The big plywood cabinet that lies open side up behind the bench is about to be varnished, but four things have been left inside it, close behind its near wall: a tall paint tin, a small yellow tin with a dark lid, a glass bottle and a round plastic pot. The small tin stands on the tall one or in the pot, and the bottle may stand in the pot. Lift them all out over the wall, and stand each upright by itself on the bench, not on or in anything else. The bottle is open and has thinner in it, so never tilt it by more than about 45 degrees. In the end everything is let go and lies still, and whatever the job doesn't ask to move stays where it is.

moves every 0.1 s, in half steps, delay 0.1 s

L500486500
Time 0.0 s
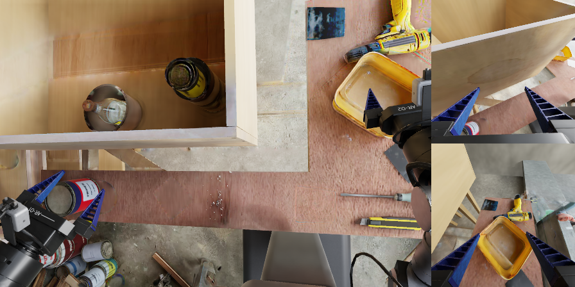C576 R554673285489561578599499514103e564665180 L394638237530556577593501463104e396599123

L500474500498500502500
L505442507489496506500
L508416512482494509500
L517398530475496514500
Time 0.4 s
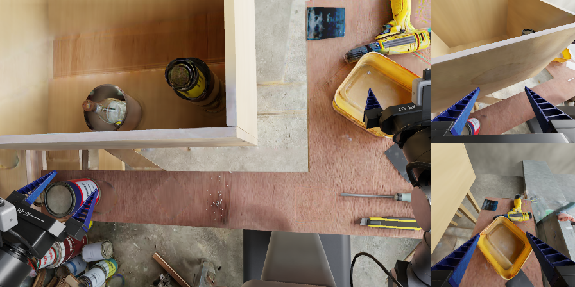C576 R554673285489561578599499514103e564665180 L394630237527561574594500466104e394593126

L518392546469494514500
L524412578469498514500
L523434602469500512500e439436680
L525462603468498510500e446480699
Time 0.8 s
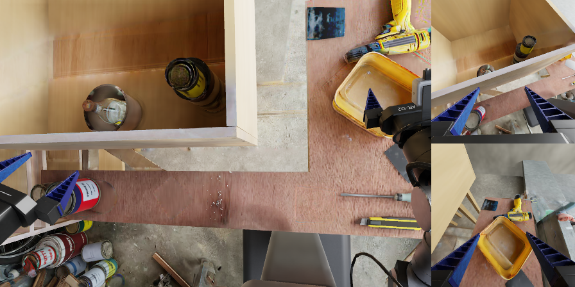C576 R554673285489561578599499514103e564665180 L398612249519578559595501468104e386573147

L526470599472498507500
L521482569483498505500
L514488543489498502500
L503492519
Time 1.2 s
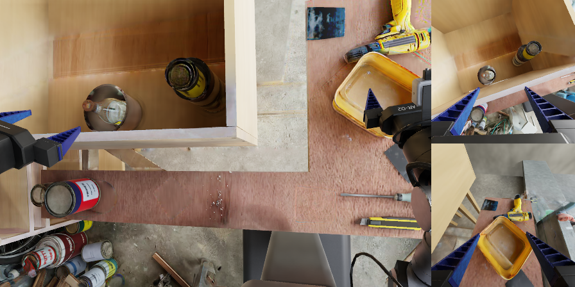C576 R554673285489561578599499514103e564665180 L403607266513589543595501470104e380571180

L503496507
L498498500
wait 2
L495506507
L488514512498496500500
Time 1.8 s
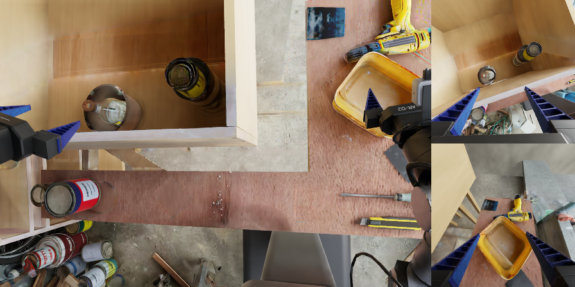C576 R554673285489561578599499514103e564665180 L403607268513589543595500470104e380571185

L472538521489490502500
L462554529485488503500
L449578535481484503478
L440592537479480502478
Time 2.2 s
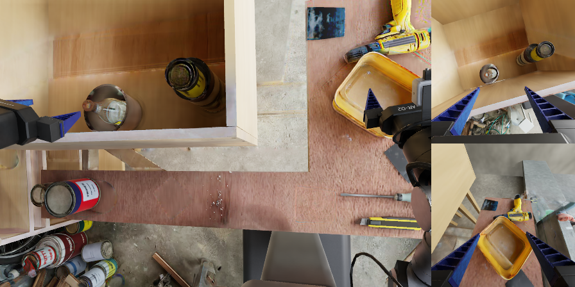C576 R554673285489561578599499514103e564665180 L395617273508593536598500478095e382572191

L437604533477480504463
L436606528479480504474e519510559
L436608525479480502484e522512557
L437606521481480503500
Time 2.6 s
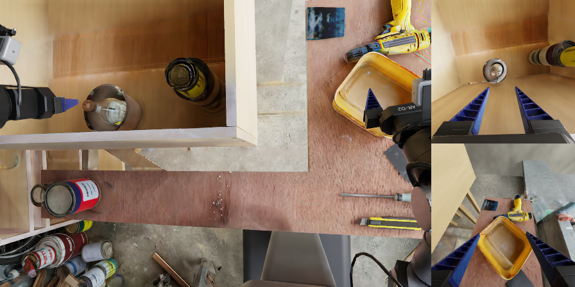C576 R554673285489561578599499514103e564665180 L383638280503597522600499491058e384576202

L457596512487486502500
L473586505491492502500
L489558502
L496540499
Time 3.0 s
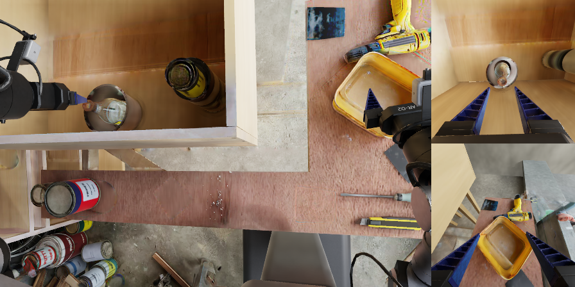C576 R554673285489561578599499514103e564665180 L377655282500599516600500498057e387580209

L498518500
L500508498
hold
hold
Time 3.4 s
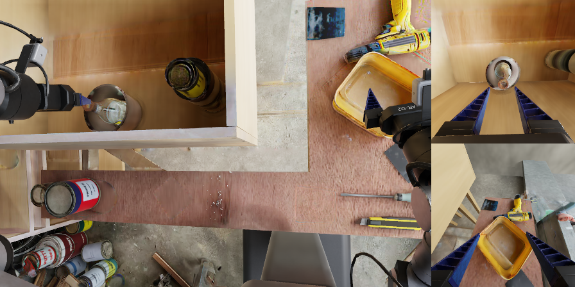C576 R554673285489561578599499514103e564665180 L377657282500599516600500498057e386581210

L503510496
L501518494
L499534494
L499546496
L499552496
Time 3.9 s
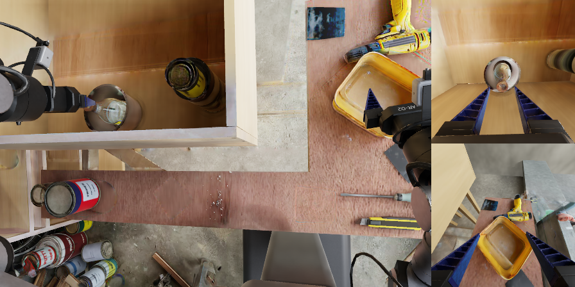C576 R554673285489561578599499514103e564665180 L377663282500599517600500498057e386583210

L499552496
L498540498
L499528496
L500514500500498500460
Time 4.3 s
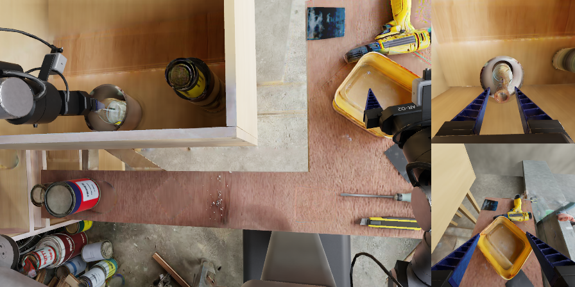C576 R554673285489561578599499514103e564665180 L377671281500599516600500498057e386585210

L498506498500498500460
L500500500500500500460
L500500498500500500470
L500500498500500500470
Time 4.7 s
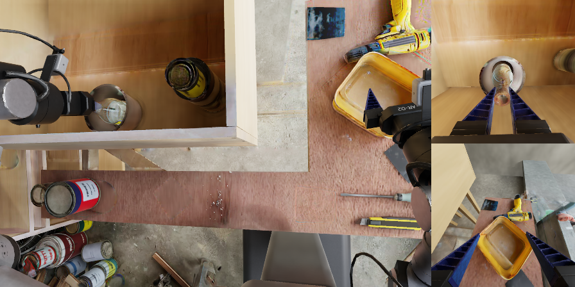C576 R554673285489561578599499514103e564665180 L377672281500599516600501498031e386586210

L500500498498500500470
L500490500
L500482498
L500454502
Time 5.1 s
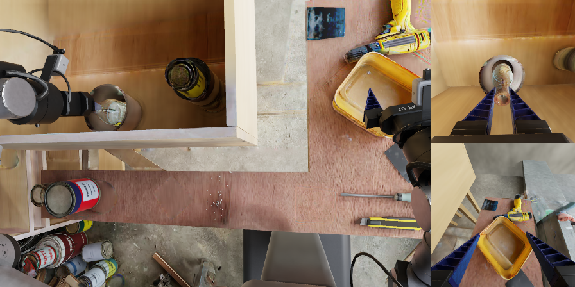C576 R554673285489561578599499514103e564665180 L377670281500599515600500498031e386585210

L497432504
L499408508
L499394506
L500400508
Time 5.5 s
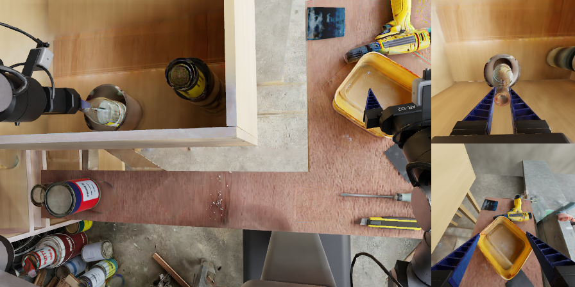C576 R554673285489561578599499514103e564665180 L377654280500599514600500498031e387581210

L502416509
L503446505504502501490
L507464507
L504482503
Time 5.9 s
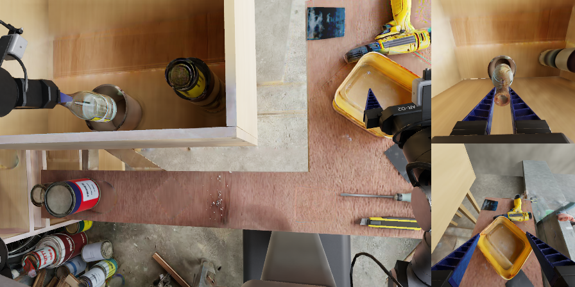C576 R554673285489561578599499514103e564665180 L378643281500599516600501498031e388577210

L501492504
L500496502
hold
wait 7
L506488503
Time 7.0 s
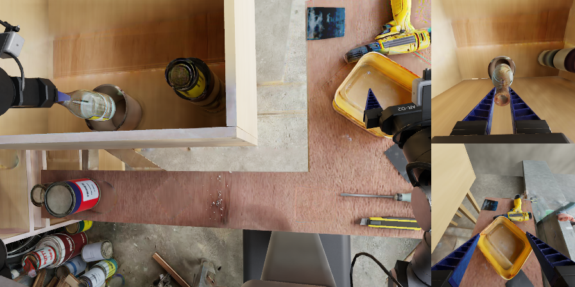C576 R554673285489561578599499514103e564665180 L378641281500599516600501497031e388576210

L511478506502502500490
L532452514506508501490
L547434519508514501490
L572414526512520500490
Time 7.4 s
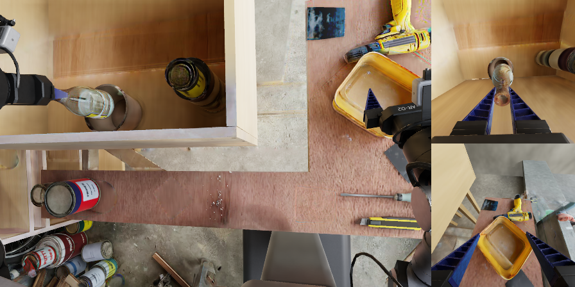C576 R554673285489561578599499514103e564665180 L383633284500598519600502492031e389574210

L587408525514524503490
L600406519516528501490
L606410512518530501490
L606412498516530499490
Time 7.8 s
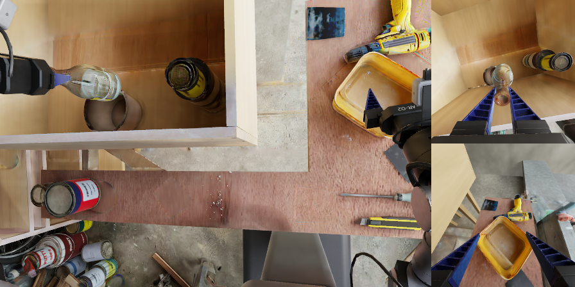C576 R554673285489561578599499514103e564665180 L402614287503595529597505475031e392568210

L608414488517532497490
L604416475517532497490e508462477
L603418463515532495490e507462473
L595422451513530494490
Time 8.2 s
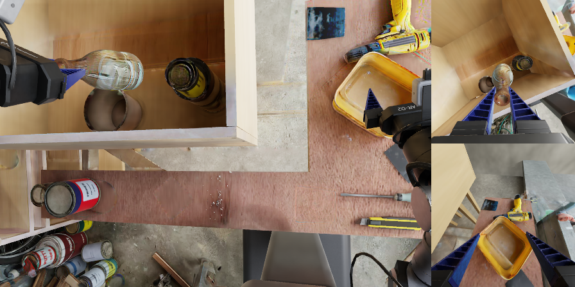C576 R554673285489561578599499514103e564665180 L421599283513592537590505456031e394563207

L594426443511530494490
L594428432512532492490
L593432428512534492490
L591442420507536493490e505474472
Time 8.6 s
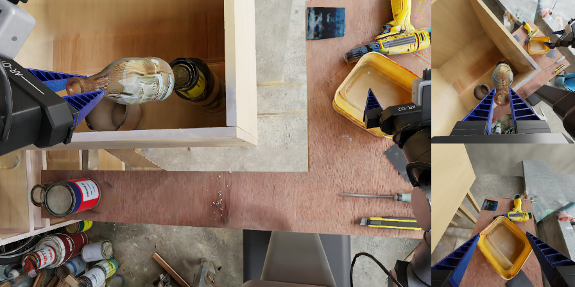C576 R554673285489561578599499514103e564665180 L443582269528587540576505435031e395558202

L592448414505536493490e510470471
L584464410501540494490
L583478406499544496490
L567510415494546501490
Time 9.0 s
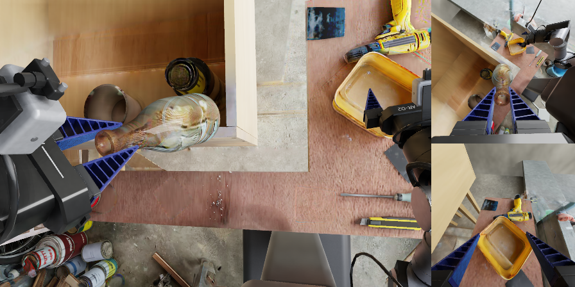C576 R554673285489561578599499514103e564665180 L461574250543585530554502416031e396554199

L555532425493546507490
L531576443487546514490
L520604451484552519490e502504511
L500628465483548523490e501508515
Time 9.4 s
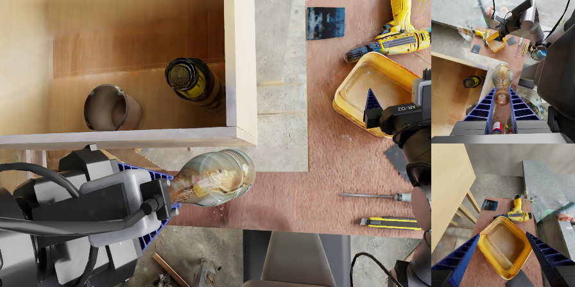C576 R554673285489561578599499514103e564665180 L469584238543589511524500403031e396554200

L492634476487544524490
L483638483491542525490
L479638484494542523490
L477636481498542520490
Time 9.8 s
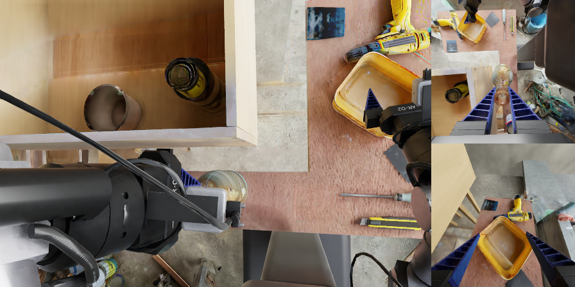C576 R554673285489561578599499514103e564665180 L466614233526596492488495401031e397557205

L475636479499544516490
L477636473502548513490
L477636469502550509490
L478636465503552505490
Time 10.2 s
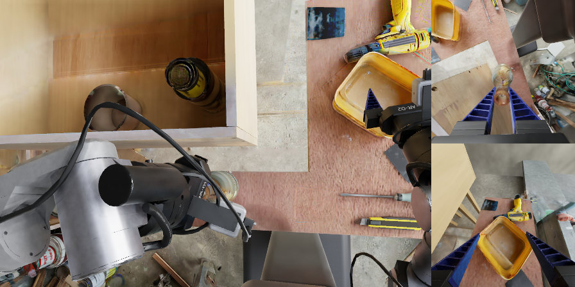C576 R554673285489561578599499514103e564665180 L462641230513599490455497411031e396563210

L478634463504550501490
L482632464500540498490
L486630467498532498490
L493608474496518499490
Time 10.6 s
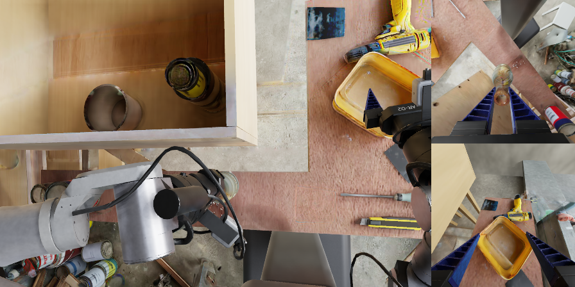C576 R554673285489561578599499514103e564665180 L459665227511599491432501427031e395569214

L496588477496506499490
L498556489
L496532487
L499514494
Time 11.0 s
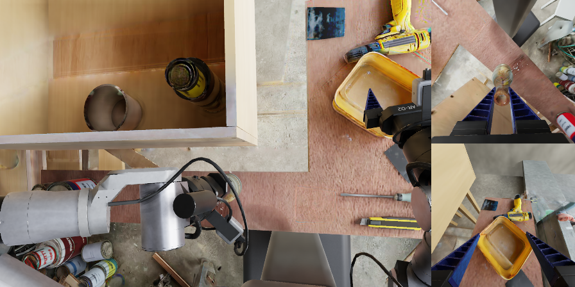C576 R554673285489561578599499514103e564665180 L458680225511599490428501431031e396576220

L499506494
L501502496
L501502496
L501502496
L501502496
L501502496
L499502496
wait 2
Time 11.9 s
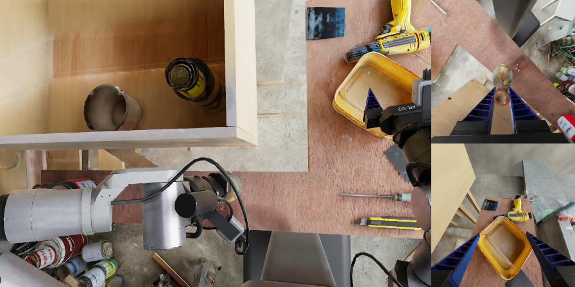C576 R554673285489561578599499514103e564665180 L458681224511599489428500430031e397577220

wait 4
L500504500
L500506500
L500506500
L502506500
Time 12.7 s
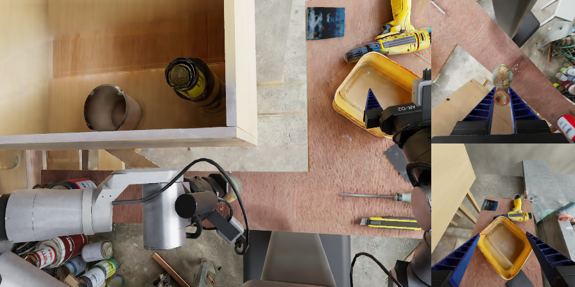C576 R554673285489561578599499514103e564665180 L458682224511599489428500430031e397577220

L502506500
L500506500
L500506502
L500506502
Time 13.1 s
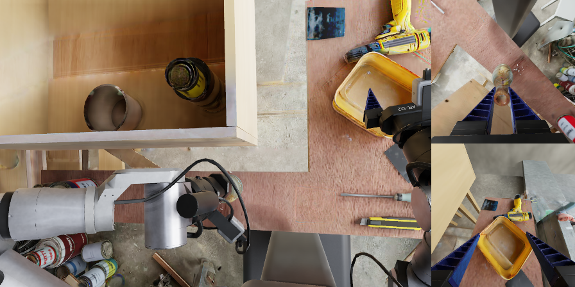C576 R554673285489561578599499514103e564665180 L458683224511599489428500430031e397578221

L500500500
hold
L500498500
L500496500
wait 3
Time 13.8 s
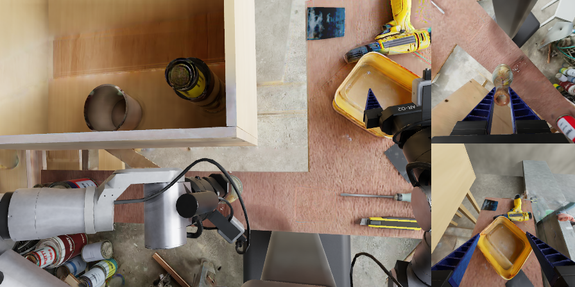C576 R554673285489561578599499514103e564665180 L458682224511599489428500430031e397578221

hold
L500500502500500500527
L500500502500500500527
L500500502500500500523
L500500500500500500505
hold
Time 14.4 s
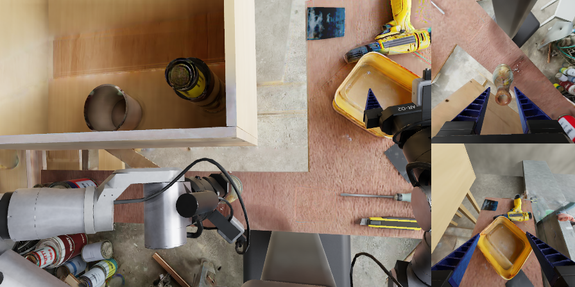C576 R554673285489561578599499514103e564665180 L458682224511599489428500430056e397577220

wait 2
L500488500
L500478500
L500448502
L500424502
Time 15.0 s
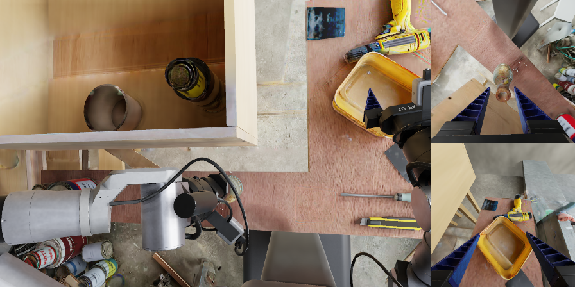C576 R554673285489561578599499514103e564665180 L457677223511599488429499430056e396574218

L506398513500488500500
L511382516498476502500
L516376532498462502500
L518378536496450501500
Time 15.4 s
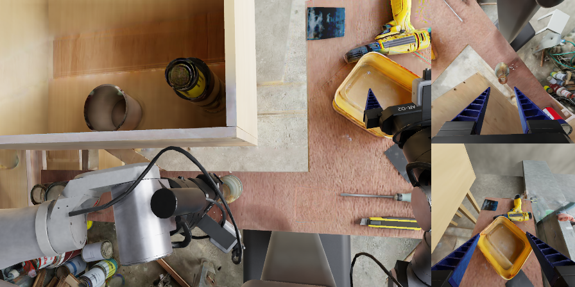C576 R554673285489561578599499514103e564665180 L459654225512598486441496419056e394567211

L515380539498444500500
L509382538498444498500
L498378540503446494511
L490376543509448494511
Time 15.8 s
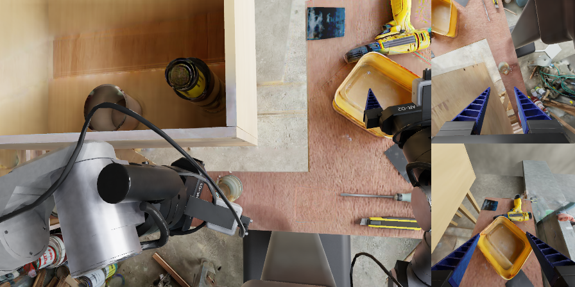C576 R554673285489561578599499514103e564665180 L460630232517598490478494403060e395561207

L484392552512452492516
L480408561512454492510
L478438585507450493514
L480460606503446493509
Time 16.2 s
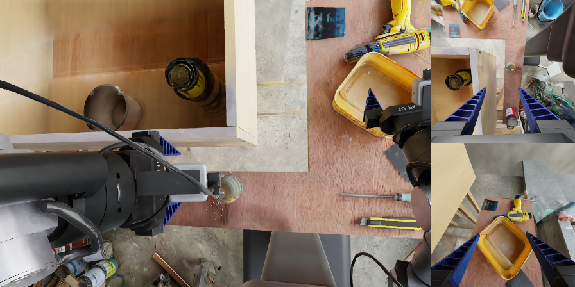C576 R554673285489561578599499514103e564665180 L456611245523597505513502401078e395558204

L481490621500444492512
L482508627497446493508
L480526626497446495505
L476534624498446500500
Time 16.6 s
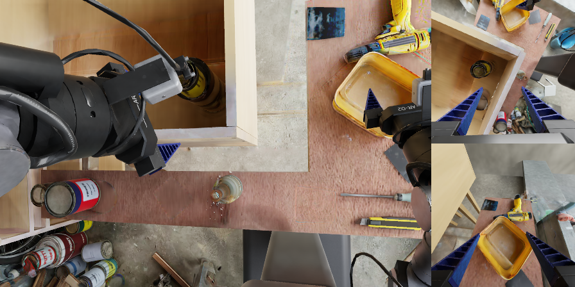C576 R554673285489561578599499514103e564665180 L453611270524596514550500413090e402558211

L476552605498452502500
L477568591497460504500
L481580559497472504500
L489584535498484502500
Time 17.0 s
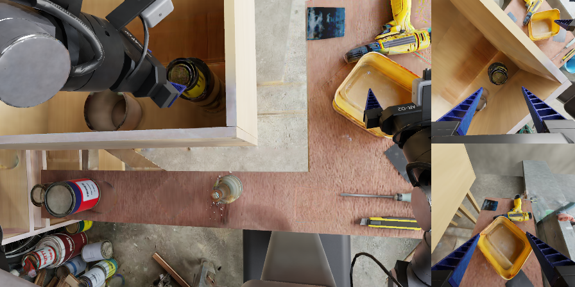C576 R554673285489561578599499514103e564665180 L449621287518597519571500430090e408560220

L494564511498494502500
L496544501
L500518500
L498508500
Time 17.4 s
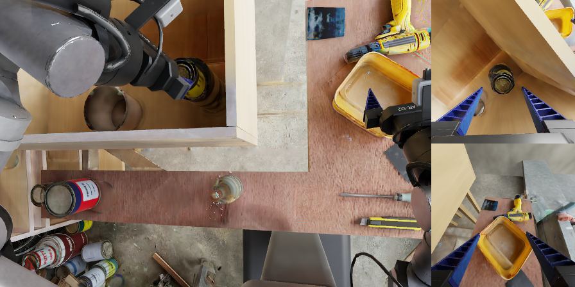C576 R554673285489561578599499514103e564665180 L448632290517597519574500433090e408563222

hold
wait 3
L500508502
L501514504
L502528502
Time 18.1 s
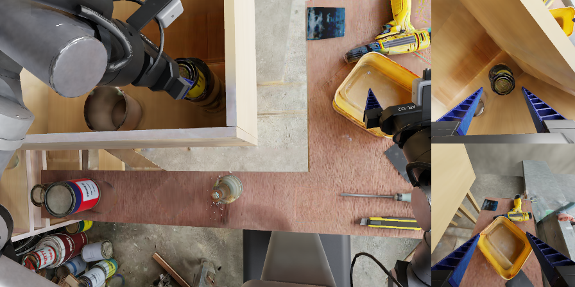C576 R554673285489561578599499514103e564665180 L448633291516597519574500433090e408564223

L502538500
L500544498
L500542498
L499542496
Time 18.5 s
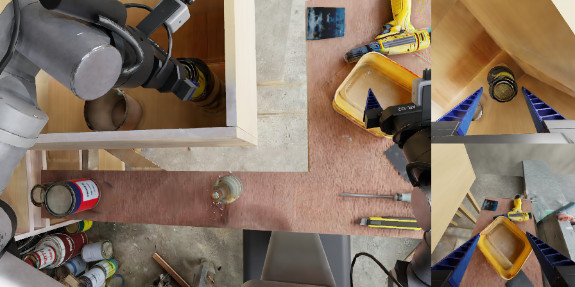C576 R554673285489561578599499514103e564665180 L449641291516597519574500433090e407566224

L499542496
L498532498
L498522498
L500510498500500500460
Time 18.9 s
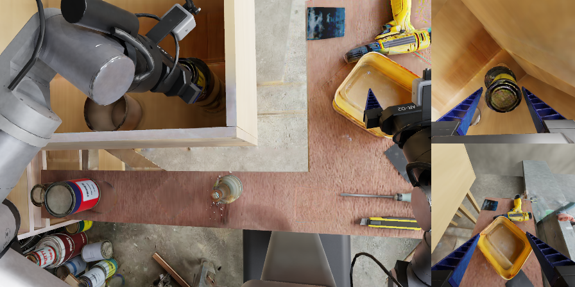C576 R554673285489561578599499514103e564665180 L449647291516597519574500433090e407568224

L500504498500500500460
L500502500500500500460
L500500500500500500460
L500500500500500500460
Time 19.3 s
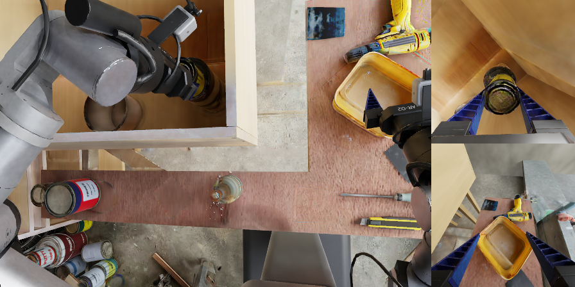C576 R554673285489561578599499514103e564665180 L449648291516597519574500433065e407568224

L500500500500500500460
L500492500
L500484500
L500458500
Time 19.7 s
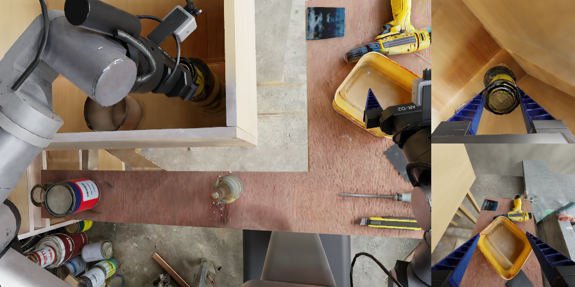C576 R554673285489561578599499514103e564665180 L448647290516597518575500433065e407568224

L500438500
L500428500
L497430495504500499490
L497448495
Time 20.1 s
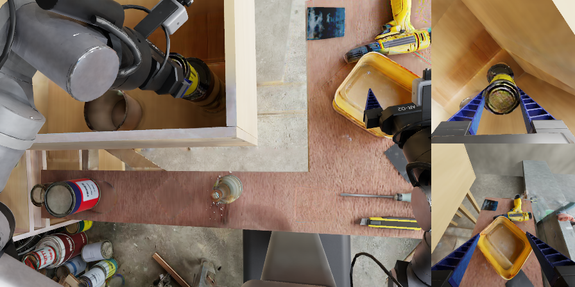C576 R554673285489561578599499514103e564665180 L448635290516597519575501434065e407564222

L499466496
L499486496
L500490500
L502496500
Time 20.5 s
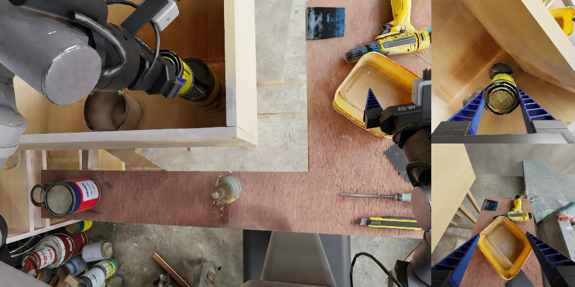C576 R554673285489561578599499514103e564665180 L447631289516597520575501434065e406563221

L502496500
L502496500
L502496500
L502496500
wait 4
L499486496502500498490
L495474493
L489446482505500497490
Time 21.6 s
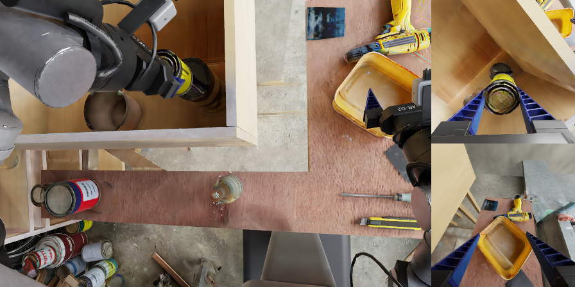C576 R554673285489561578599499514103e564665180 L447628288517596521575501433065e405562218

L483424470507500495490
L474402452511502494490
L470396435512502492490
L463406414512502492490
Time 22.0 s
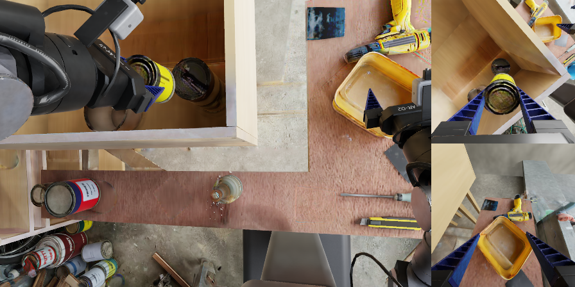C576 R554673285489561578599499514103e564665180 L441610279521594527574502433065e397560207

L460424401512504492490
L459460386507508493490
L458488378505508495490
L458528380501508496490
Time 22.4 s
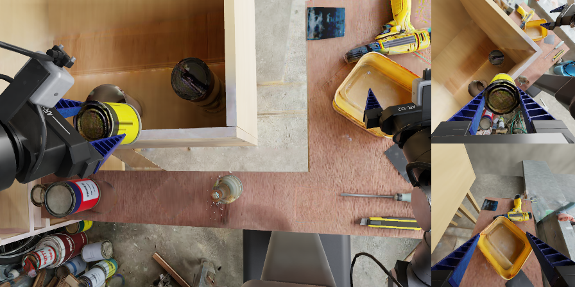C576 R554673285489561578599499514103e564665180 L432600256527591531572502431065e385566189

L458552388500508498490
L455584406498508500490
L457602425496506501490
L458620443493504503490
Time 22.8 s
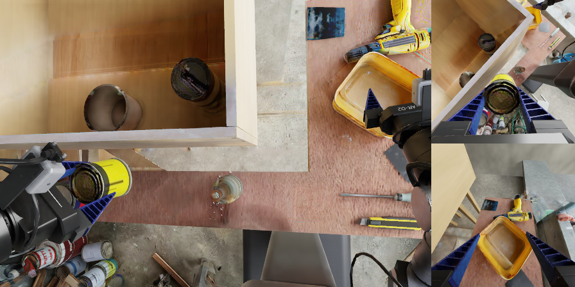C576 R554673285489561578599499514103e564665180 L423615236530591529569501427066e377581171

L460626456493504505490
L462632466491502504490
L463632471491500504490
L465634469491500504490e513522441
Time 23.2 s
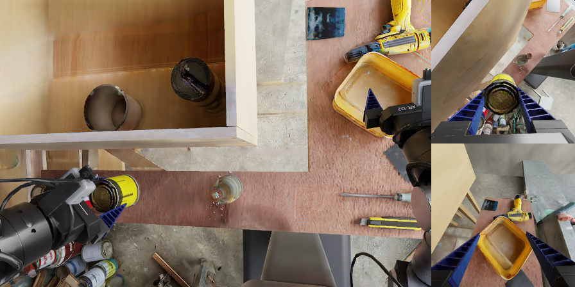C576 R554673285489561578599499514103e564665180 L414640230527593525567501426066e376593158

L467632469491500504490e514510450
L466632463489498506490
L467632461491498504490
L471632458491500504490
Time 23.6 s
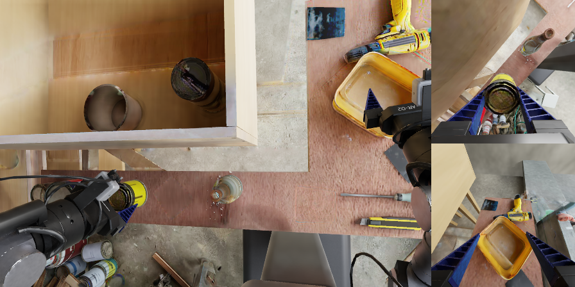C576 R554673285489561578599499514103e564665180 L406667225522595521567501426066e378597149

L471632458491498504490
L477632461493498505490
L480634464493498503490
L493616474
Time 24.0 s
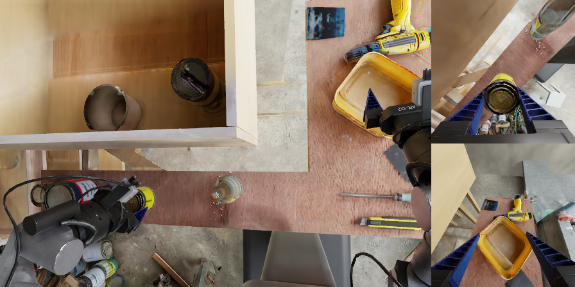C576 R554673285489561578599499514103e564665180 L400694218518597518568501427066e379601147

L497598483
L501566494
L503542496
L504526501
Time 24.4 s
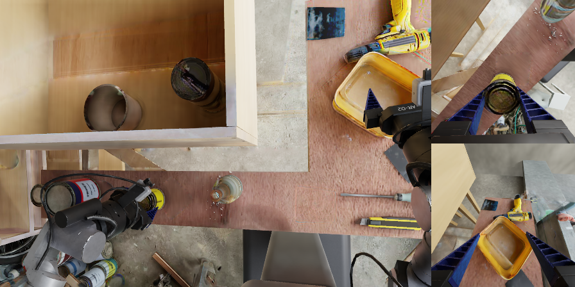C576 R554673285489561578599499514103e564665180 L399708216518597517568500427066e378606150

L502520498
L502510498
L500500500
L500500500
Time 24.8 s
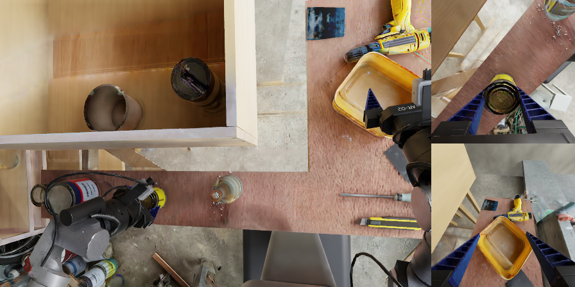C576 R554673285489561578599499514103e564665180 L399710217518597517568500427066e378608151

hold
hold
hold
hold
L500500498500500500522
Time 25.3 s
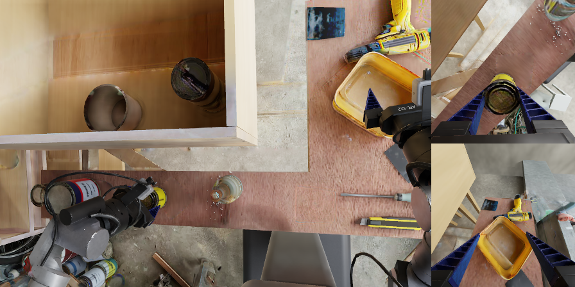C576 R554673285489561578599499514103e564665180 L399710217518597517568500427066e378608151

L500500498500500500522
L500500500500500500519
hold
hold
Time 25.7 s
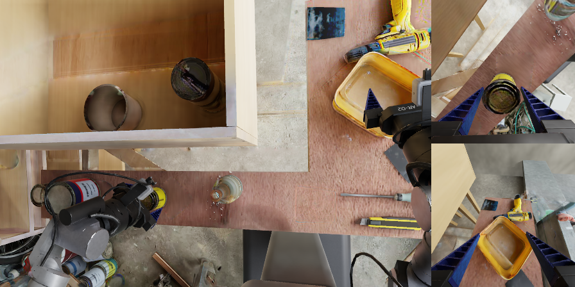C576 R554673285489561578599499514103e564665180 L399710217518597517568500427086e378607151

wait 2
L502488500
L502476500
L500448498
L500426498
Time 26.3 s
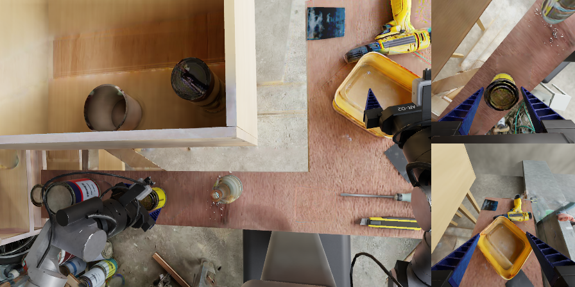C576 R554673285489561578599499514103e564665180 L399705217519597517568499427086e379604150

L505398507
L510382514502498500500
L517376528502494500500
L522378533502492500500
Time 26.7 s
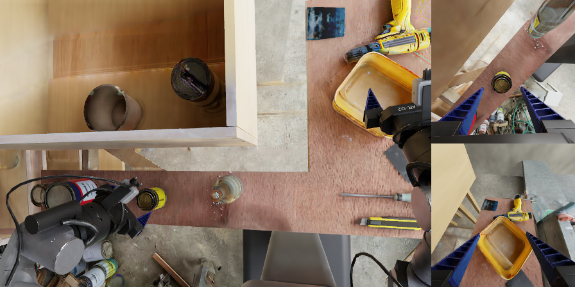C576 R554673285489561578599499514103e564665180 L402682219519597517570498429086e379597148

L527378538504492501500
L529378540504490499500
L529378538504490499500
L527378538506488501500
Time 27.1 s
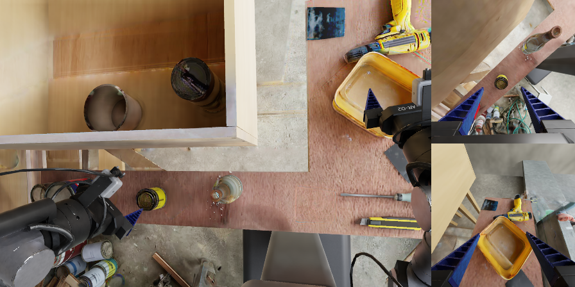C576 R554673285489561578599499514103e564665180 L408657226519596519575498434086e377592154

L527376538508488501505
L527376538508488501505
L529378542508486501506
L532382547508486501500
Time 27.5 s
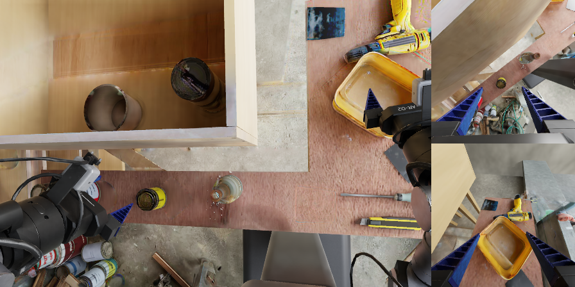C576 R554673285489561578599499514103e564665180 L414635232517596524581500441091e376586164

L537392562506484499506
L543402575507484497500
L548430593505484497506
L549454605503486496500
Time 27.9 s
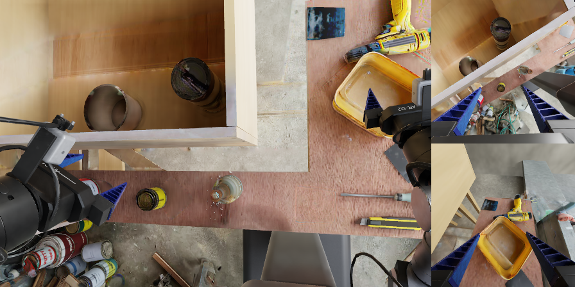C576 R554673285489561578599499514103e564665180 L424613248515594530587502451098e381572183

L550490613498486498505
L549514615496488497500
L549544607494490499500
L548560601494490501500
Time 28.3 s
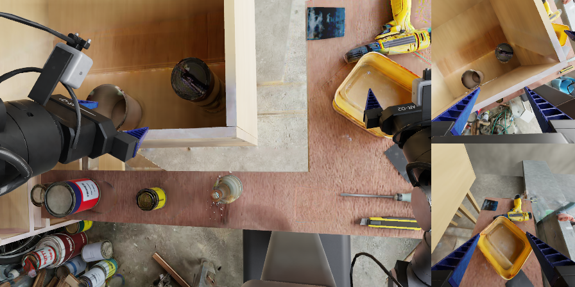C576 R554673285489561578599499514103e564665180 L435614271514594530591500458103e391563201

L545580586491492502500
L542590579491494502500
L535604564491494504500
L529612552493496505500
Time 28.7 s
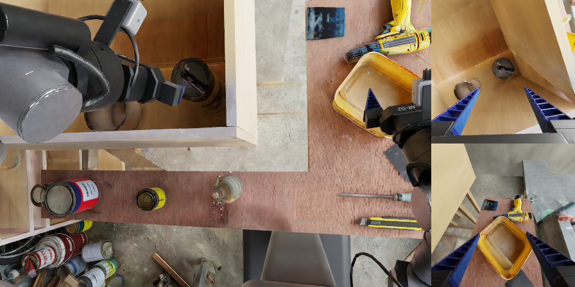C576 R554673285489561578599499514103e564665180 L444629286512596526592500461103e401563216

L518606532495498503500e526542548
L509594518495498503500e514540535
L505562507
L502540502
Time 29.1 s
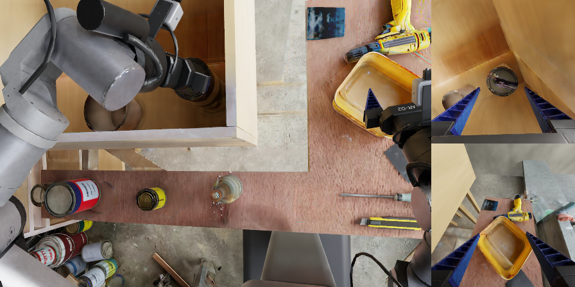C576 R554673285489561578599499514103e564665180 L448649293509597523592501461103e407570225

L498520502
L498510498
hold
hold
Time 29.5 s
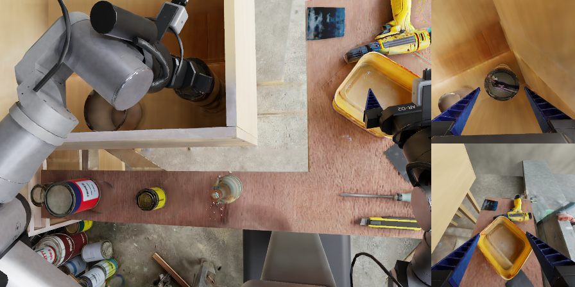C576 R554673285489561578599499514103e564665180 L448652293509597523592501462103e407571226

L498510498
L498518498
L497526495
L498528498
L498528498
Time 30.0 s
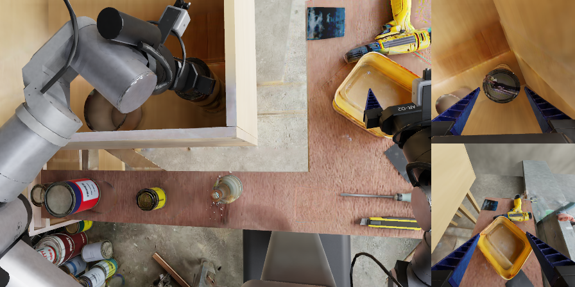C576 R554673285489561578599499514103e564665180 L448656293509597523592501462103e407572227

L498526498
L498534498
L498544498
L498556498
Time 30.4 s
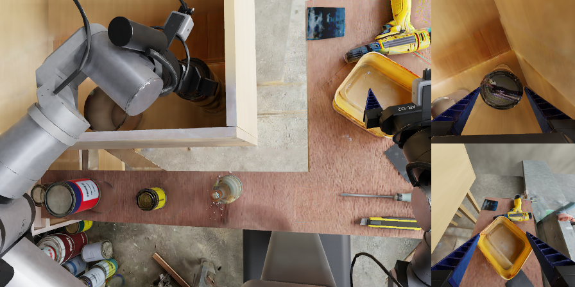C576 R554673285489561578599499514103e564665180 L448662293509597523592501462103e407575228

L498562498
L498548498
L497532495
L498514500500498500460
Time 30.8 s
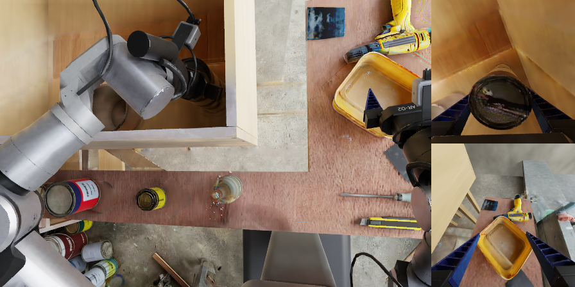C576 R554673285489561578599499514103e564665180 L448671293509597523592501462103e407578229

L498506498500498500460
L500502498500500500460
L500502498500500500460
L500502498500500500460
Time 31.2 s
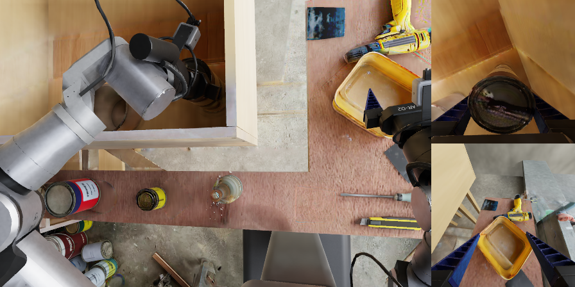C576 R554673285489561578599499514103e564665180 L448671293509597523593501462096e407578229

L500494498
L500484498
L500458500
L501436506
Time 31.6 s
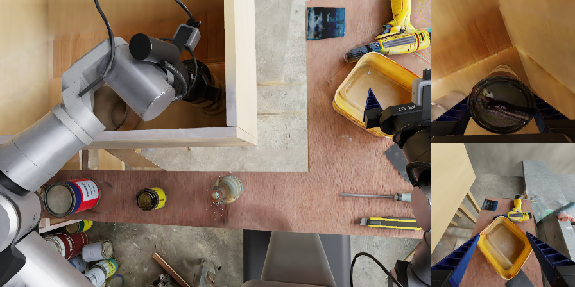C576 R554673285489561578599499514103e564665180 L447669291508597522593501462096e407577229

L502424513
L500424512
L500444510504502499490
L502462509
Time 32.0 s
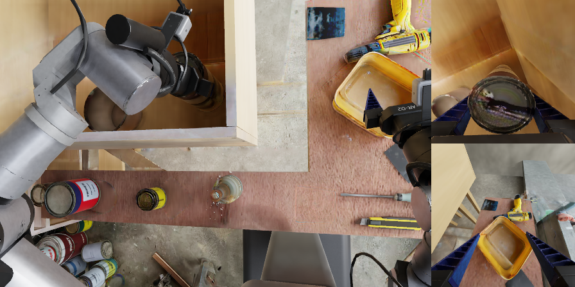C576 R554673285489561578599499514103e564665180 L447656292508597523592501462096e407573227

L501482504
L501488504
L501492504
L501492504
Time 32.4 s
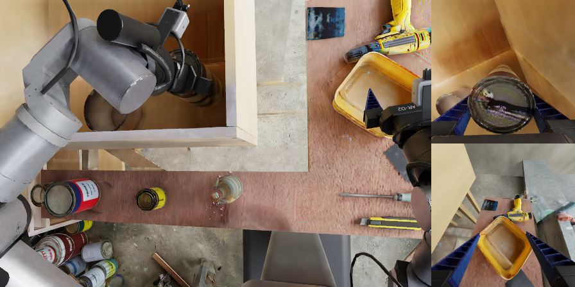C576 R554673285489561578599499514103e564665180 L447655292508597523592501461096e406572226

L501492504
L501492504
L503492505
L503492505
L502474509
L499458514504500499490
L501426516508500500490
L498406510506502501490
L499376508508504500490
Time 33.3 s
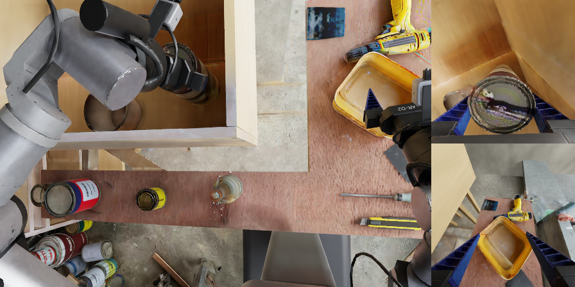C576 R554673285489561578599499514103e564665180 L446643293508597524592503460096e407568224

L499360506510504500490
L502352500512508500490
L505354495513510498490
L507358483515510497490
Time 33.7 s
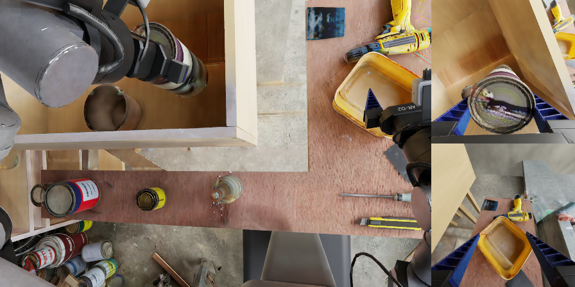C576 R554673285489561578599499514103e564665180 L446620292508596528590505456096e408561221

L511358474515512495490
L523366453515516495490
L527372444516518493490
L533386423516524491490
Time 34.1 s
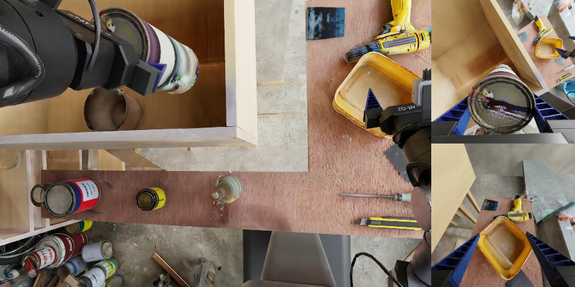C576 R554673285489561578599499514103e564665180 L449590283514592536584507447096e407553212

L537396413517524487490
L540416396515528487490e470480435
L542430388512532488490e468488435
L533458382508536489490
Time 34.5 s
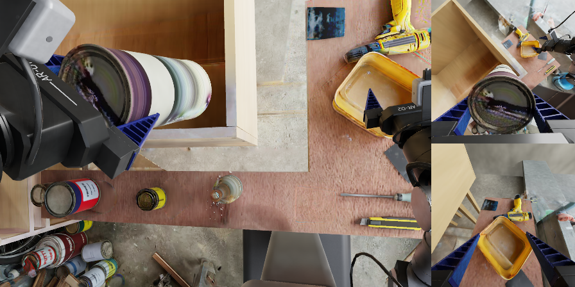C576 R554673285489561578599499514103e564665180 L457573262530587539573505432096e401551202

L526480377504538491490
L506514391499536496490
L493538407496536499490
L469576429489532506490
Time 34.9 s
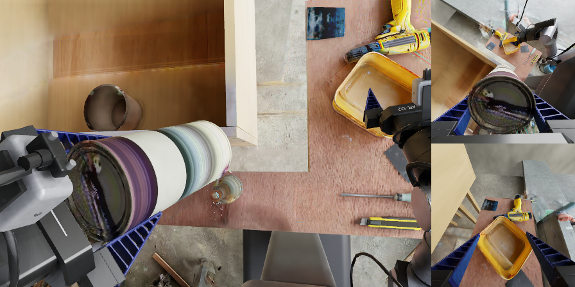C576 R554673285489561578599499514103e564665180 L459576240543586528552502415096e392555193

L454598442486532512490
L442616461484528517490
L440620470484526519490
L441622479486524518490
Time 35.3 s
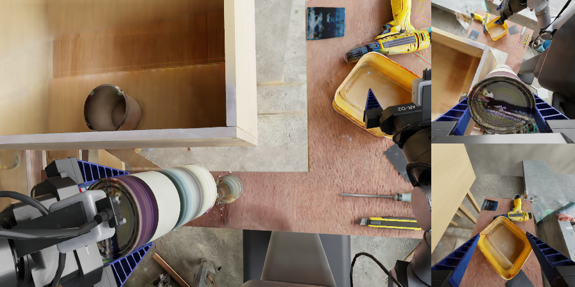C576 R554673285489561578599499514103e564665180 L448598230537592510532497405096e385564188

L442622483488522518490
L446624486493522517490
L450626486493524515490
L458628484496524511490
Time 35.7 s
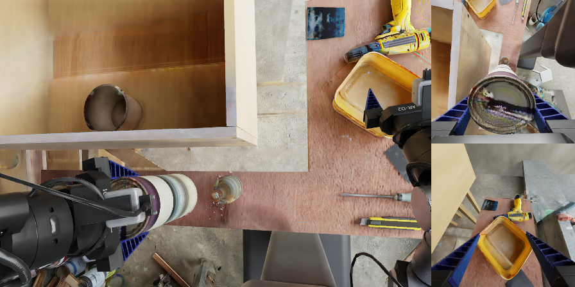C576 R554673285489561578599499514103e564665180 L437623228526597499515495401096e380571183

L465630479499526508490
L476630475502528502490
L482632474504528501490
L493634474505524497490
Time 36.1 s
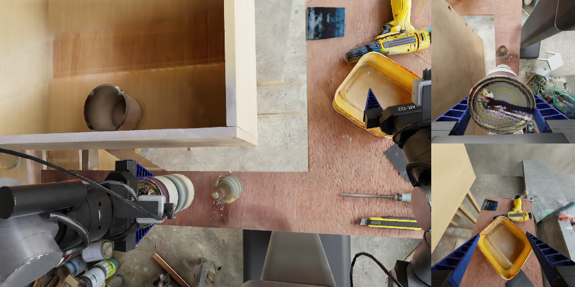C576 R554673285489561578599499514103e564665180 L431650225521598498495499400096e377576178

L501634474503520494490
L502614480499512494490
L503596486497506495490
L499564494
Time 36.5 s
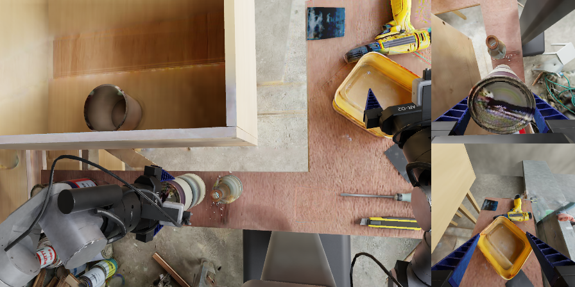C576 R554673285489561578599499514103e564665180 L431672223524597498485501401096e377578177

L499540494
L500524500
L500516500
L500508500
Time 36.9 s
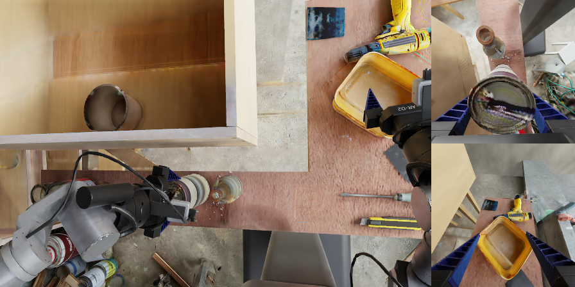C576 R554673285489561578599499514103e564665180 L431680222525597497484500401096e377578182

hold
hold
hold
L500500502502498500514
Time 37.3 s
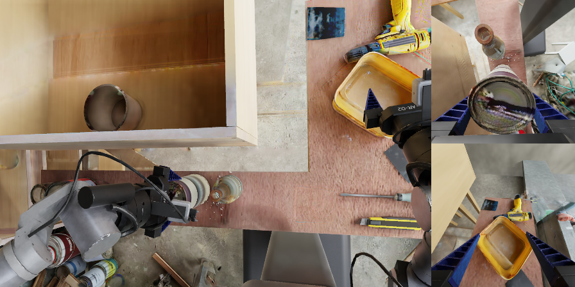C576 R554673285489561578599499514103e564665180 L431681222525597497485500401096e378578182

L500500502502498500509
L502500498500500500508
hold
hold
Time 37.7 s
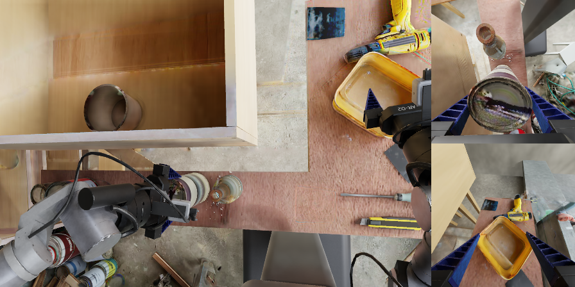C576 R554673285489561578599499514103e564665180 L431681222524597497485501401103e377578182

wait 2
L500488500
L500474500
L500444502
L500420500
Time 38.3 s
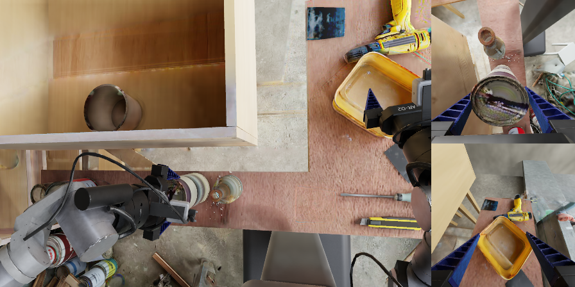C576 R554673285489561578599499514103e564665180 L431675221524597496486500401103e377578179

L499392508502496498500
L496376509502490498500
L489368524503474496500
L484368530501462494500
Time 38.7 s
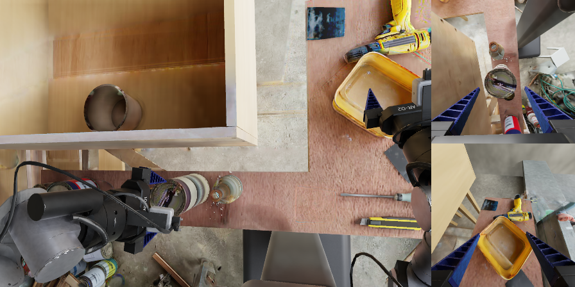C576 R554673285489561578599499514103e564665180 L430651222526596497495498400104e376580172

L478372543501452492500
L475374548504446491500
L472380562506444489488
L470386572508444489488
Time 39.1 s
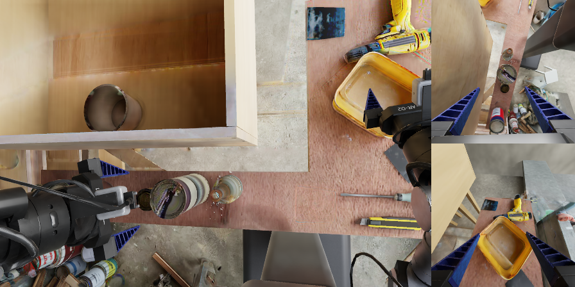C576 R554673285489561578599499514103e564665180 L425626231531595509533498406100e377578173

L465402587510444492476
L461416598509446494483
L457448608506446499474
L454474613502448502482
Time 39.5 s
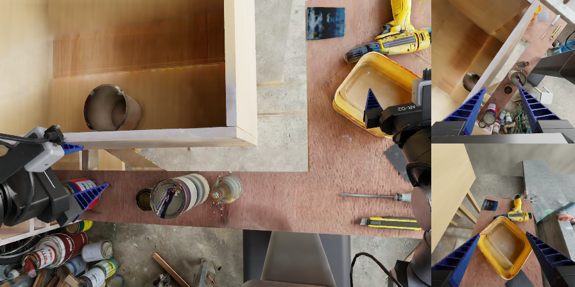C576 R554673285489561578599499514103e564665180 L418611248528593525564501423074e379573180

L452516611495450503473
L451546609491450504482
L450580590484454507479
L451596576482456509488
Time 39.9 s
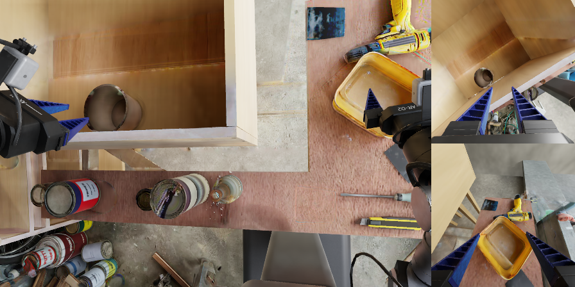C576 R554673285489561578599499514103e564665180 L408617273513595529589502454040e385568195

L449612551480458510493
L451620535481460513500
L454628518481464513500
L458630508481468513500
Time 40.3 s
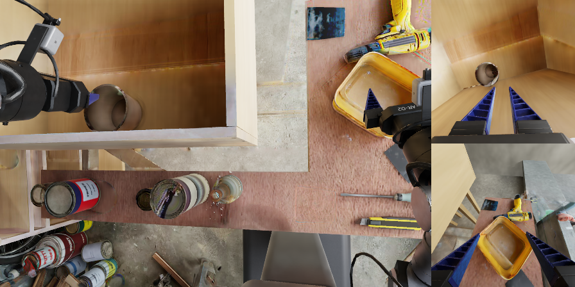C576 R554673285489561578599499514103e564665180 L399641282499598518598505480033e390570208

L462630499484472511500
L466630496486476512500
L475616493490484508500
L483598493493492505500
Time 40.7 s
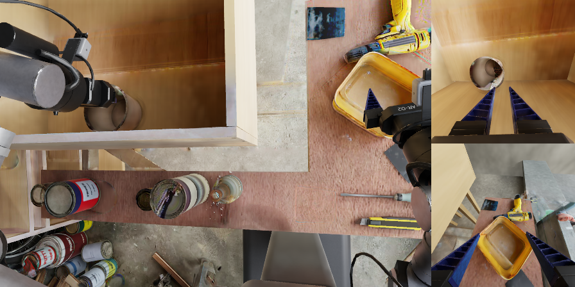C576 R554673285489561578599499514103e564665180 L394666282489599508599511496033e394576217

L487566493495496503500
L493542497
L496518499
L496506497
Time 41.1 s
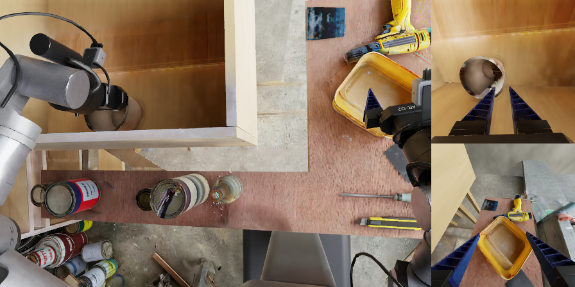C576 R554673285489561578599499514103e564665180 L392676281488599506599512497033e395580220

hold
hold
L496510499
L494518497
L495534495
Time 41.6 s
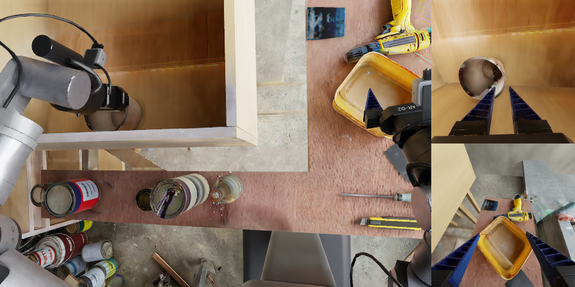C576 R554673285489561578599499514103e564665180 L392677281488599506599512498033e395582221

L498544498
L498550498
L496548497
L496538497
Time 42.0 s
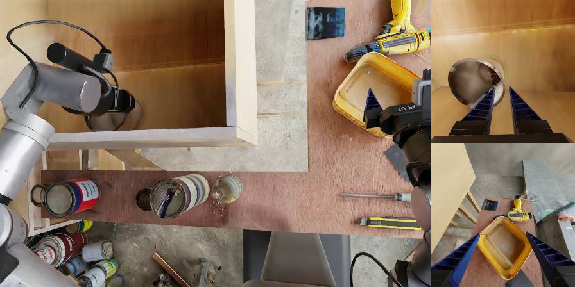C576 R554673285489561578599499514103e564665180 L392686281488599506599512497033e396585222

L498526498
L500512500498498500467
L498504500498498500467
L498500502500500500481
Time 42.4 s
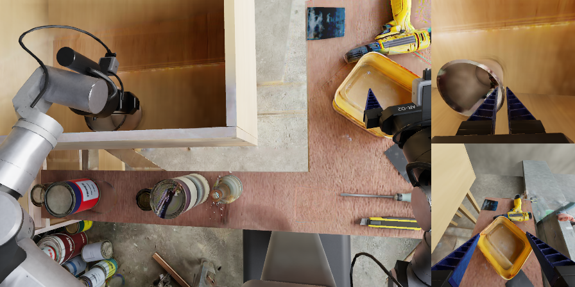C576 R554673285489561578599499514103e564665180 L392690281488599506599512498015e396587223

L500500500500500500492
L500500500500500500492
L500500500500500500492
L500492500
L500482500
L499458504
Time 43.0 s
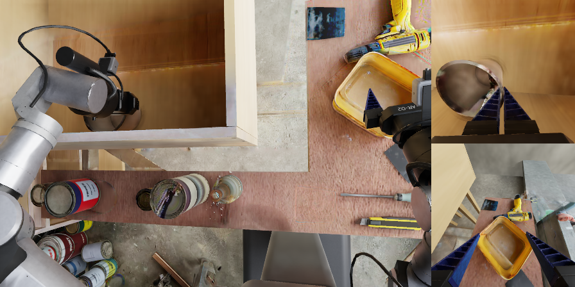C576 R554673285489561578599499514103e564665180 L391688281488599505599512498009e396586223

L501440504502502498492
L500432510507506497492
L500434512509506498492
L500452512509506498492
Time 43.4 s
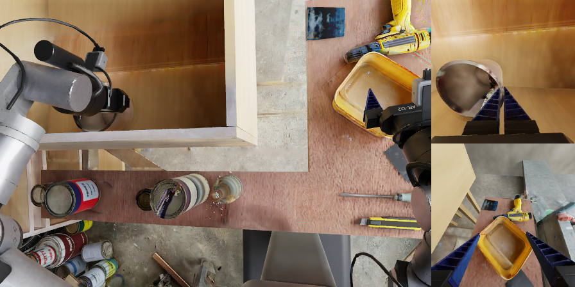C576 R554673285489561578599499514103e564665180 L391676282489599509599511497009e394581219

L500468508507504497492
L500486502
L502494502
hold
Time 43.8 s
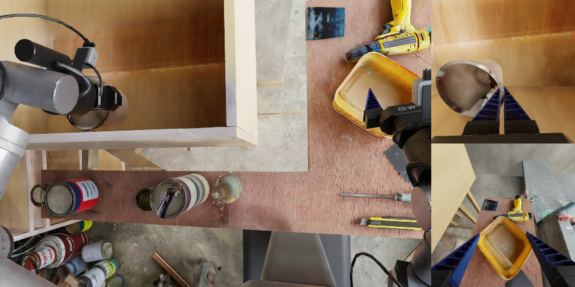C576 R554673285489561578599499514103e564665180 L391672283490599512599510496009e392579217

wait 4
L499486504502502498492
L497474506504504499492
L493446513513508496492
L493424517520512494492
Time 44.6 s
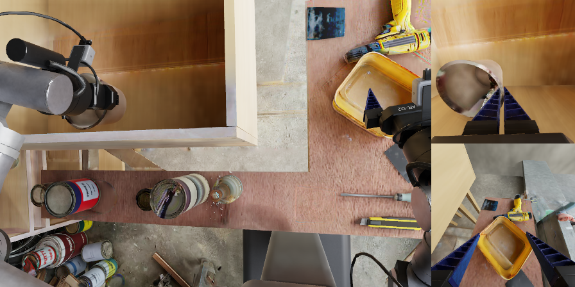C576 R554673285489561578599499514103e564665180 L390667284492598516599509492009e390577213

L488394522528516491492
L486376522531520488492
L483368515533520486492
L480368506535518488492
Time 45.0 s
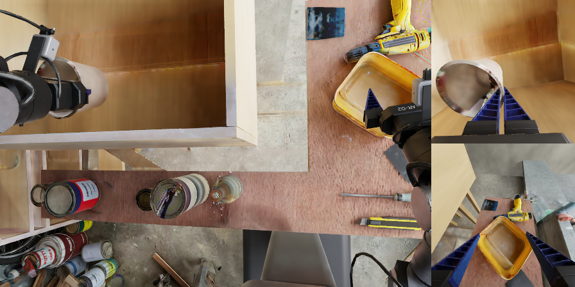C576 R554673285489561578599499514103e564665180 L387643288503593536598504480009e384573199

L480370490534514490492
L479370480534512492492
L479376459529506495492
L480380447527500497492
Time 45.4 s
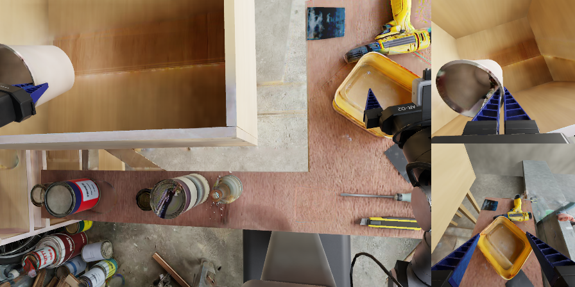C576 R554673285489561578599499514103e564665180 L382617283511582556596505473009e379574183

L481390431525496499492
L481398419522492502492
L483414405520488504492
L487424398517486505492
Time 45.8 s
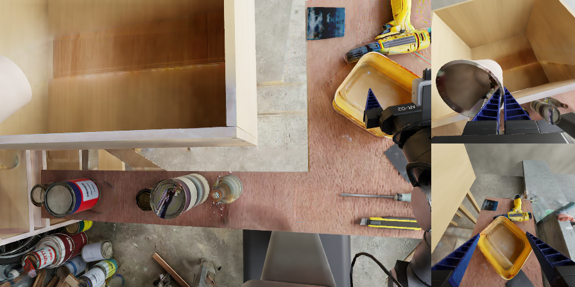C576 R554673285489561578599499514103e564665180 L377599268508574567597509478009e377579169

L489452388511484506492
L493472385507484507492
L499512390499484506492
L503542397493486503492
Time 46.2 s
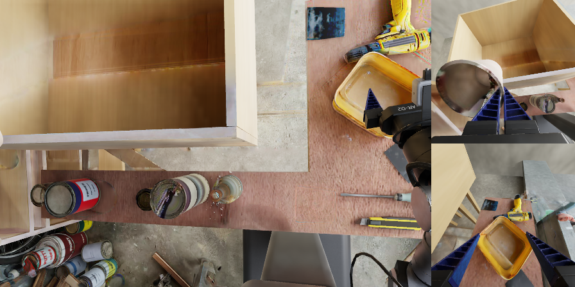C576 R554673285489561578599499514103e564665180 L375591245497570572599514491009e378588154

L511578408485492501492
L515598421484494499492
L519616434478498496492e542530420
L519622445476500496492e548514421
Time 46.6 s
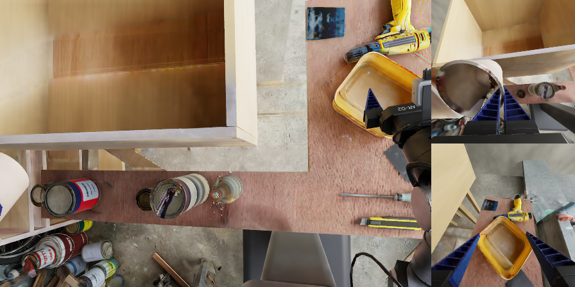C576 R554673285489561578599499514103e564665180 L377607227493576565599514495009e382598141

L516628450472502497492
L518630457472504497492
L519630465470508498492
L518632469470512498492e514488480
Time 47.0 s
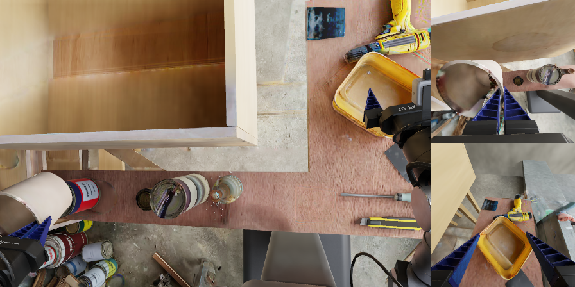C576 R554673285489561578599499514103e564665180 L380633217495587549599511491009e389602131

L517634473467514502492e503476494
L514636470462516505492
L514634478464520505492
L512636480466520508492
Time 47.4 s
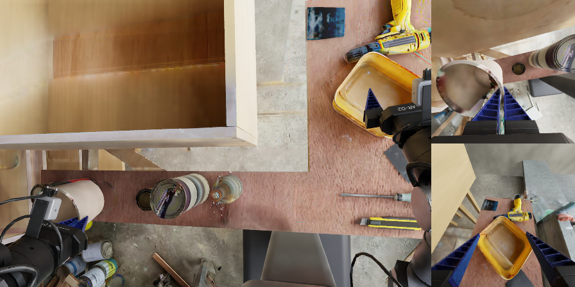C576 R554673285489561578599499514103e564665180 L382663212495597526596511476009e387599133

L511636484472518509492
L510634488476518508492
L508612491485510503492
L506592491492504500492
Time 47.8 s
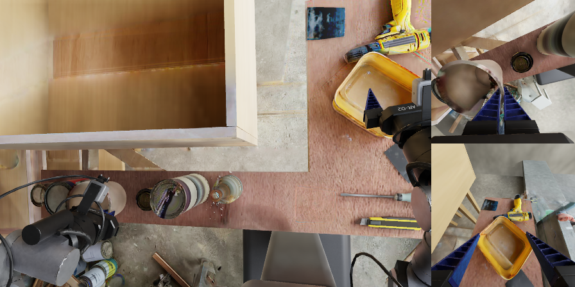C576 R554673285489561578599499514103e564665180 L383688211490599511592513463009e381597144

L503562494
L503540494
L500524498
L500518498
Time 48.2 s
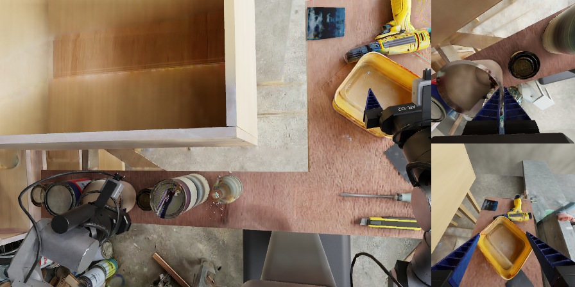C576 R554673285489561578599499514103e564665180 L383698210491599510592512462009e379599149

L500510500
L500504500
hold
hold
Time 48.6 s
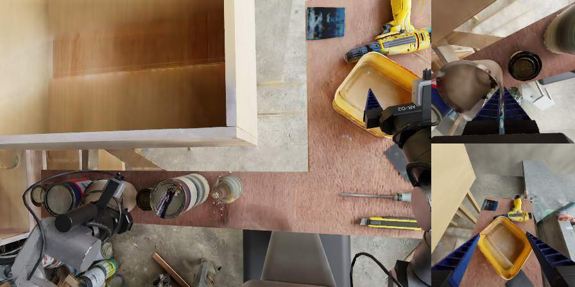C576 R554673285489561578599499514103e564665180 L383699210491599510592512462009e378599149

L500502498500500500520
L500502498500500500520
L500502498500500500516
hold
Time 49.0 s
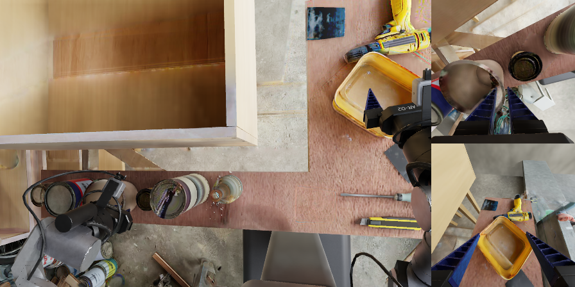C576 R554673285489561578599499514103e564665180 L383699210490599510592513462027e378599149

hold
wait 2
L500488498
L500476498
L500446502
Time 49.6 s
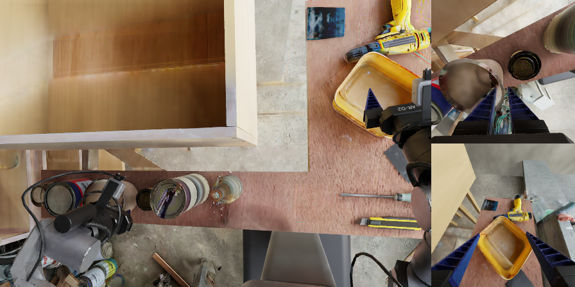C576 R554673285489561578599499514103e564665180 L383697210491599510592512463027e379598148

L500424500
L497412504
L495412503
L495436503
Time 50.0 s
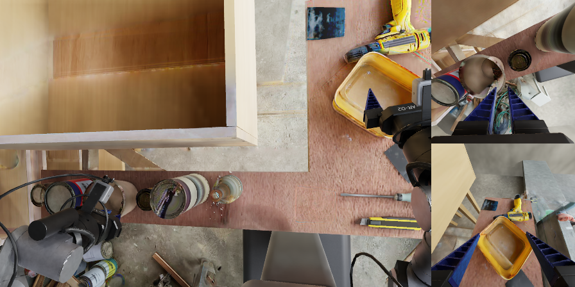C576 R554673285489561578599499514103e564665180 L383681210491599509592512463027e381595144

L497460504
L500482500
L498494502
hold
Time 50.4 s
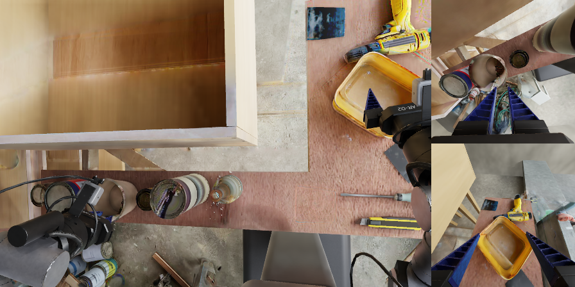C576 R554673285489561578599499514103e564665180 L383676210491599510592513463027e381594143

hold
hold
hold
hold
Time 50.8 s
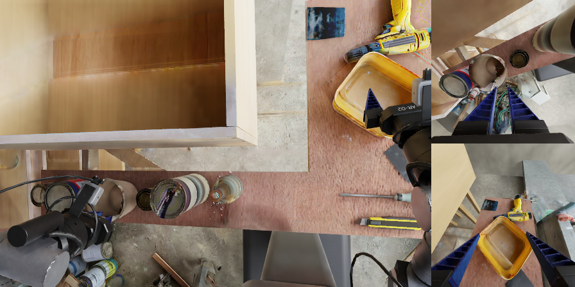C576 R554673285489561578599499514103e564665180 L383676210491599510592513462027e381594143

hold
hold
hold
hold
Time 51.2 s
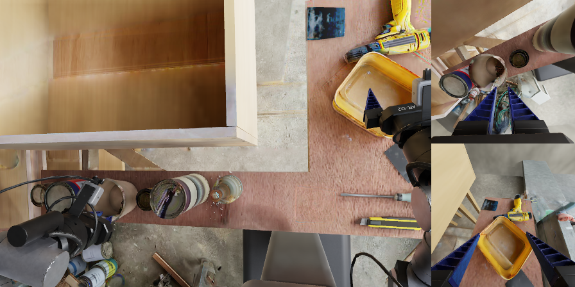C576 R554673285489561578599499514103e564665180 L383676210491599510592512462027e381594143

hold
hold
hold
hold
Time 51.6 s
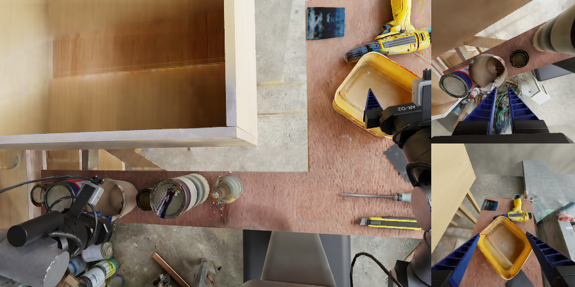C576 R554673285489561578599499514103e564665180 L383676210491599510592512462027e381594143

done
